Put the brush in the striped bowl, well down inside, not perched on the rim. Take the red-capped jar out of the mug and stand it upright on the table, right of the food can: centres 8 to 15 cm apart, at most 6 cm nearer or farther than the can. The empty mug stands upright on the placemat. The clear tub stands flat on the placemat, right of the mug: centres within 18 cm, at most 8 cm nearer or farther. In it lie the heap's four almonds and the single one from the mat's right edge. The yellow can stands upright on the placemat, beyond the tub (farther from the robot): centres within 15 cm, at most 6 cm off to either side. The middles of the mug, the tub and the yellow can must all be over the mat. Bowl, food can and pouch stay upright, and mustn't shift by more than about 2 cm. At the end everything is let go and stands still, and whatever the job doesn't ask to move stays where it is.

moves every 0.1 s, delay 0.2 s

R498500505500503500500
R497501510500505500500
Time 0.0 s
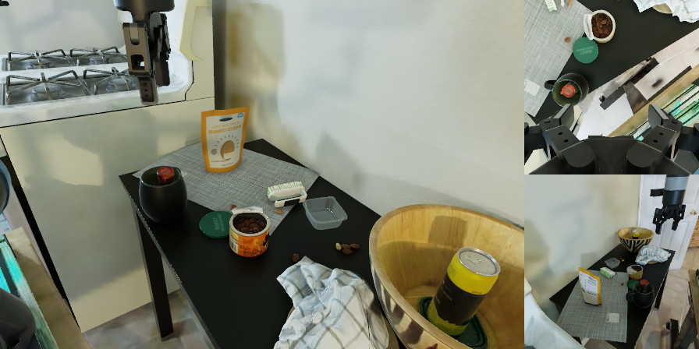C532 R463541364501600499506499400085

R493515522500512500494
R490529529500517500494
R486546540500525501489
R485553543501528501494
R484559544501530501484
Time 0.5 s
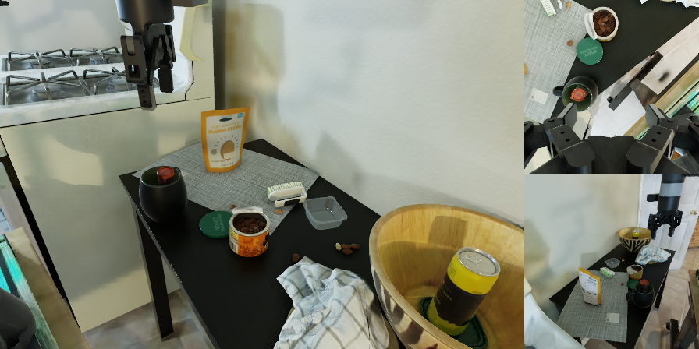C532 R460549374501600499486500401079

R484560541501529501489
R487554531500525501490
R490548523500521501500
R494535511499514501500
R496528506500509501500
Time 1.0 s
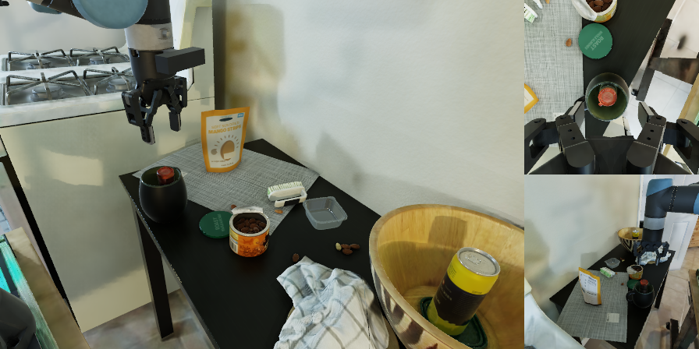C532 R455573391500600501446501416062

R498515501500504501500
R498508499
R498502499
R498502498
R498502499
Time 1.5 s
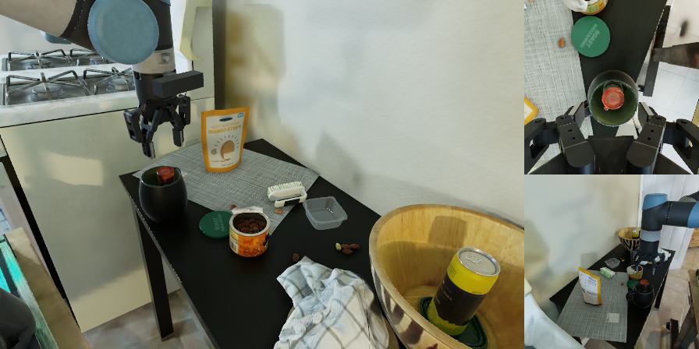C532 R454580393500600501439500421062

R499502499
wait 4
R498511500
R497521501499502500500
R497531502
R498533502500503500500
R498528501
R498521500
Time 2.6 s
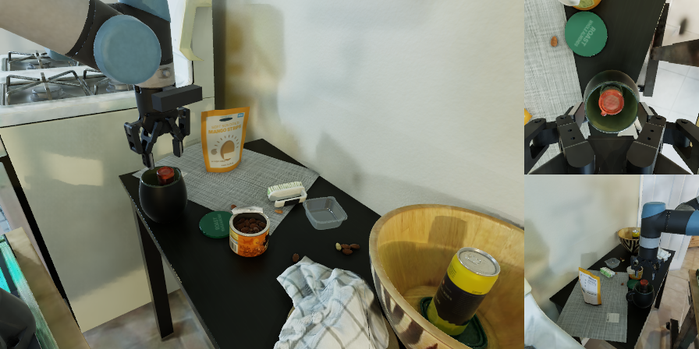C532 R453589393500600500437500422062

R500510500
R500506500
R500502501500500500460
R500501500500500500460
R500501500500500500460
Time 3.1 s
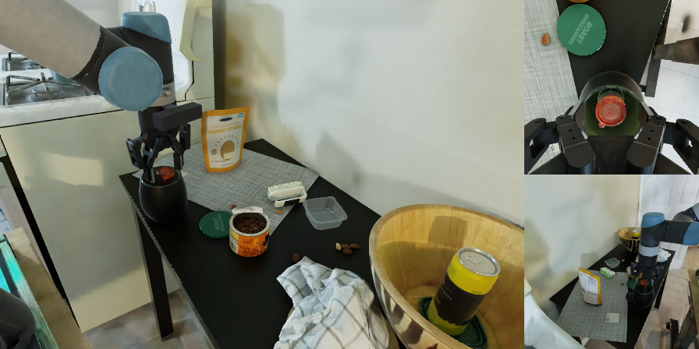C532 R453594393499600501437500423060

R500500500500500500460
R500500500500500500467
R500500500500500500467
R497490503500500500467
R493479505
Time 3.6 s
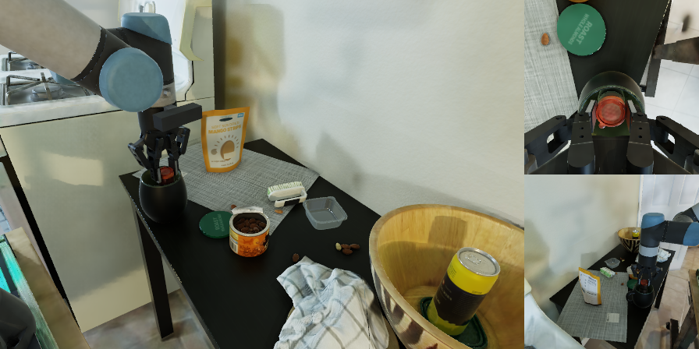C532 R453594393499600501437500423033

R491457507
R492443507
R496437505
R499441503
R509455494
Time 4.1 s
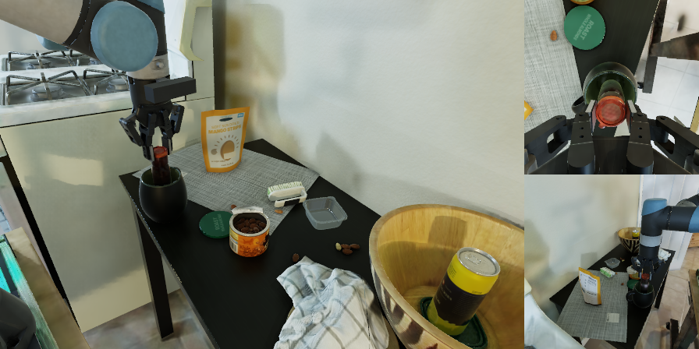C532 R450577395499600500436499423033

R518465488500498499490
R537481472500497499490
R550487463500496499490
R560496454501496500490
R561500453501496500490
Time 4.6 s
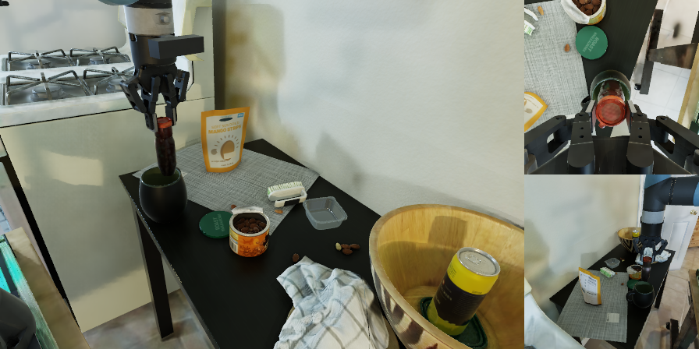C532 R461563387499600500439500421033

R562505452500496500490
R562508452500496499490
R561515454500496500490
R560521454500496500490
R554534459500497500490
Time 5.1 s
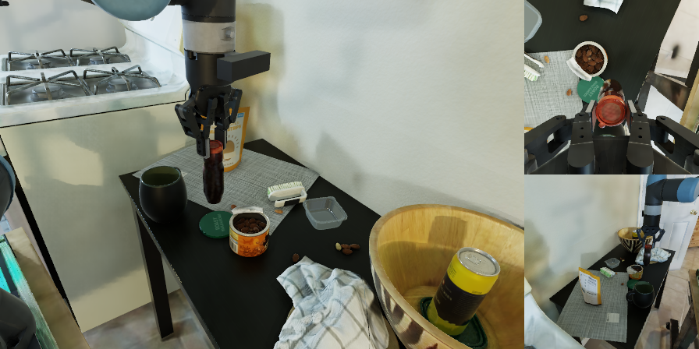C532 R488566366499600501444500417033

R548542463500497499490
R532547476500497499490
R520546484500497500490
R508536494
R505527496
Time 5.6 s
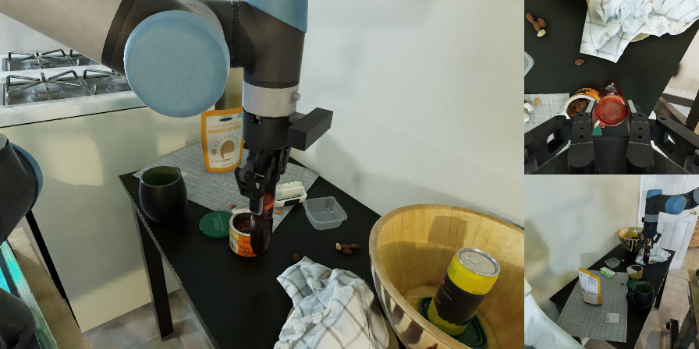C532 R506584352499600500449500414033

R501513499
R500506499
hold
hold
hold
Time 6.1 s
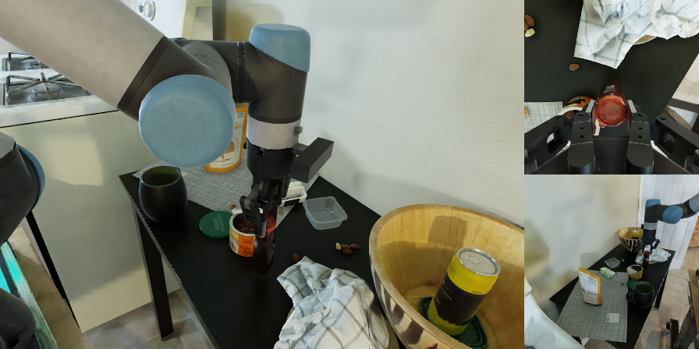C532 R507591351499600501449500414033

R501505500
R501511500
R500514500
R500512500
R500507500
R500504500
R500502500500499500532
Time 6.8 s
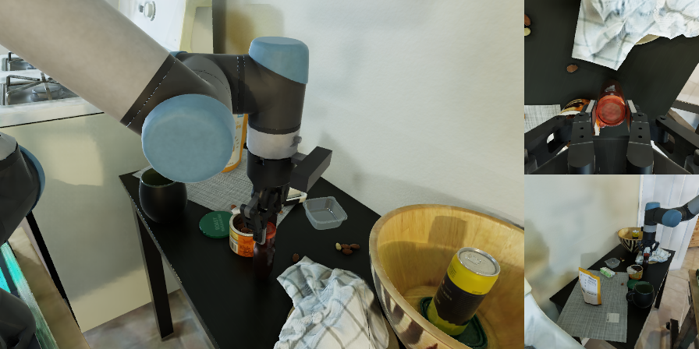C532 R507595351499600501449500414033

R500502500500499500532
R500501500500500500532
R499501500500500500524
R500501500500500500511
R500500500
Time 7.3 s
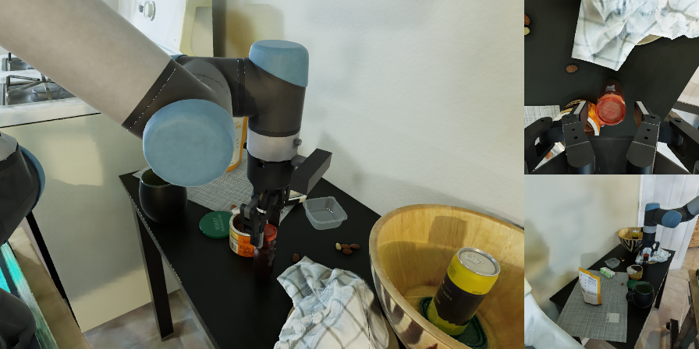C532 R507596351499600501449500414065

hold
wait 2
R501490499
R503480499500502500500
R518471494500506500500
R532470490500510500500
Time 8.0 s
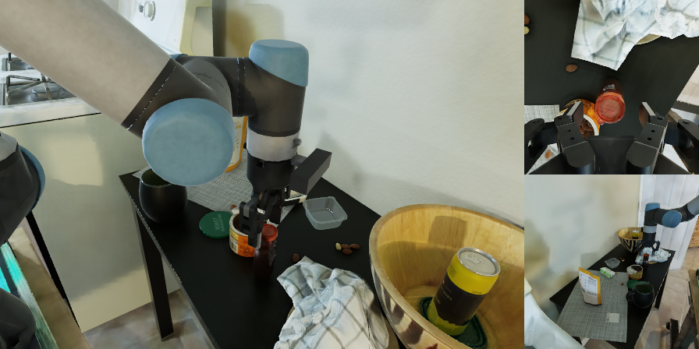C532 R507593351499600501449500414065

R550471483500514500506
R559474480500516500506
R566478477500517500509
R567481477500517500500
R567483477500517500506
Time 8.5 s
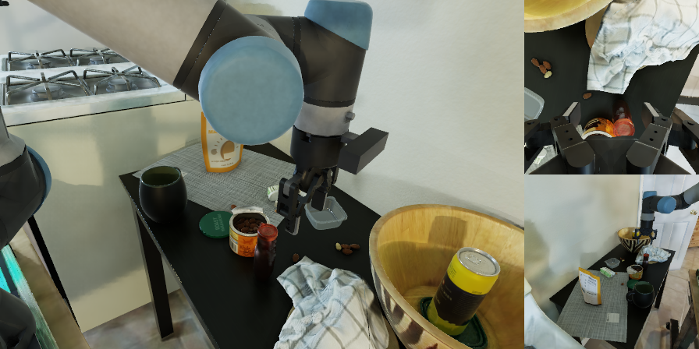C532 R529581344499600501433500426071

R567484477500517500500
R567486476500517500510
R568488476500517500508
R566491477500516500507
R564493478500516501500
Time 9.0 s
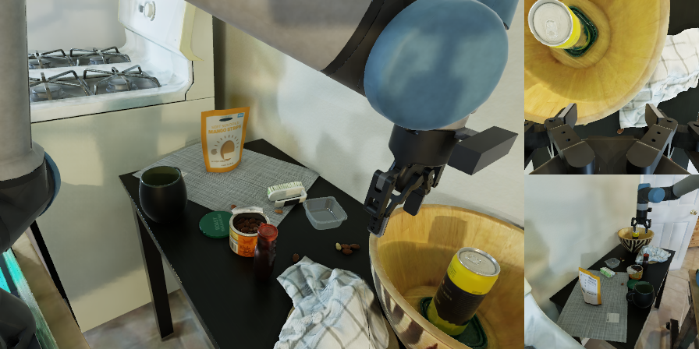C532 R559573334500600501415500447085

R554500481500514501500
R546505484500512501500
R527513490500507500500
R515515494500505500500
R504512498
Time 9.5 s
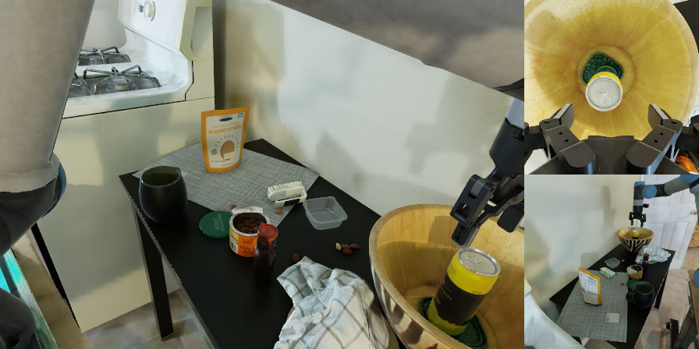C532 R583573326500600501406500465085

R502507499
R500503499
R500502499
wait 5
R499510502
R497520504
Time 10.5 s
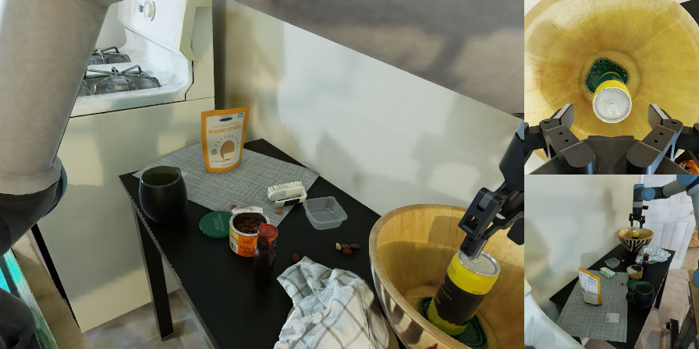C532 R584576325500600501406500467085

R497530504
R498532504
R499526503
R499520503
R499511503
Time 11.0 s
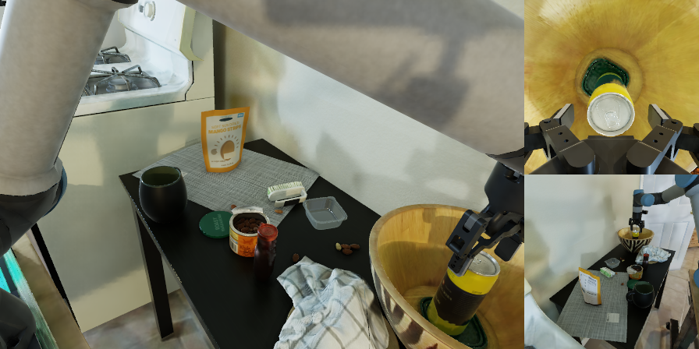C532 R583587326500600501406500467085

R500507503
R500502503500499500460
R499502502500499500460
R499500502500500500460
R499500503500500500460
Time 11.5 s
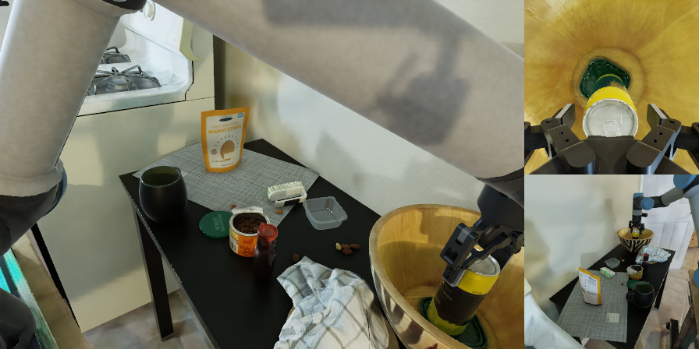C532 R583590326500600501406500466068

R500499503500500500460
R500499502500499500460
R500499501500500500460
hold
hold
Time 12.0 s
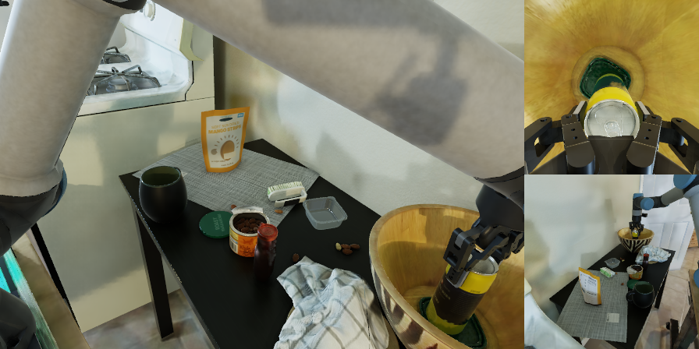C532 R583590326500600501406500466054

hold
hold
R501488501
R501478501
R500455502500503500490
R498441503500507499490
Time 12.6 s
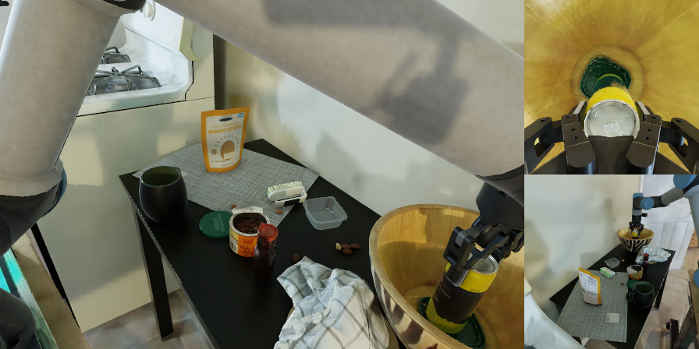C532 R583587327499600501406500467054

R495428512500511499490
R491427520500512499490
R484434535500512500490
R479442545500512499490
R473461558500512499490
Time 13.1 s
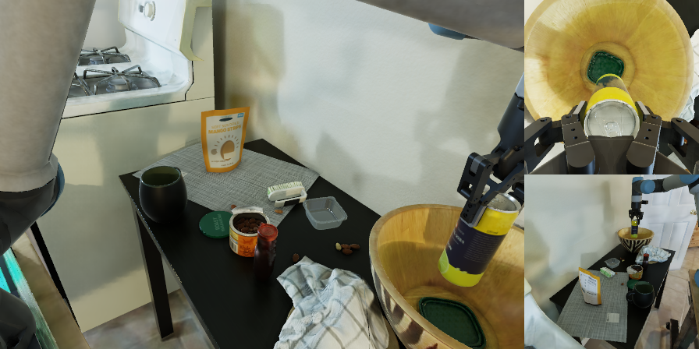C532 R580560333499600501402499481054

R470472564500512499490
R467489568500512500490
R467497569500512500490
R467508568500512500490
R468512568500512499490
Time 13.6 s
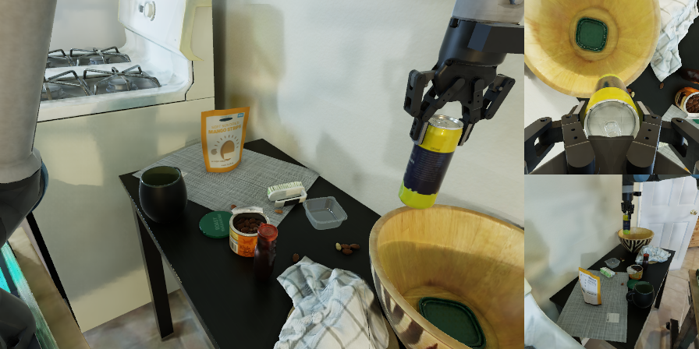C532 R567550361499600501400499499054

R468518566500512499490
R468520566500512499490
R468523565500512500490
R469525565500512500490
R469528564500512500490
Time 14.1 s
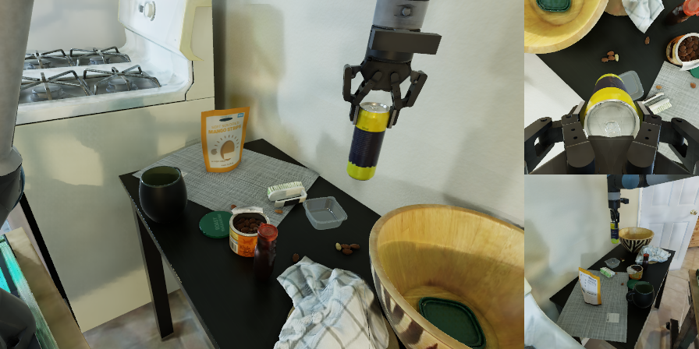C532 R553557392500600501402500518054

R469529564500512500490
R469532563500512500490
R470533563500512500490
R472536560500512500490
R474538557500512501490
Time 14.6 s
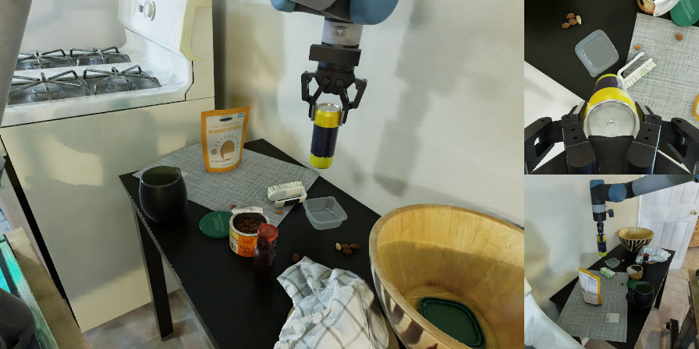C532 R539570420501600501407500536054

R479538545500510500490
R484536536500508500490
R491529519500505500490
R495525510500504500490
R499514502
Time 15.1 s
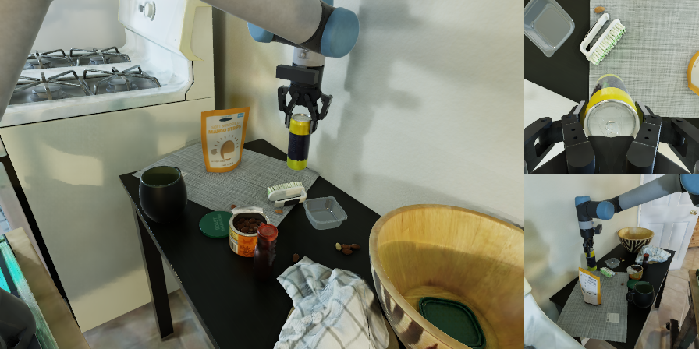C532 R530586440500600501413500549054

R500508501
R500502500
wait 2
R500508499
R500514499
R500516499
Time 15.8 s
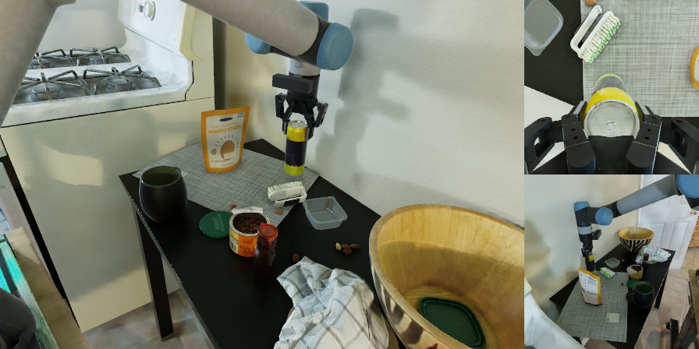C532 R530589440501600501414500551054

R500513499
R500508499
R500505499
R500502499500500501531
R500502499500500501531
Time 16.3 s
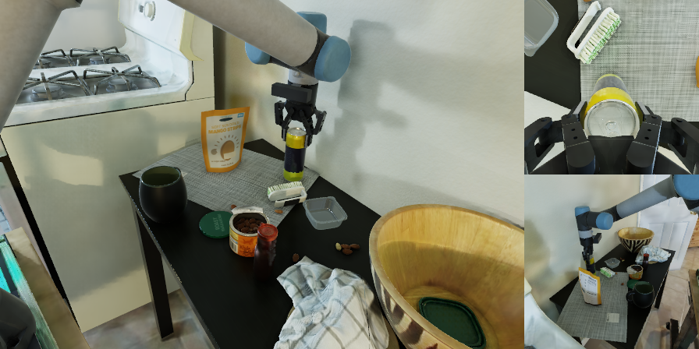C532 R530594440501600501414500551054

R501501499500500500531
R501501499500500500522
R501501499500500500510
hold
hold
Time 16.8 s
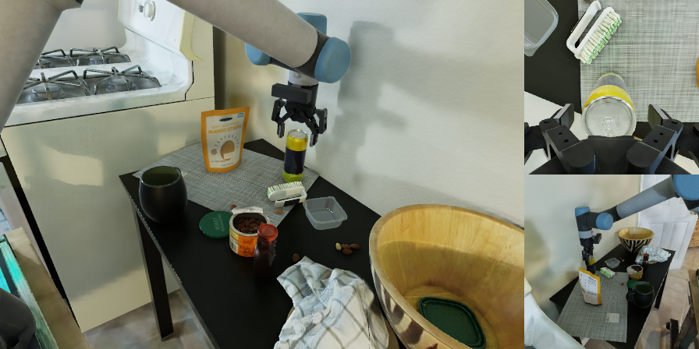C532 R530595440500600501414500550085

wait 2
R500491500
R500481500
R499470497500503500500
R499465495501507501500
R495473480503514502500
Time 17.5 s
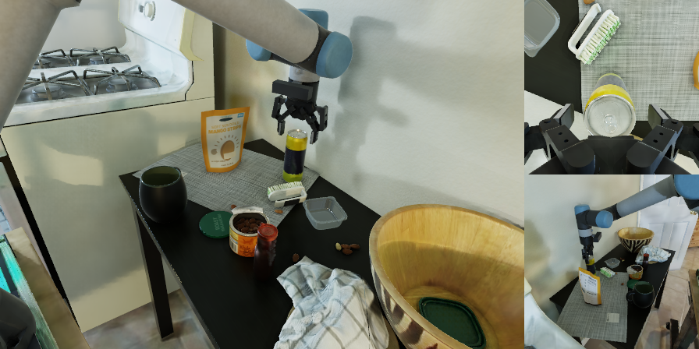C532 R529590440500600500414500551085

R493483467504518502500
R488502450505525503489
R488511444505528503489
R488527447505530504491
R490534455505529503500
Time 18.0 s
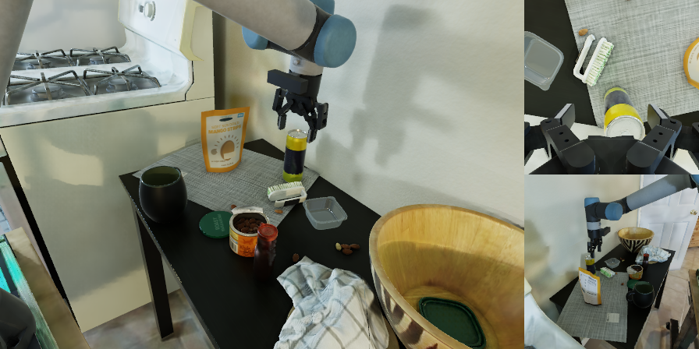C532 R526587424496600506434493575074

R493539472505525503500
R496536482504521502500
R499527495503513501500
R499520497501509501500
R500510500501504501500
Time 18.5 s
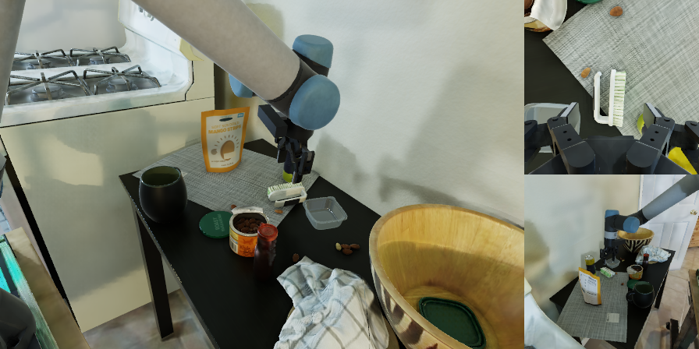C532 R523603411495599514465485593074

R500504500
hold
hold
hold
R499510503500498500500
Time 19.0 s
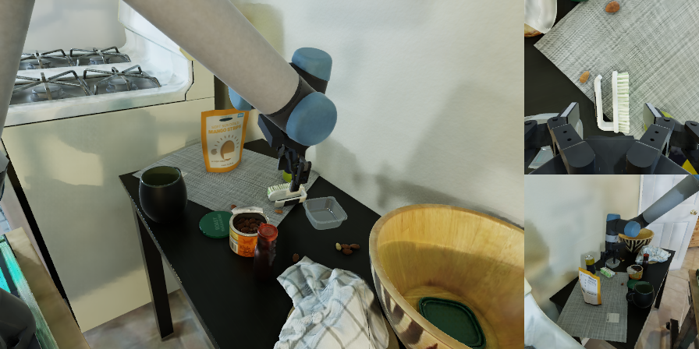C532 R523606411495599515469484594074

R498521506500496500500
R497531507500496500500
R497534507
R497528506
R497522505
R497511503
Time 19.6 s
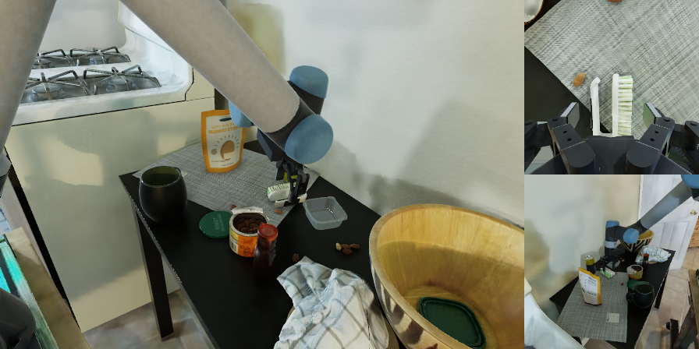C532 R523618413495599515465484593074

R497507502
R498502502500500500460
R498502502500500500460
R498501501500500500460
R498501501500499500460
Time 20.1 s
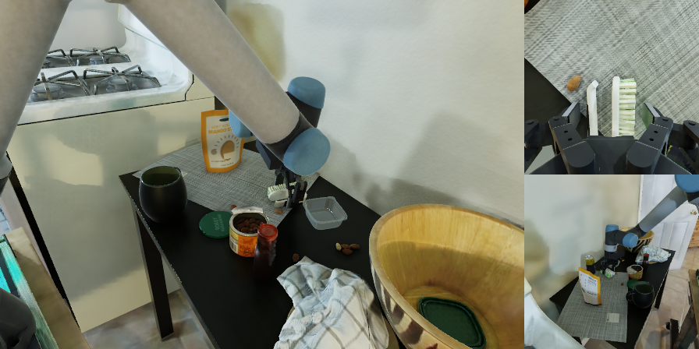C532 R522620413495599515466484593057

R498499500500499500460
R498500501500500500460
R498499500500500500460
hold
hold
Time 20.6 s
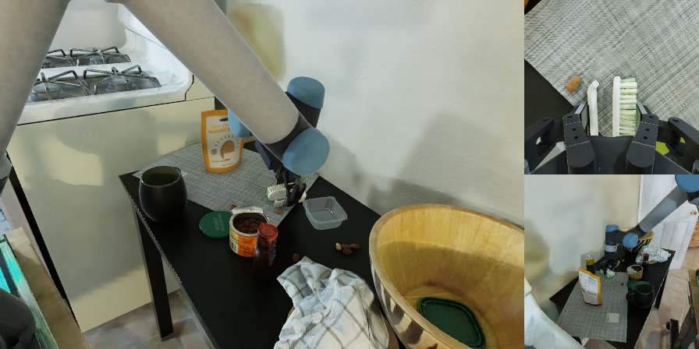C532 R522620413495599515466484593051

hold
hold
R500488501
R500477501
R503456496500501500490
R507442492500502500490
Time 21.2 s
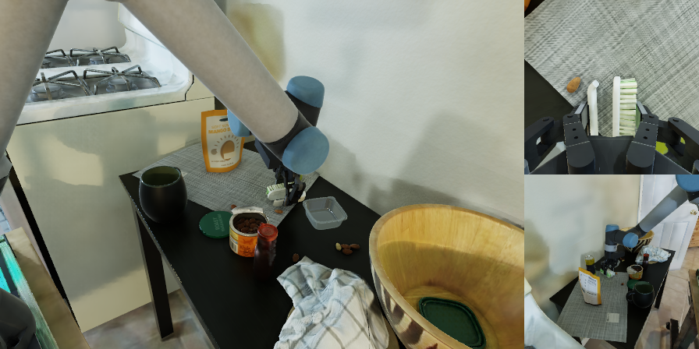C532 R522617413494599515465484592051

R517434479500503499490
R524435469500503499490
R533444455500503499490
R537450450500503499490
R541460444501504499490
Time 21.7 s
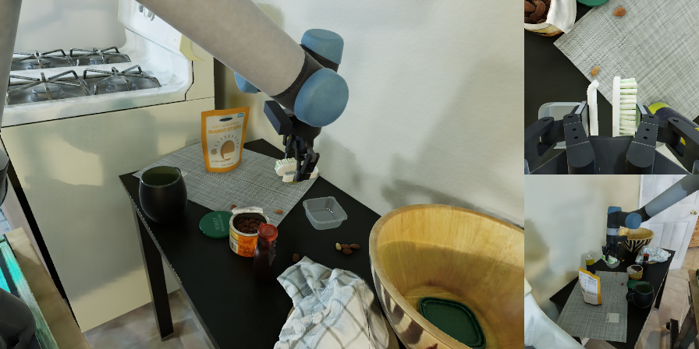C532 R528592403494599514469485594051

R542464442501504499490
R544471439500503500490
R544475438500503499490
R545479436500503499490
R544483436500504499490
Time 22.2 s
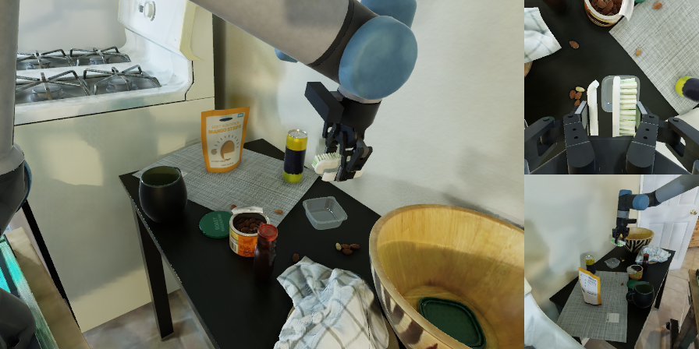C532 R546578377495599515473484595051

R545488436500503500490
R545493436500503500490
R545503435500503500490
R544510436500503500490
R541527440500503500490
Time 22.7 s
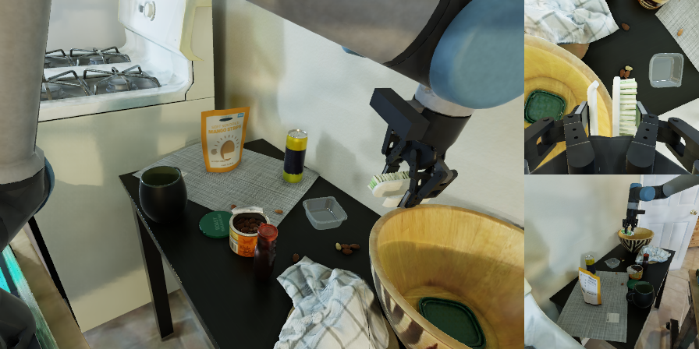C532 R566573349497599515478484596051

R538538445500503500490
R528554458500504500490
R521561468500504500490
R512560482
R507554490
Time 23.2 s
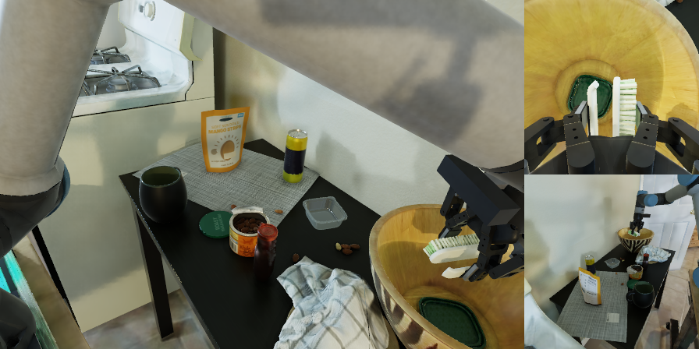C532 R580591328497599516483484597051

R502539496
R501529497
R501514497
R501508498
R500502498
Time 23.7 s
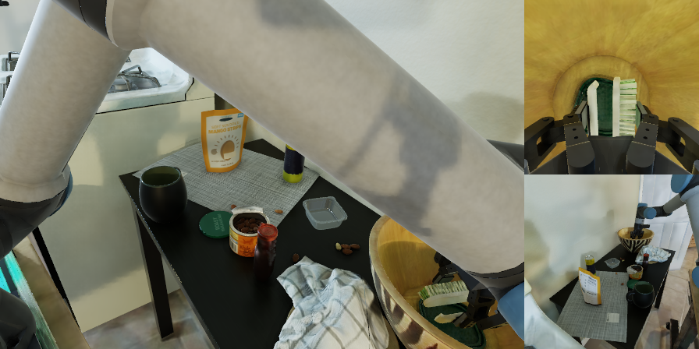C532 R582608326497599516483484597051

R500502498
R500501498
R501501498
R501501498
hold
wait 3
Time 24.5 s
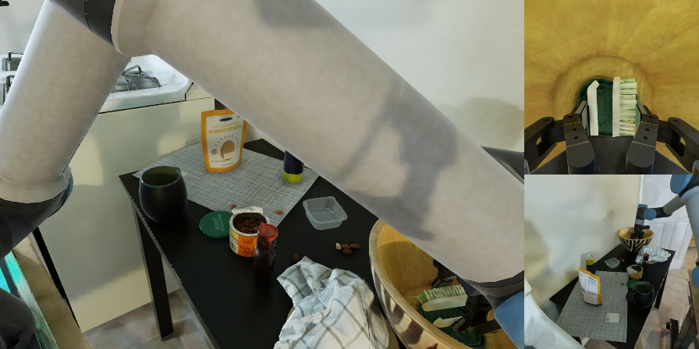C532 R582608325497599516484484597051

R501506500
R501512500
R501514500
R499512500
R499508500
R498505501
R499503501500501500527
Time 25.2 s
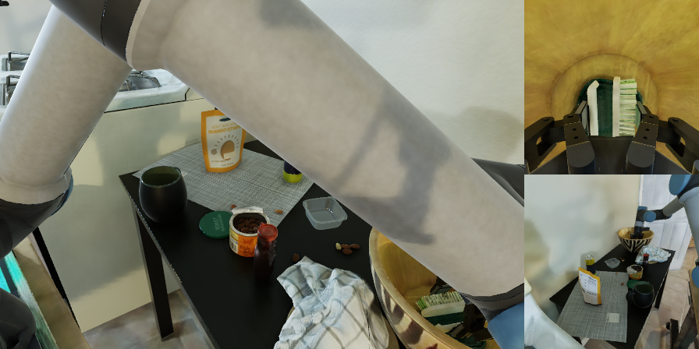C532 R583613325498599516484484597051

R499502501500501500527
R499501500500501500527
R499501501500500501520
R499501501500500501508
hold
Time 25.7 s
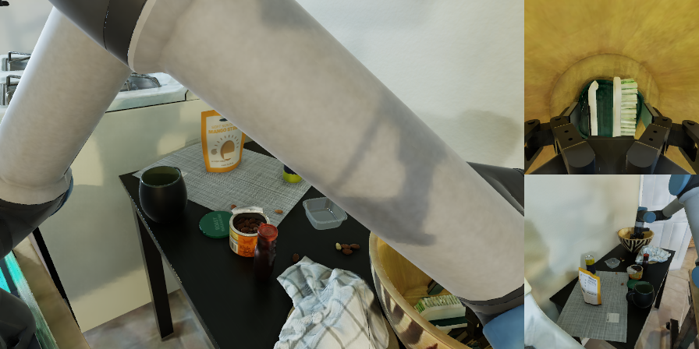C532 R582613325498599516485484598078

hold
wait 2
R500488499
R500477497
R499459498
R498450499499501499500
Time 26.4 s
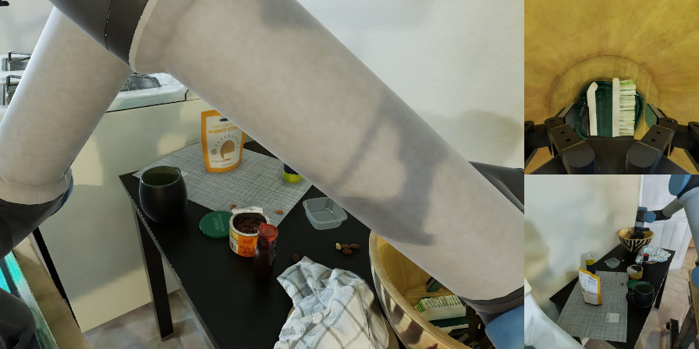C532 R582611325497599516485484598078

R489441515498502499491
R479441530497503499491
R469445546496504499485
R465452551496504499493
R461459556496504499487
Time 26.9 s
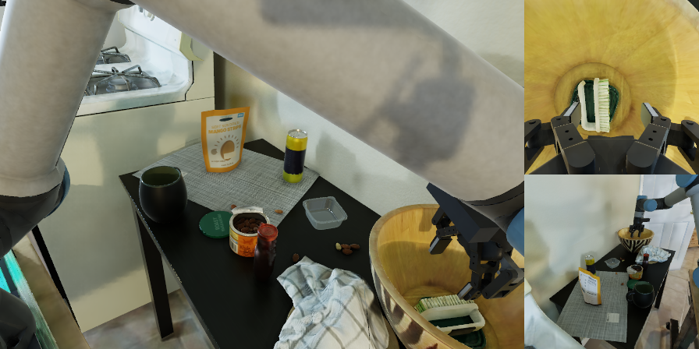C532 R576588333498599513488487598068

R460463557496503499493
R459476557496503499488
R460487556497503499494
R465512549497503499490
R470529541497503499495
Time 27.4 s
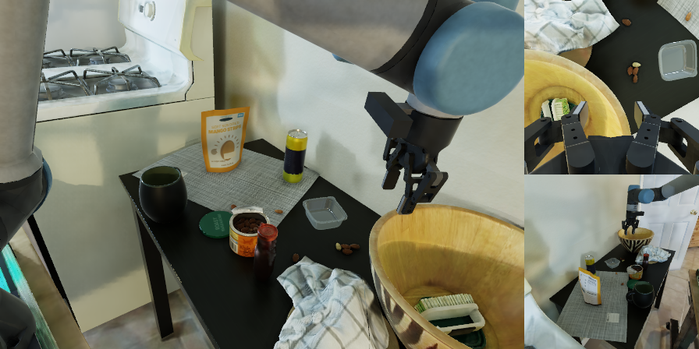C532 R558576358499600507493493600049

R479551529496503500489
R485562521497504500493
R493562511497503500489
R495555506498503499494
R498538502498501500495
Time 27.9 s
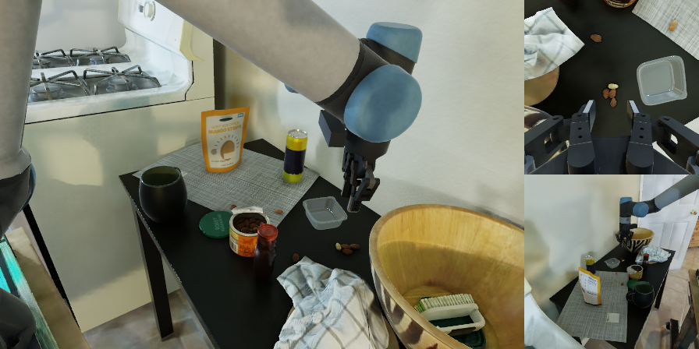C532 R549596371500600502499498600038

R498529501
R499513501
R499507501
R500501501
hold
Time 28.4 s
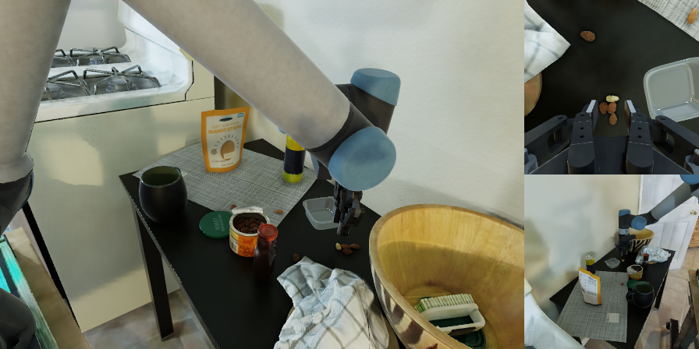C532 R548608372500600500500500600032

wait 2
R500510500
R500520501
R500529501500499500500
R500531501
R500526500
R500520500
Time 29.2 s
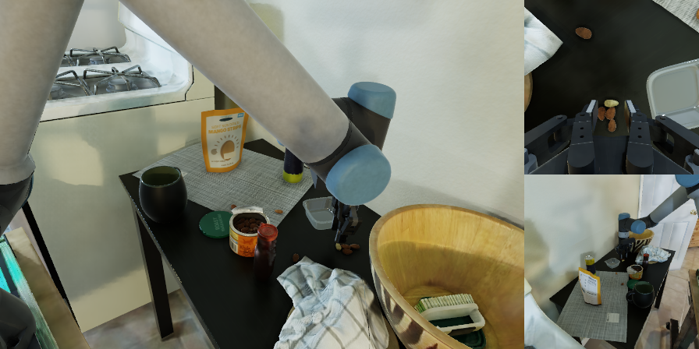C532 R549616372500600500499500600032

R500510500
R500506500
R499502500
R499502500
hold
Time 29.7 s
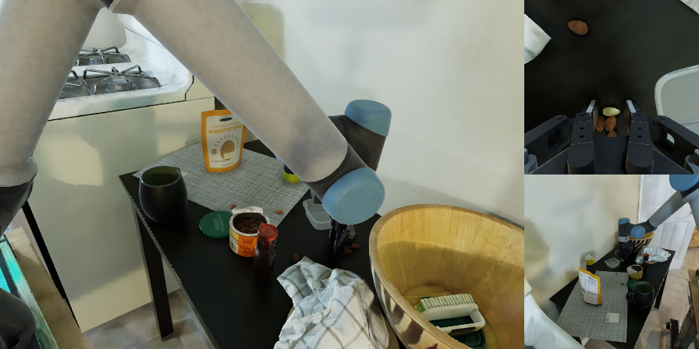C532 R549621372500600500499500600032

hold
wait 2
R500501500500499500468
R500501500500499500468
R500500500500499500470
R499498500500500500482
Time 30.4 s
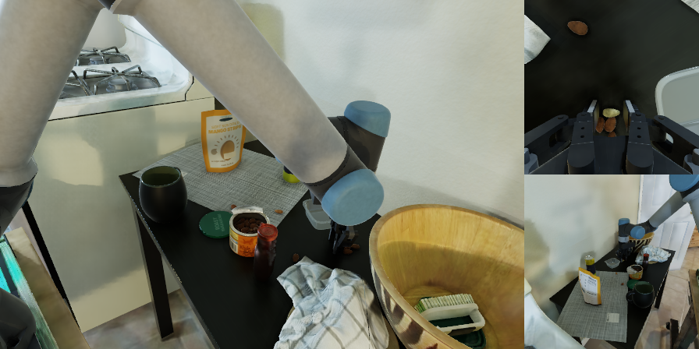C532 R549622372500600500498500600019

R500499500500500500481
R500498500500500500481
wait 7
R501489500500502500490
R500480500
R499467509500509500490
R498462518500513499490
R497465537500519499490
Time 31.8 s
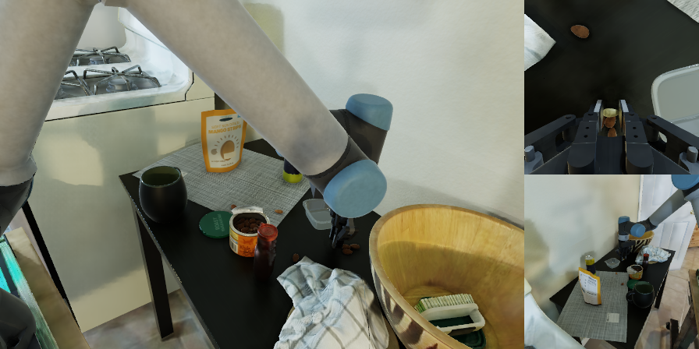C532 R548616373499600500501500600019

R495474548500519499490
R495490552500519500490
R495502546500517500490
R496520529500513501490
R497529517500510500490
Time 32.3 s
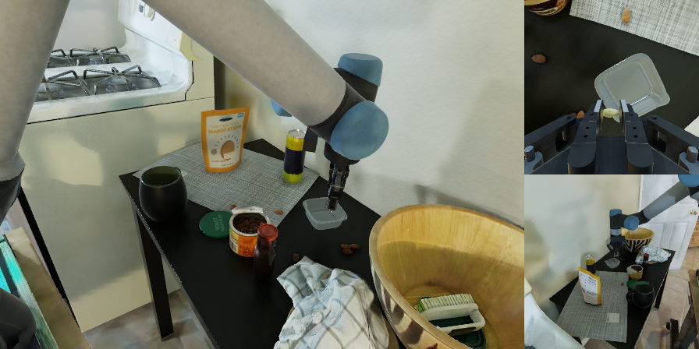C532 R546606391501600500530500596019

R499530505500505501490
R499525503
R499515500500500501514
R499509500500500500513
R499504499500500500513
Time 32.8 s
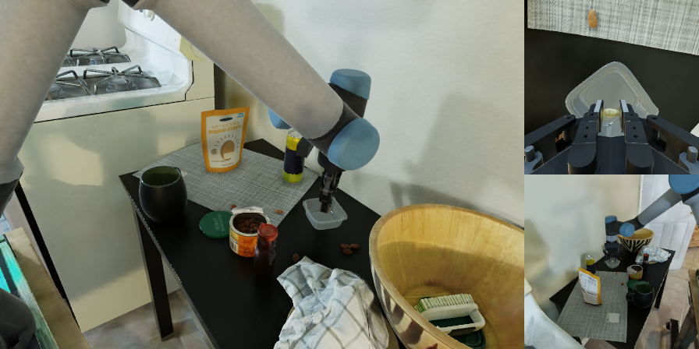C532 R546615396500600500538500593019

R499504499500500500506
R499504499
R499503499
R499502499
hold
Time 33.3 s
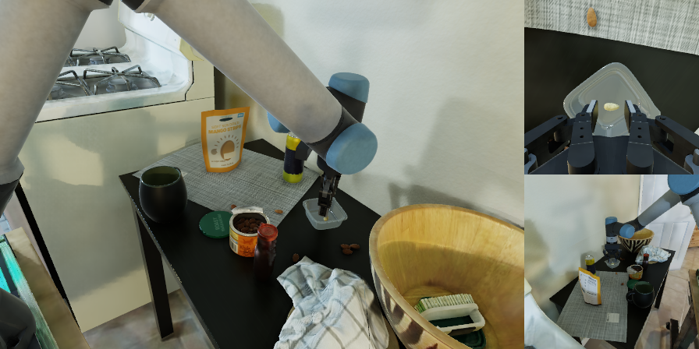C532 R546616396501600500538500593032

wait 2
R500491500
R500482500
R508474492500498500500
R515473484500496500500
R527477469500494500500
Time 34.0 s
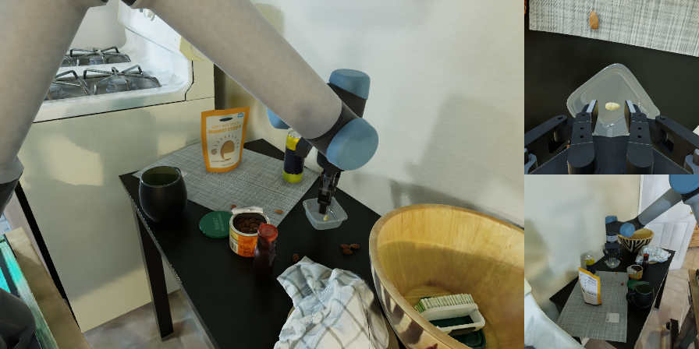C532 R545612395500600500537500593032

R534482461500494499500
R535489460500494499500
R530495465500495499500
R519503478500496500500
R512508486
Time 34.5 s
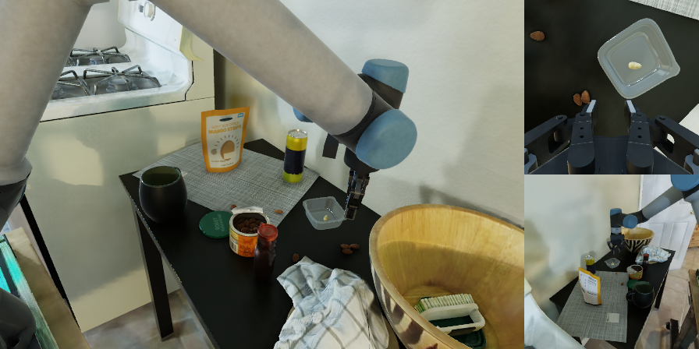C532 R558606380500600500528500596032

R505506495
R503502497
hold
hold
R502509496500498500500
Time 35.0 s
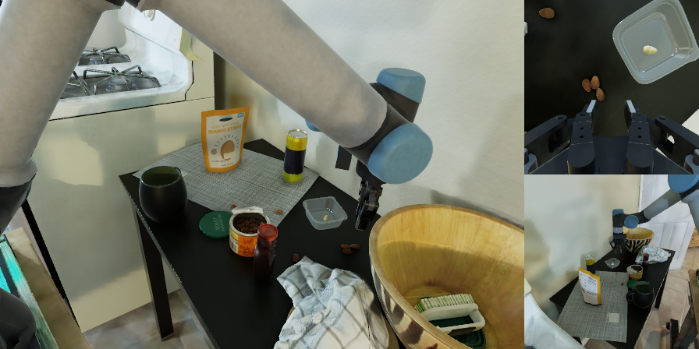C532 R561608377500600500527500596032

R502519492500496500500
R502529489500495500500
R501531489500496500500
R500526493
R500521497
R499512500
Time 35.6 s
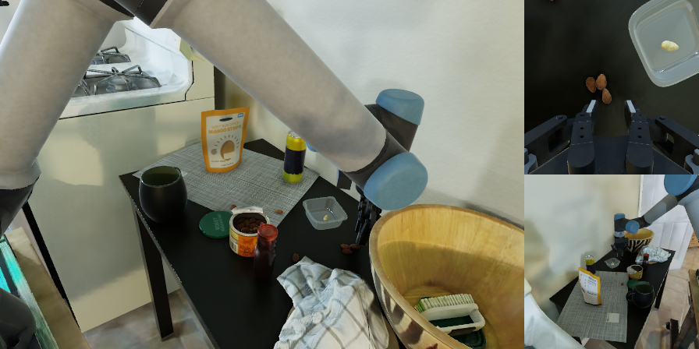C532 R562619373500600500521500598032

R499508500
R499502500
hold
R499501500500500500468
R499501500500500500468
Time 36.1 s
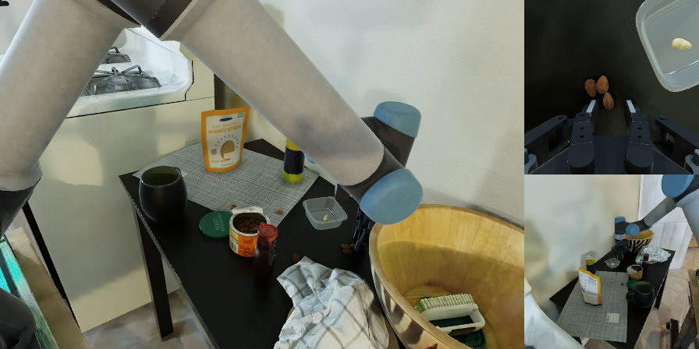C532 R562622373500600500521500598032

R500501500500500500470
R500500500500500500485
R500501500500500500489
R500501500500500500489
R500500500500500500489
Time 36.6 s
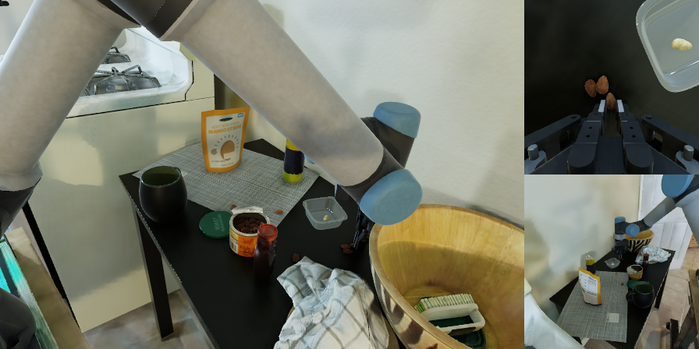C532 R562622373501600500521500598011

R499491501
R498482502500498500490
R493468514500494500490
R488461526500489500490
R483455538500486500490
R481455542500485499490
R482464542500487499490
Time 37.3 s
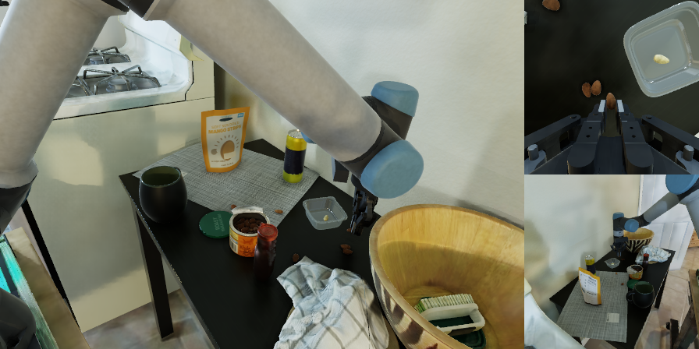C532 R558610380499600500511500599011

R483475539500489499490
R487500530500490499490
R489516524501490499490
R494531514501490499490
R496535508500492500490
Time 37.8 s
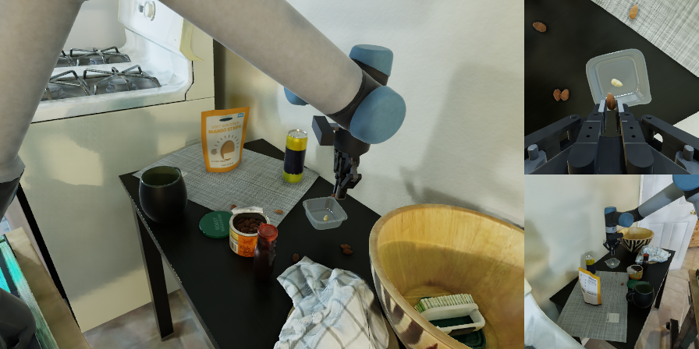C532 R551605395500600500493500600011

R498531503500495500490
R498524503
R499511502500499500521
R499505501500500500521
R499500501500500500521
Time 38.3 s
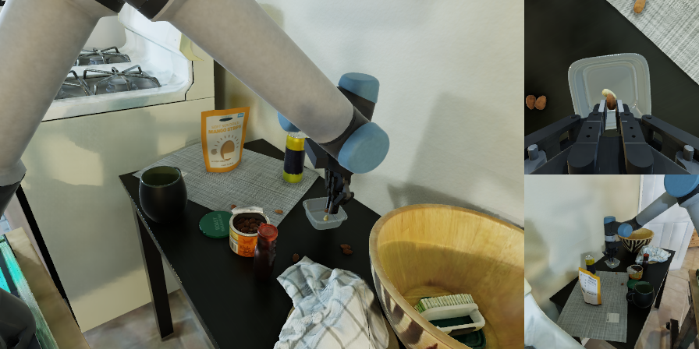C532 R550617397500600500486500599011

R499500502500500500511
hold
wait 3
R500491501
R500482500
R501476495500515499500
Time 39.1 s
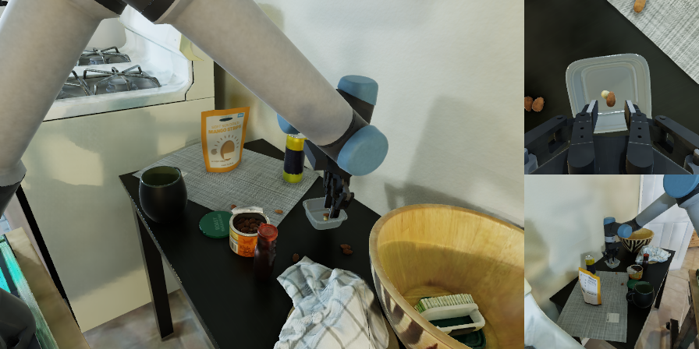C532 R550617397500600500486500599032

R502475491500530499500
R503479483500542499500
R503483478500542500500
R504488474500543500500
R504490473500543500500
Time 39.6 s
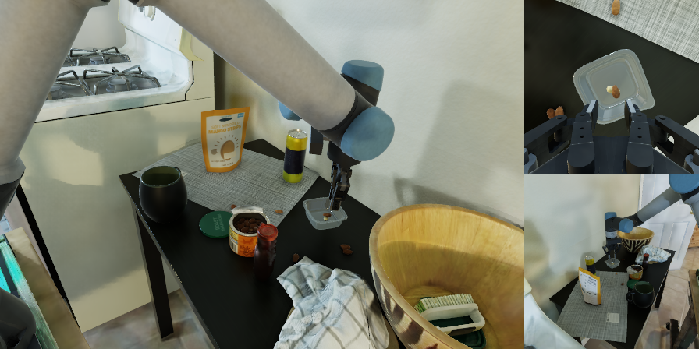C532 R550608392500600499528501596032

R504493472500543499500
R503494472500543499500
R504495472500543499500
R504495472500543500500
R504497472500543500500
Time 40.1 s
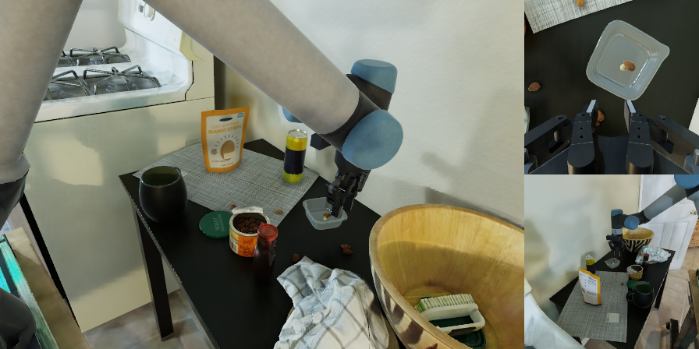C532 R551606380500600499582501558032

R504498472500543499500
R503503478500535499500
R502506485500527499500
R501505493500513500500
R501502496500506500500
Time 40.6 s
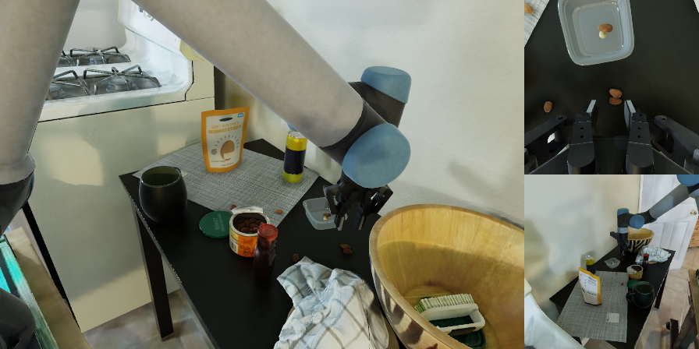C532 R552607370499600499600501503032

R501500497
R501500497
R501500498
hold
hold
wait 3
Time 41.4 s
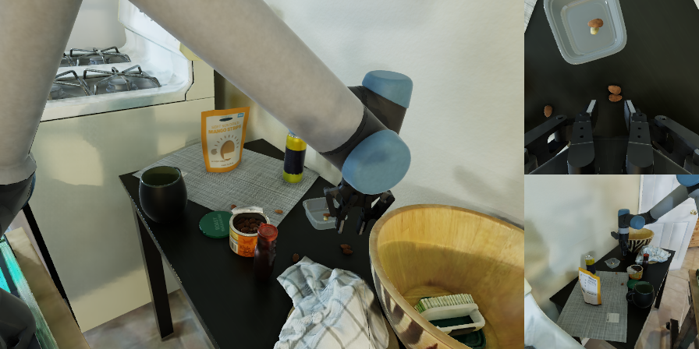C532 R552608369499600499600501498032

R501510497500499500500
R503520494500498500500
R504529493500497500500
R504531494500497500500
R502526497
R500521498
R499511500
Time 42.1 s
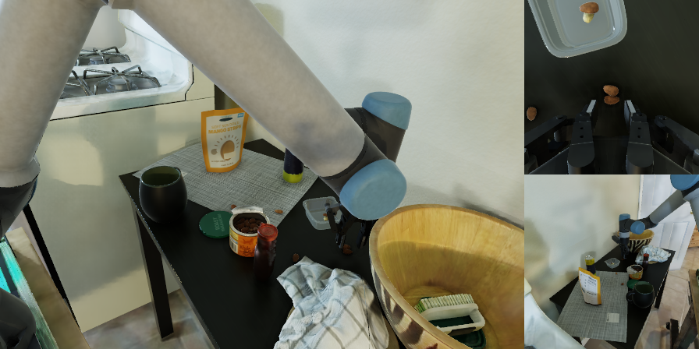C532 R554619367500600499600500501032

R499507500
R499503500
R499502500
hold
hold
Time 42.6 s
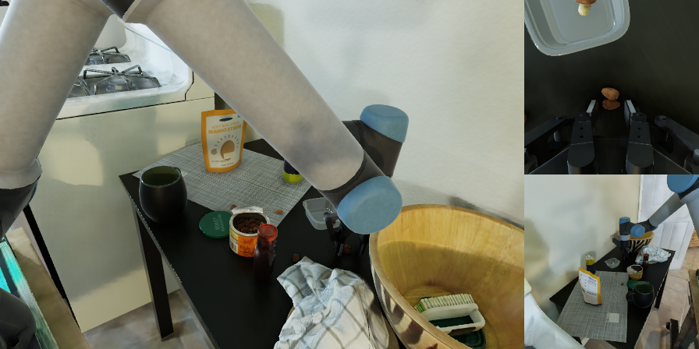C532 R554621367500600499600500501032

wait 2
R500501500500500500468
R500501500500500500468
R500500500500500500470
R499498500500500500482
R500499500500500500481
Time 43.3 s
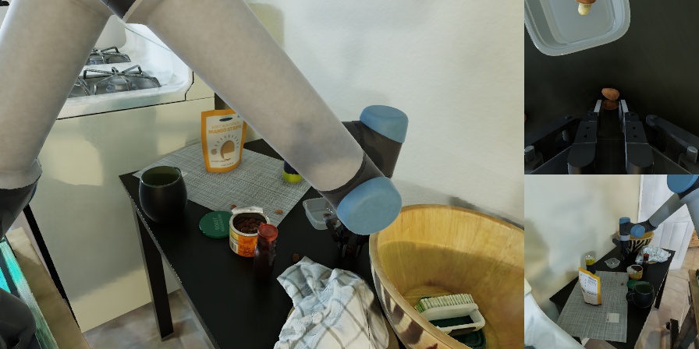C532 R554622367500600499600500501019

R500498500500500500481
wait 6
R500490501500499500490
R500482502
R496477514500493500490
R492478527501488499490
R487480543501482499490
R486481549500480499490
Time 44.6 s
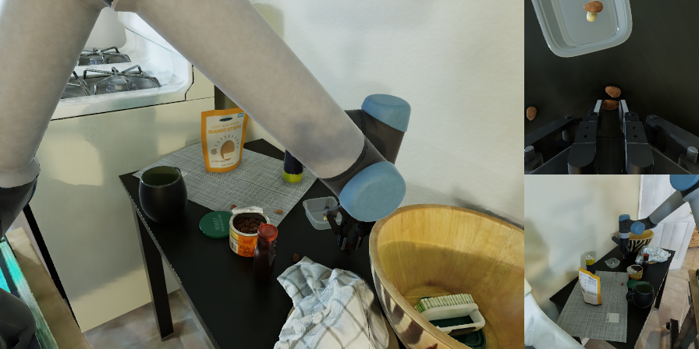C532 R552615371499600499600501508019

R486487548500481500490
R488491541500484500490
R491503528500490500490
R494512519500492500490
R497519508500496500490
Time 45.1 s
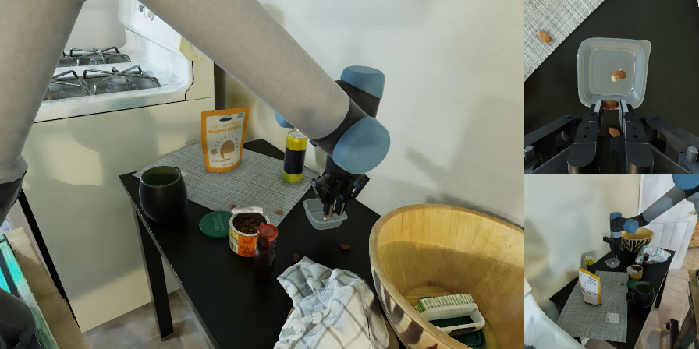C532 R547610389500600500594500533019

R498519504
R498514502500500500514
R498508502500500500513
R498504502500500500513
R498504501500500501506
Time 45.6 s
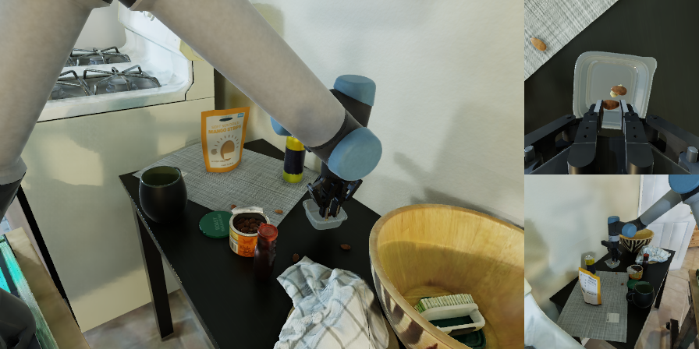C532 R547615391500600500593500536027

R497504501
R498503501
R499502501
hold
hold
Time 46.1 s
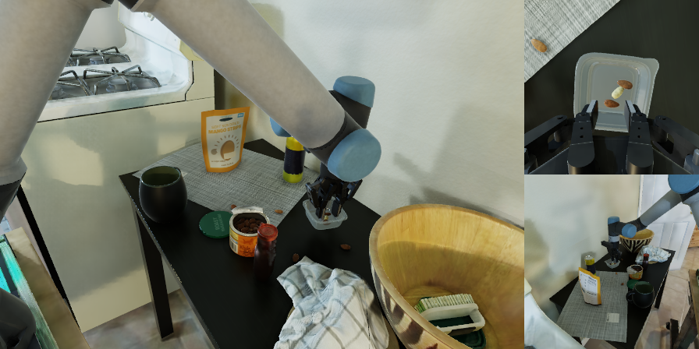C532 R546616391500600500593500536032

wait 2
R500491500500499500500
R500481500
R504475491500484499500
R509475481500470499500
R514480470500458499500
R515483466500458500500
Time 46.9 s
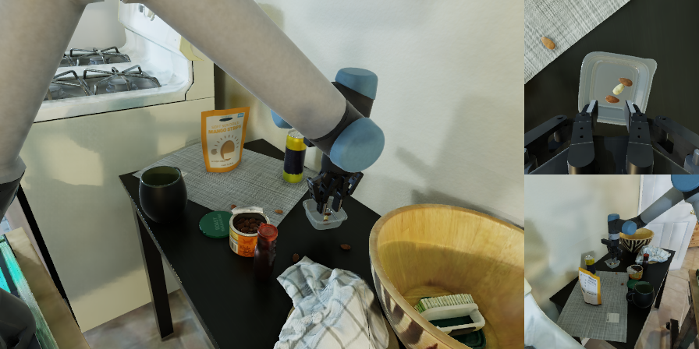C532 R547610389500600500586500551032

R516488464500458499500
R516491464500459499500
R512499473500469499500
R508504482500479500500
R503504493500491500500
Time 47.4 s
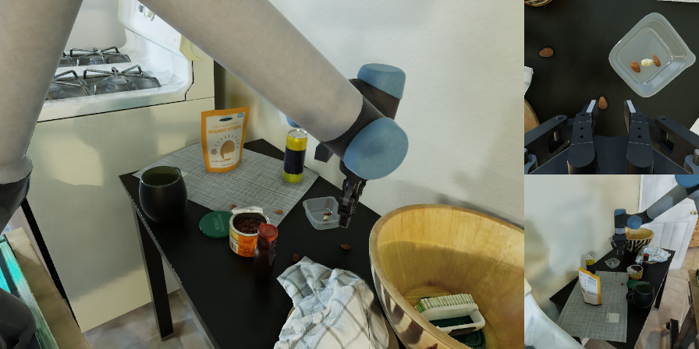C532 R554607375500600500538500592032

R502501495500497500500
R501499498
R501499498
R501499498
R501499498
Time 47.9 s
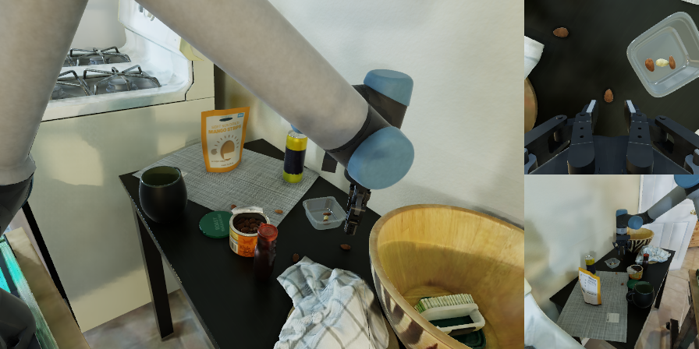C532 R554608373500600500531500595032

R501499499
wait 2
R500509499500501500500
R500519498500503500500
R500529498500504500500
R500531498500505500500
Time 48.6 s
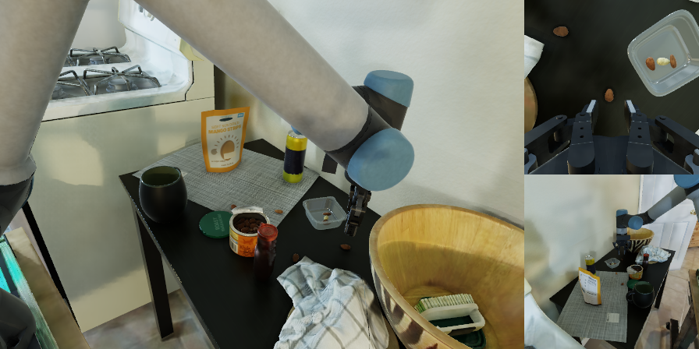C532 R554611373500600500532500595032

R499527499
R499521499
R499513499
R499509500
R498505500
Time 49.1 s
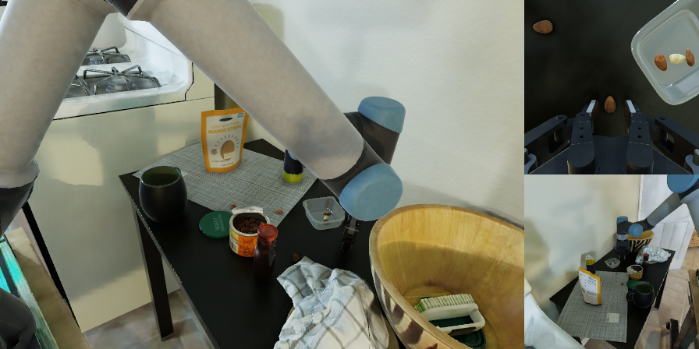C532 R554620372500600500536500593032

R498504500
R499503500500499500468
R499503500500499500468
R499503500500500500470
R499502500500500501485
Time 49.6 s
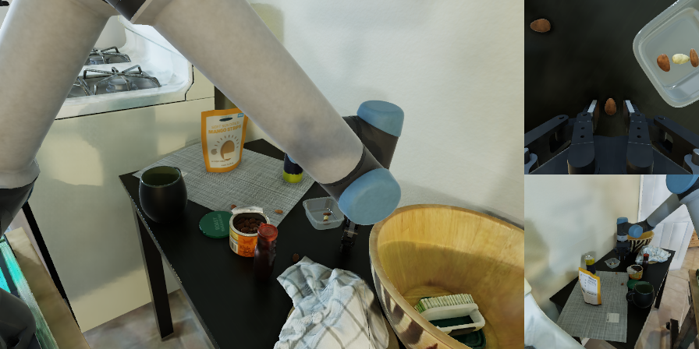C532 R554621372501600500536500593015

R498500500500500501488
R499500500500500500488
R498500500500500500488
hold
hold
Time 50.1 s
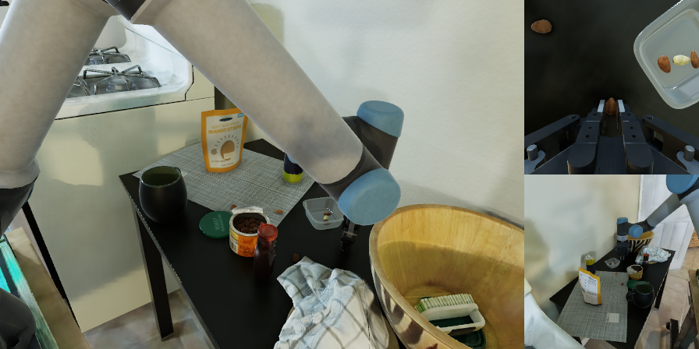C532 R554621372500600500536500593013

hold
R499491500500498500490
R499481501500497500490
R495470509500490500490
R492464517500484500490
R483471534500476500490
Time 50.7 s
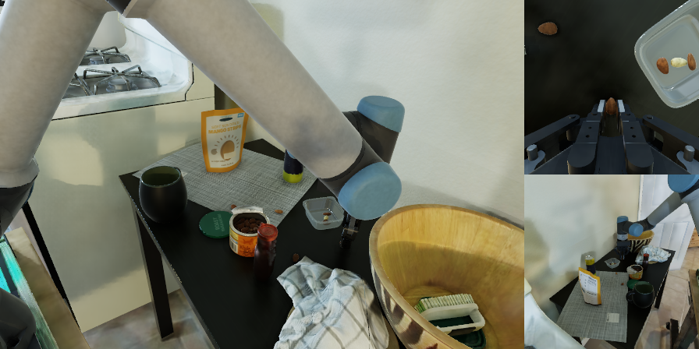C532 R553617372500600500533500595013

R477480545500474499490
R475493549500475499490
R477497544500478499490
R484508531500483499490
R489515521500487500490
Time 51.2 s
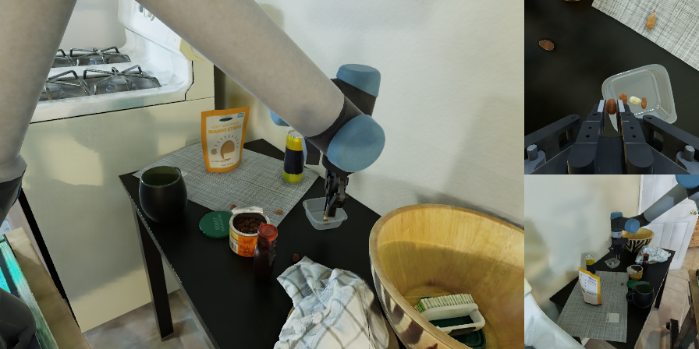C532 R544610390500600499497501600013

R496520509500494500490
R499518505
R500511502501500499520
R500505502501499500520
R499501501500499500520
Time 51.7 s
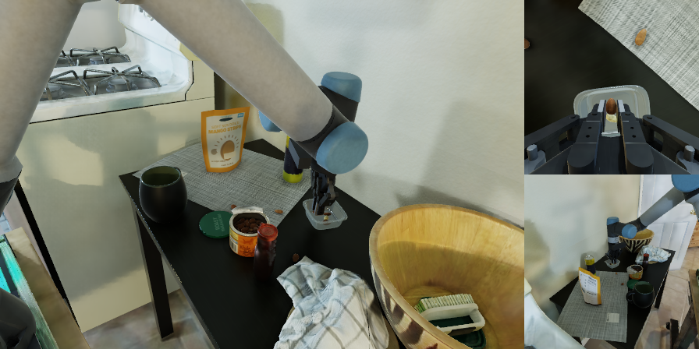C532 R541616395500600500486500599013

R501500501500500500509
hold
hold
hold
hold
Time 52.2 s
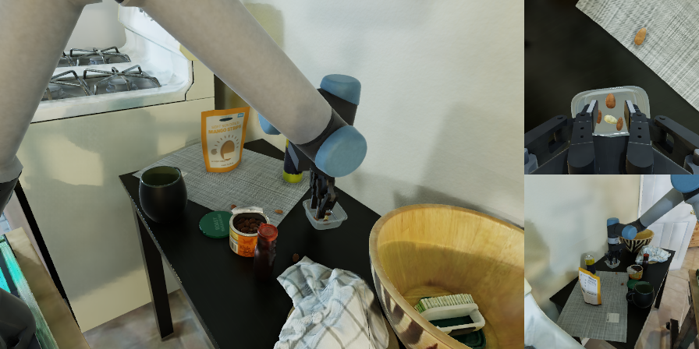C532 R541617395500600500486500599032

R500492500
R500483500
R491476502500508500500
R482474505500516499500
R466477509500526499500
R457480512500530499500
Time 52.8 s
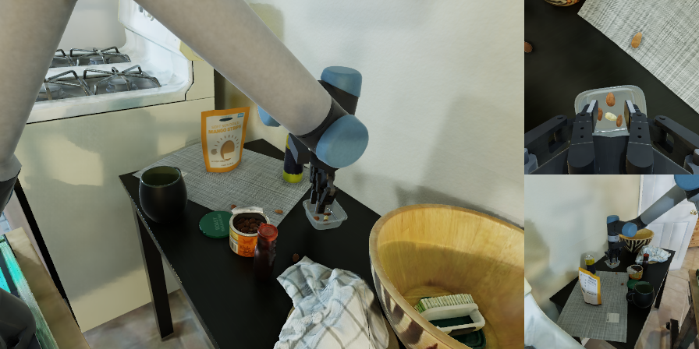C532 R538611395500600500495500600032

R456488512500529500500
R462491511500525500500
R476500507500516500500
R485505505500511499500
R495505502500504499500
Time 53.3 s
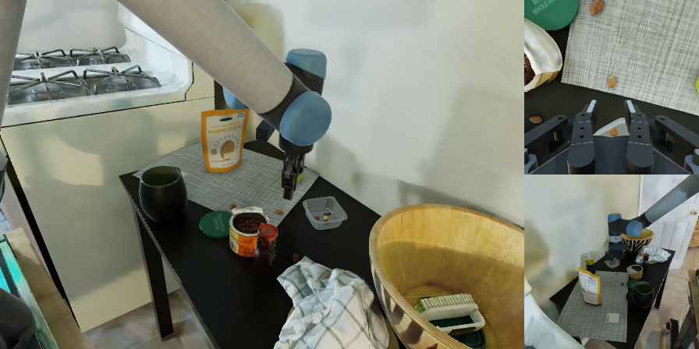C532 R521606399499600499535501594032

R497501501
hold
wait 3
R498509501501497500500
R497519502501493500500
R496529502500490500500
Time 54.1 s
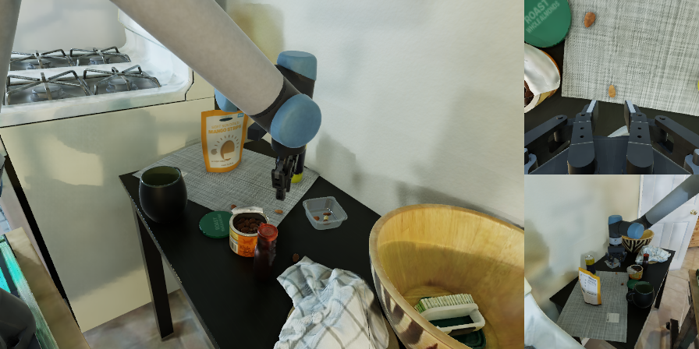C532 R520608400500600499537500593032

R497531501500491500500
R498527500500495500500
R499521500
R500513500
R499508500
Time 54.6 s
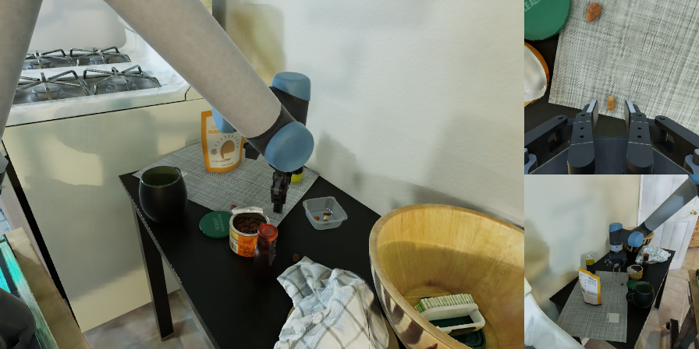C532 R519619400501600500527500596032

R499504500
R499503500
R499503500499500500468
R500502500499500500468
R500501500500500500470
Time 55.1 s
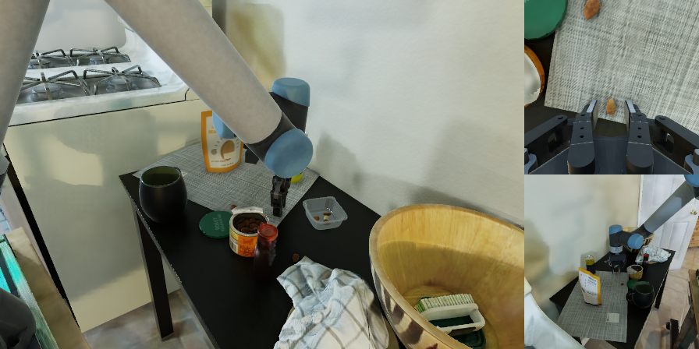C532 R519621400500600500527500596030

R500501500500500500486
R500501499500500500490
R500501499500500500490
R500501499500500501490
hold
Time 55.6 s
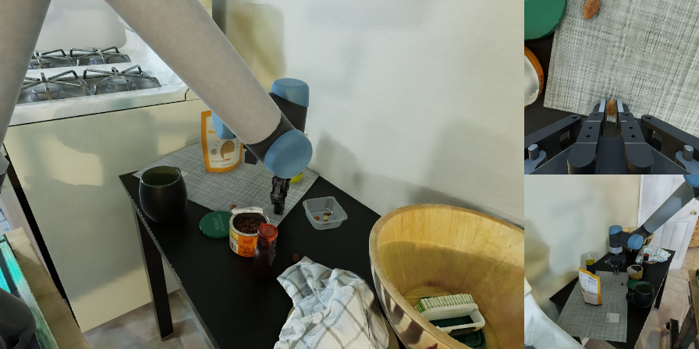C532 R519621400501600500527500596011

hold
R500491499500494500490
R501482499500489500490
R506475499500473500490
R513475499500462500490
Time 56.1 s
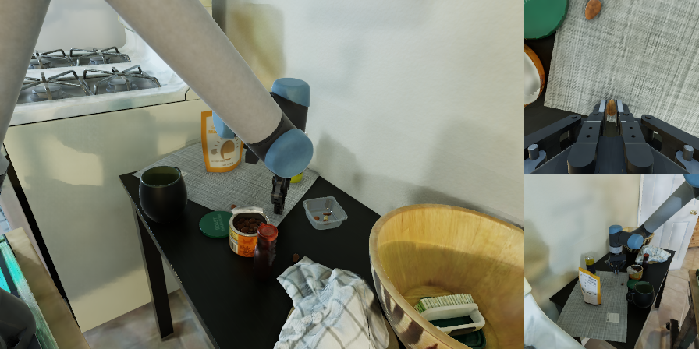C532 R519619400500600500521500598011

R521479498500452500490
R525482498500453499490
R528487498500453499490
R529491498500453499490
R530495497500452500490
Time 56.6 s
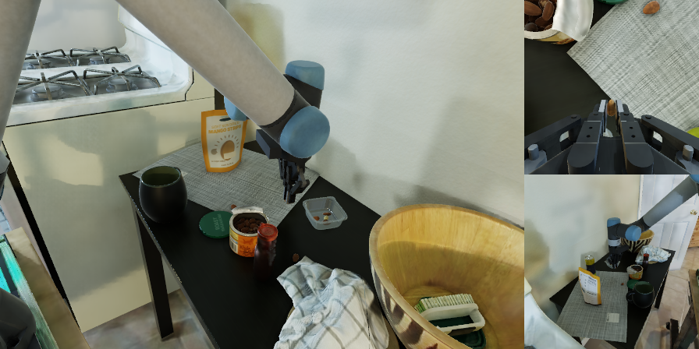C532 R526611401500600500456500590011

R530497497500453500490
R530498497500453500490
R529499497500453500490
R526506497500456500490
R522513498500460500490
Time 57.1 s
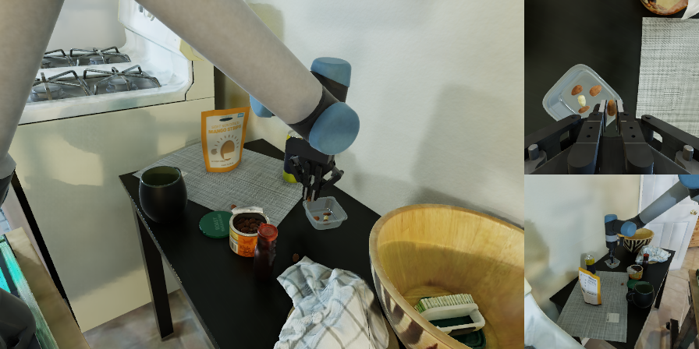C532 R539610400500600500406500535011

R513519498500476500490
R506519499500490500490
R501513499500500500522
R501506499500501500522
R501500499500500500522
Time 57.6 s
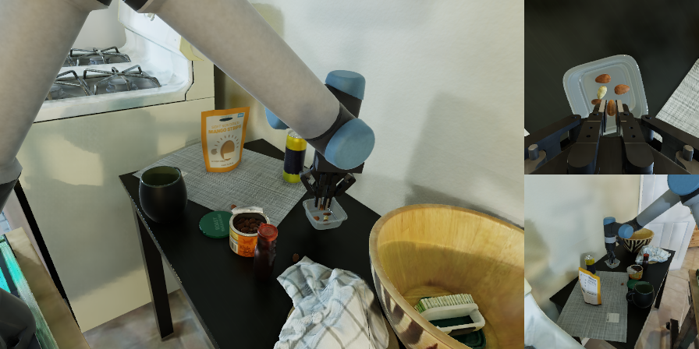C532 R544617400500600501400500501011

R501500499500500500511
hold
hold
R501489499
R500478499500499499500
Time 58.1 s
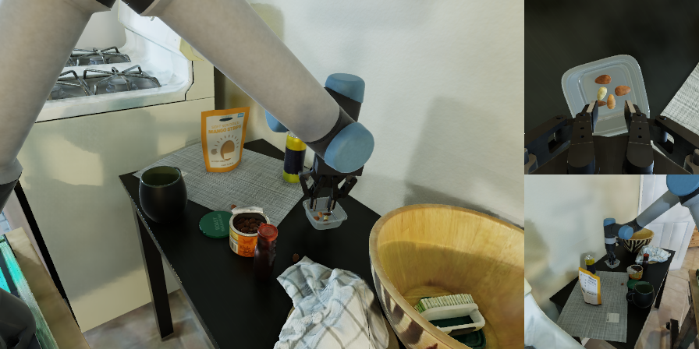C532 R544617399500600501400500500032

R489466496501492492492
R478461493502485485492
R470464492502482482493
R471470493502483484500
R478487495501488489500
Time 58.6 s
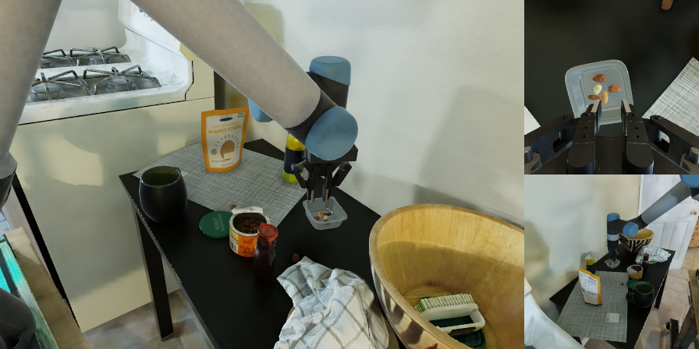C532 R537605397513599503402513487024

R485497497501492492500
R494502500501496496500
R497499501
R499496501
R499497501
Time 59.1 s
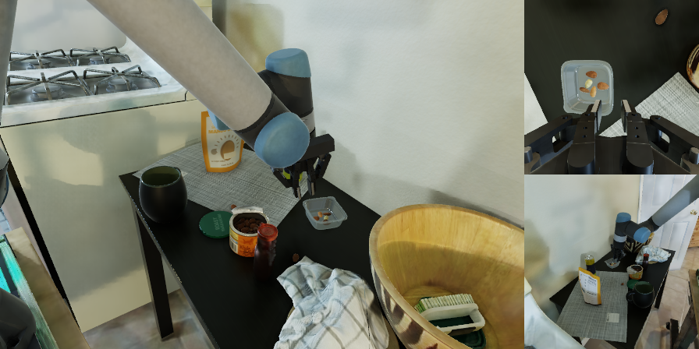C532 R531604395523597507406524475024

R500497501
R500498501
hold
hold
hold
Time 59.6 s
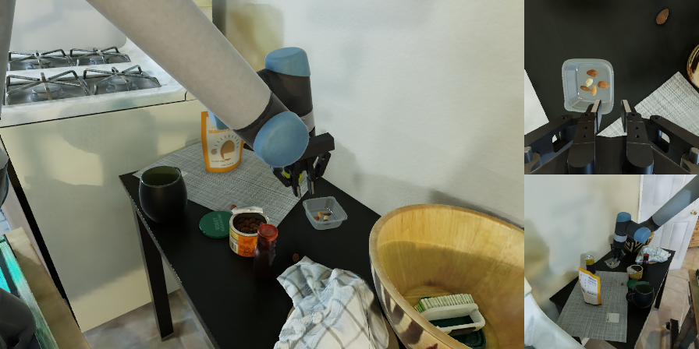C532 R531603395523597507406524475024

hold
R503510498
R507520495
R509531494
R509534494
R507530496
R505524497
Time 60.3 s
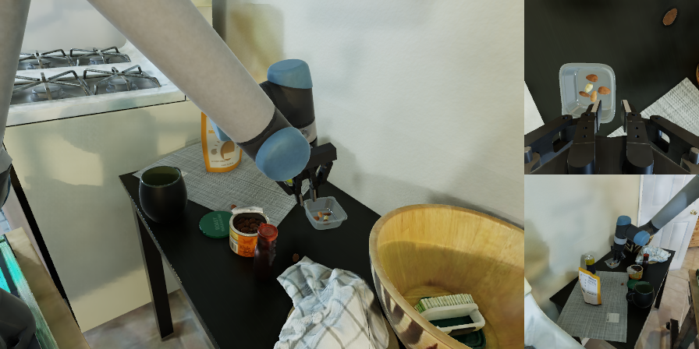C532 R534611394524597507407525475024

R502515498
R501510499
R501505498499501501476
R501504498499501501476
R500504499500501501478
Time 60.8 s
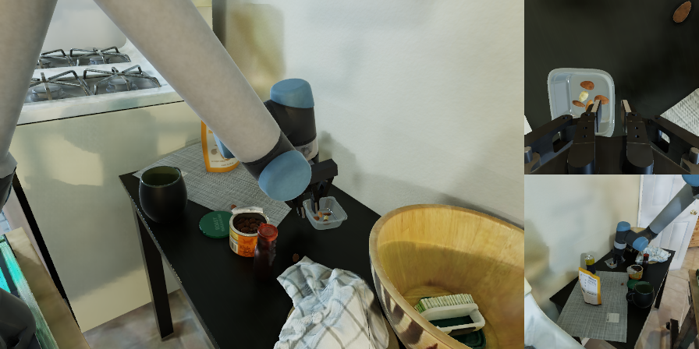C532 R535616394524597507406525475022

R500504500500500501493
R499504499500500501494
R500503498500500501494
R499504498
R499503499
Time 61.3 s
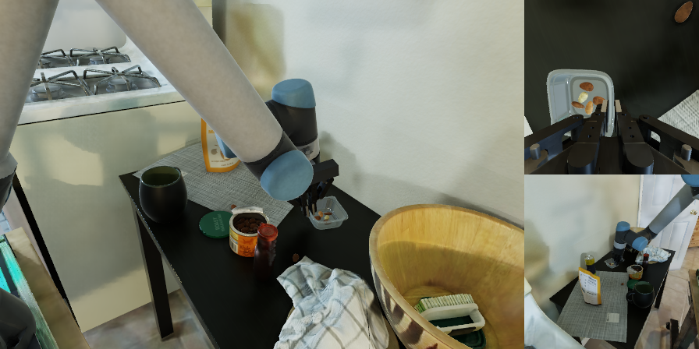C532 R535616394524597507406525475007

R499503499
R499503498
R498495499
R497487499
R487483505
R477483512
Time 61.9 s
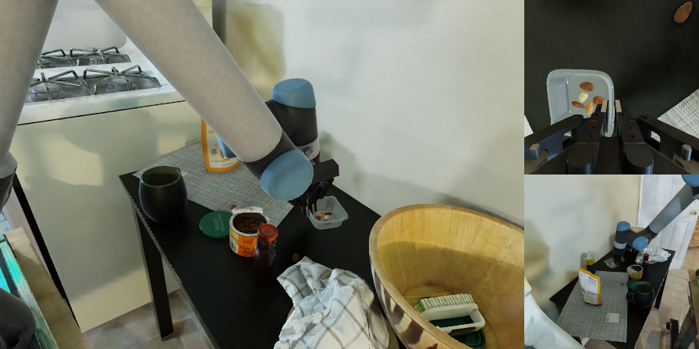C532 R535615394523597507406524475007

R460486522
R451488528
R447493530
R450495529
R458499523
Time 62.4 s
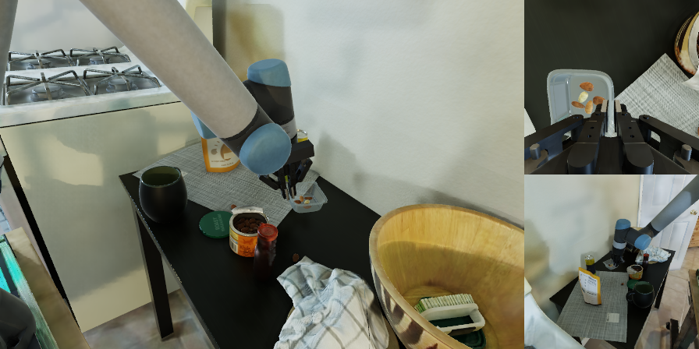C532 R518609403523597507406524475007

R464501520
R478506511
R487509507
R496507502
R498504501
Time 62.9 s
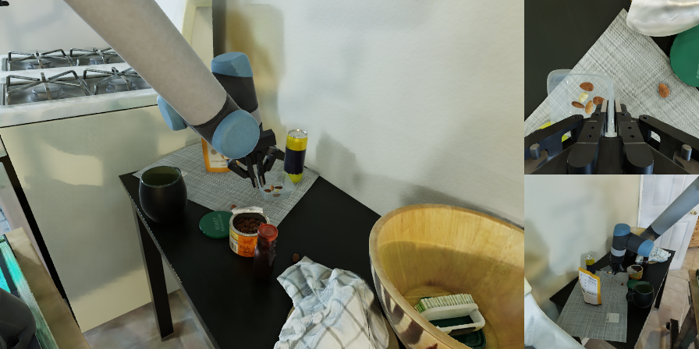C532 R505610411523597507406524476007

hold
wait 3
R499507500
R499512500
R500514500
R500511500
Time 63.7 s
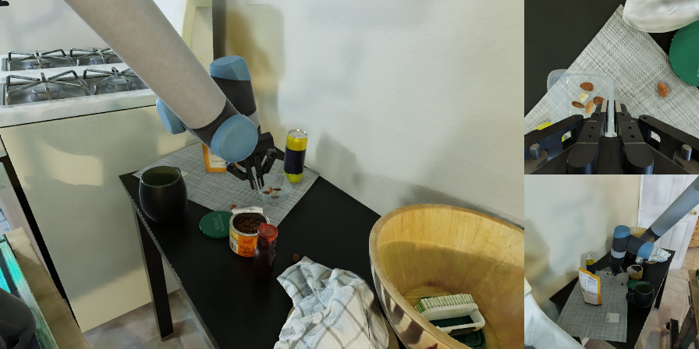C532 R504613411523597507406524476007

R500507500
R500505500
R500503500500500499516
R500502500500500499516
R500501500500500499516
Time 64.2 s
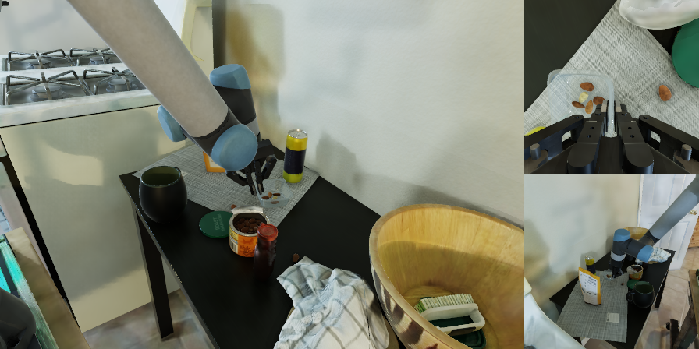C532 R504616411523597507406524476007

hold
hold
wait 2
R497490499
R495479498
R485464497500499501500
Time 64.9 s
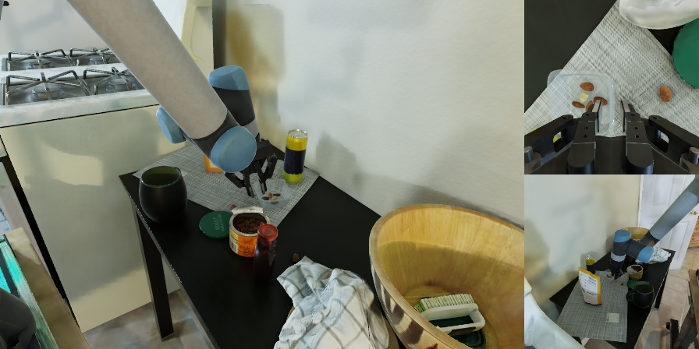C532 R504616411524597507406525476023

R477457496
R459453492500498502500
R448453489
R438456487499498502510
R436458488499498501510
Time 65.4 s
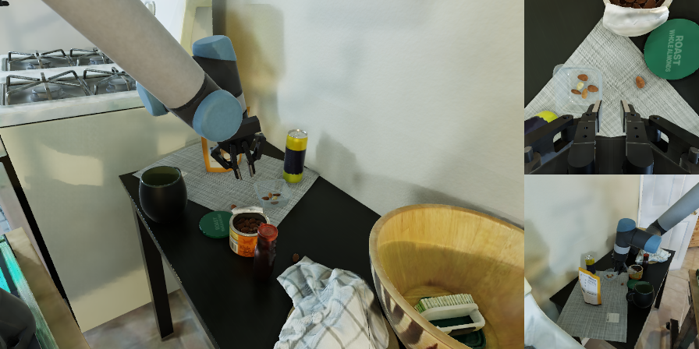C532 R491598408521597507406522474023

R438464488499498502508
R440468488
R449479490500499501500
R456488491
R473502494500499501500
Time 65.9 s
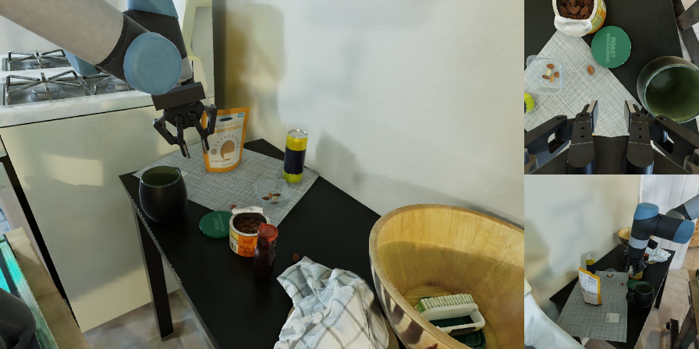C532 R464583403519598506406520471032

R485510496
R496510499
R498504500
hold
hold
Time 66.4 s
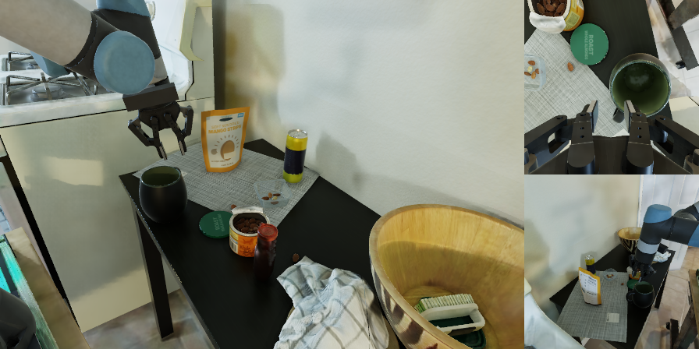C532 R457585402518598506406519471032

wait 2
R502506497
R504514495
R507524493
R508529493
R508529496
R506526498
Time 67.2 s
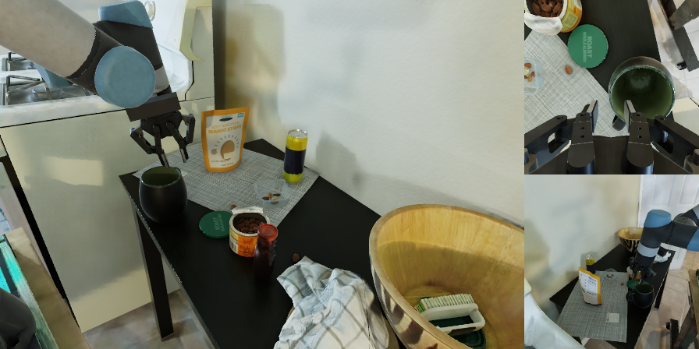C532 R458592400518598506406519470032

R504519501
R503515500
R503509500
R502506499
R501502499500500500468
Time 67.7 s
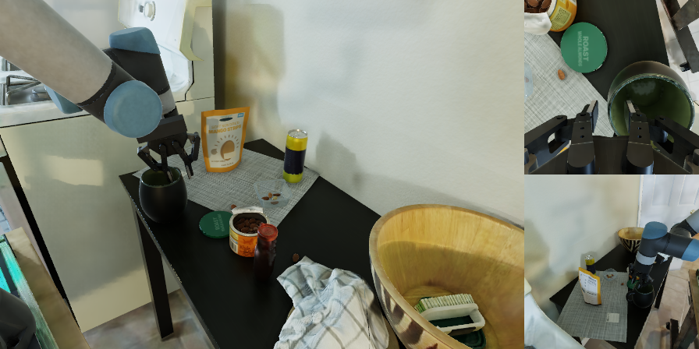C532 R460600400518598506406519470032

R501501499500500500468
R501501499500500500471
R501501500500500500486
R501501500500500500493
R501500500500500500493
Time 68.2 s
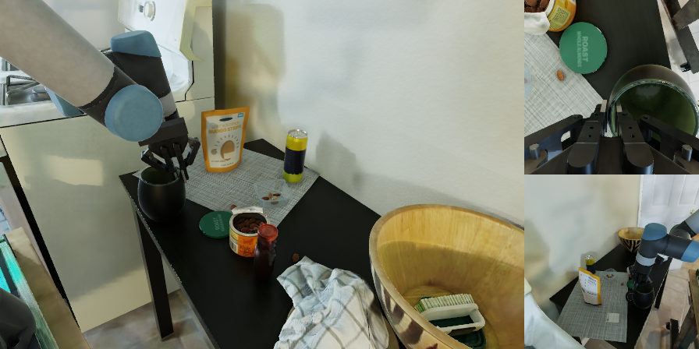C532 R460601400518598506407519470008

R500500500500500500493
hold
R501490500
R502480501500501500493
R516472512500504500493
R530472522500507500493
R548477535500510500493
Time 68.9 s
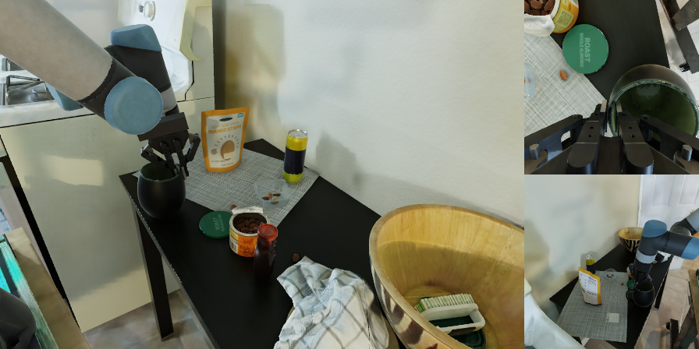C532 R461596400518598506406519472008

R556482540500511500493
R560491543500512500493
R559495542500511499493
R549505535500510499493
R541511529500508499493
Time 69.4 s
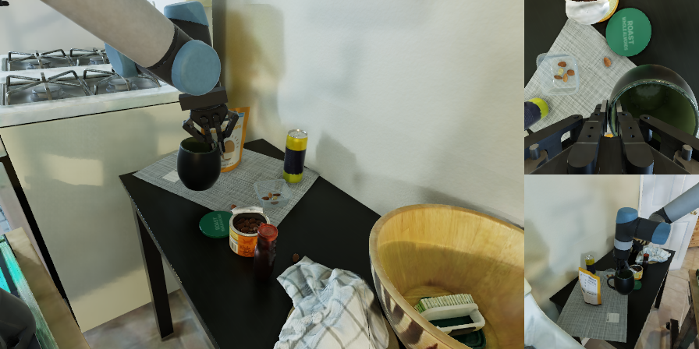C532 R485589417518598502403519487008

R523517516500506500493
R513517509501503500493
R503511502
R502504501
hold
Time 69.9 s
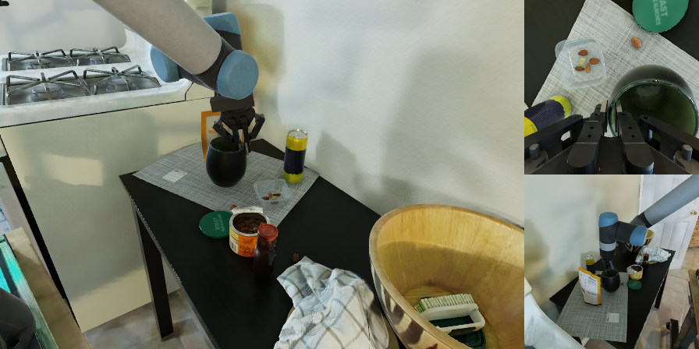C532 R495596425519598502402519495008

hold
R501504500
R501510500
R501512499
R501511499
R501506500
R501504500
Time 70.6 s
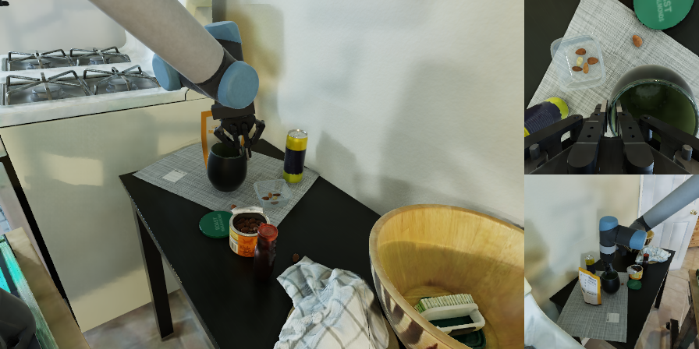C532 R496599425519598502402519495008

R501501500500500500523
R500501500500500500523
R500501500500500500523
R500501500500500500511
R500500500
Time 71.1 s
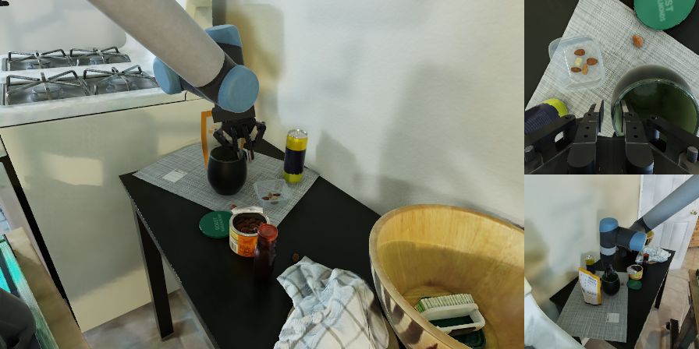C532 R496600425519598502402519495030

hold
R498489500
R496478500
R492457498500500504515
R490444496499500508515
R486441491500500512529
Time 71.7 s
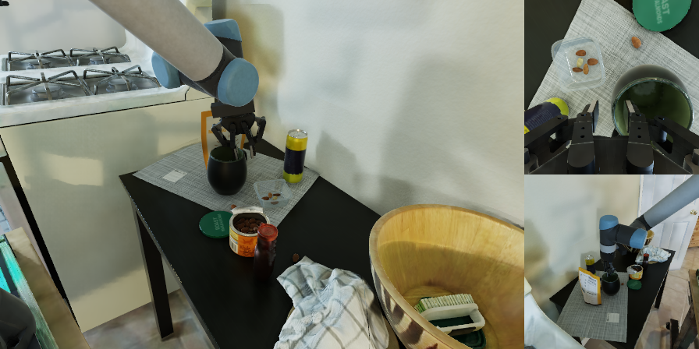C532 R494595424518598501402518495032

R483449486500500512517
R485464485500500510521
R489473489500500507509
R495486495500500503506
R498492498
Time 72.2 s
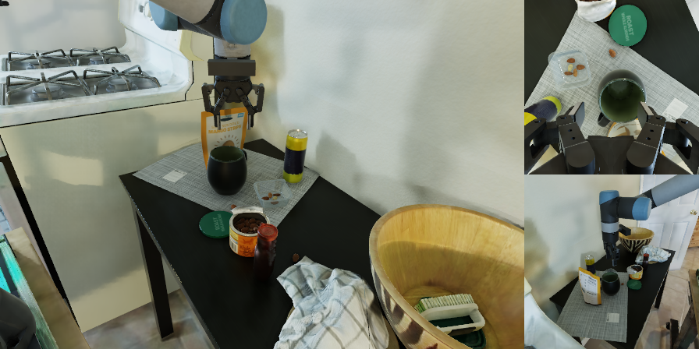C532 R488575419501600500400501495068

R500496500
R500496500
R500496500
R500498500
hold
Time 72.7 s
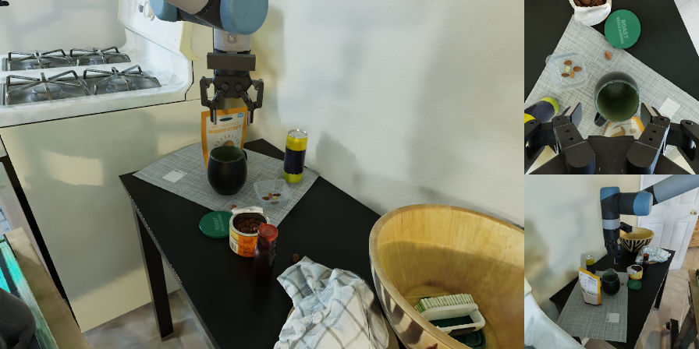C532 R488573419500600500400500495068

hold
hold
hold
hold
hold
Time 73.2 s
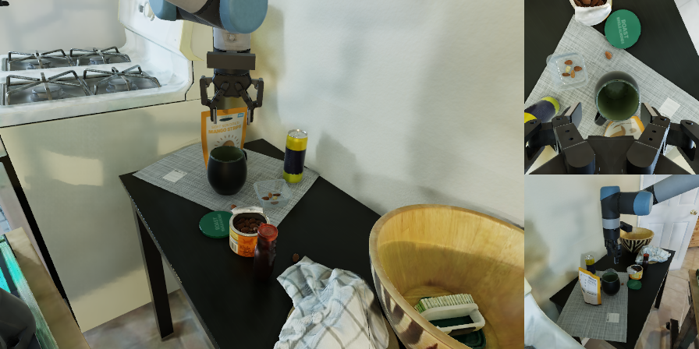C532 R488573419500600500400500495068

hold
hold
hold
hold
hold
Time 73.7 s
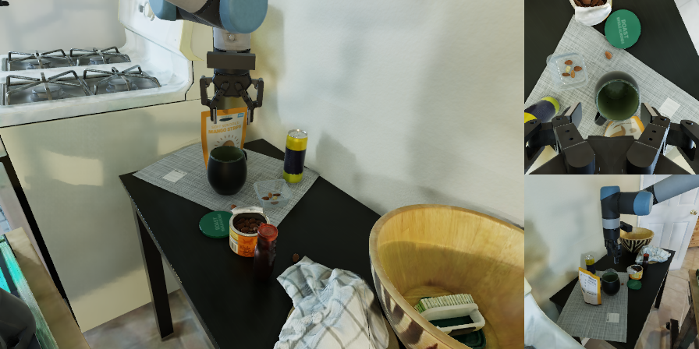C532 R488573419500600500400500495068

hold
hold
hold
hold
hold
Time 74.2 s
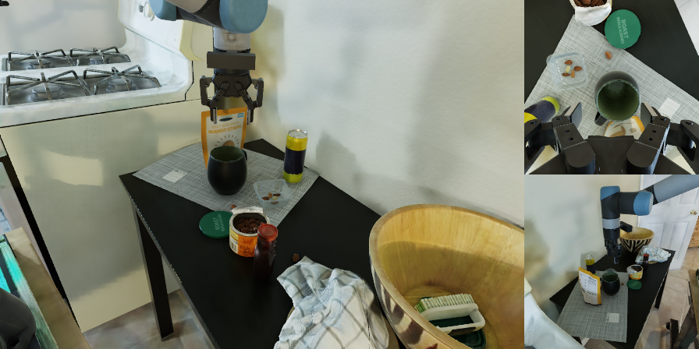C532 R488573419500600500400500495068

done
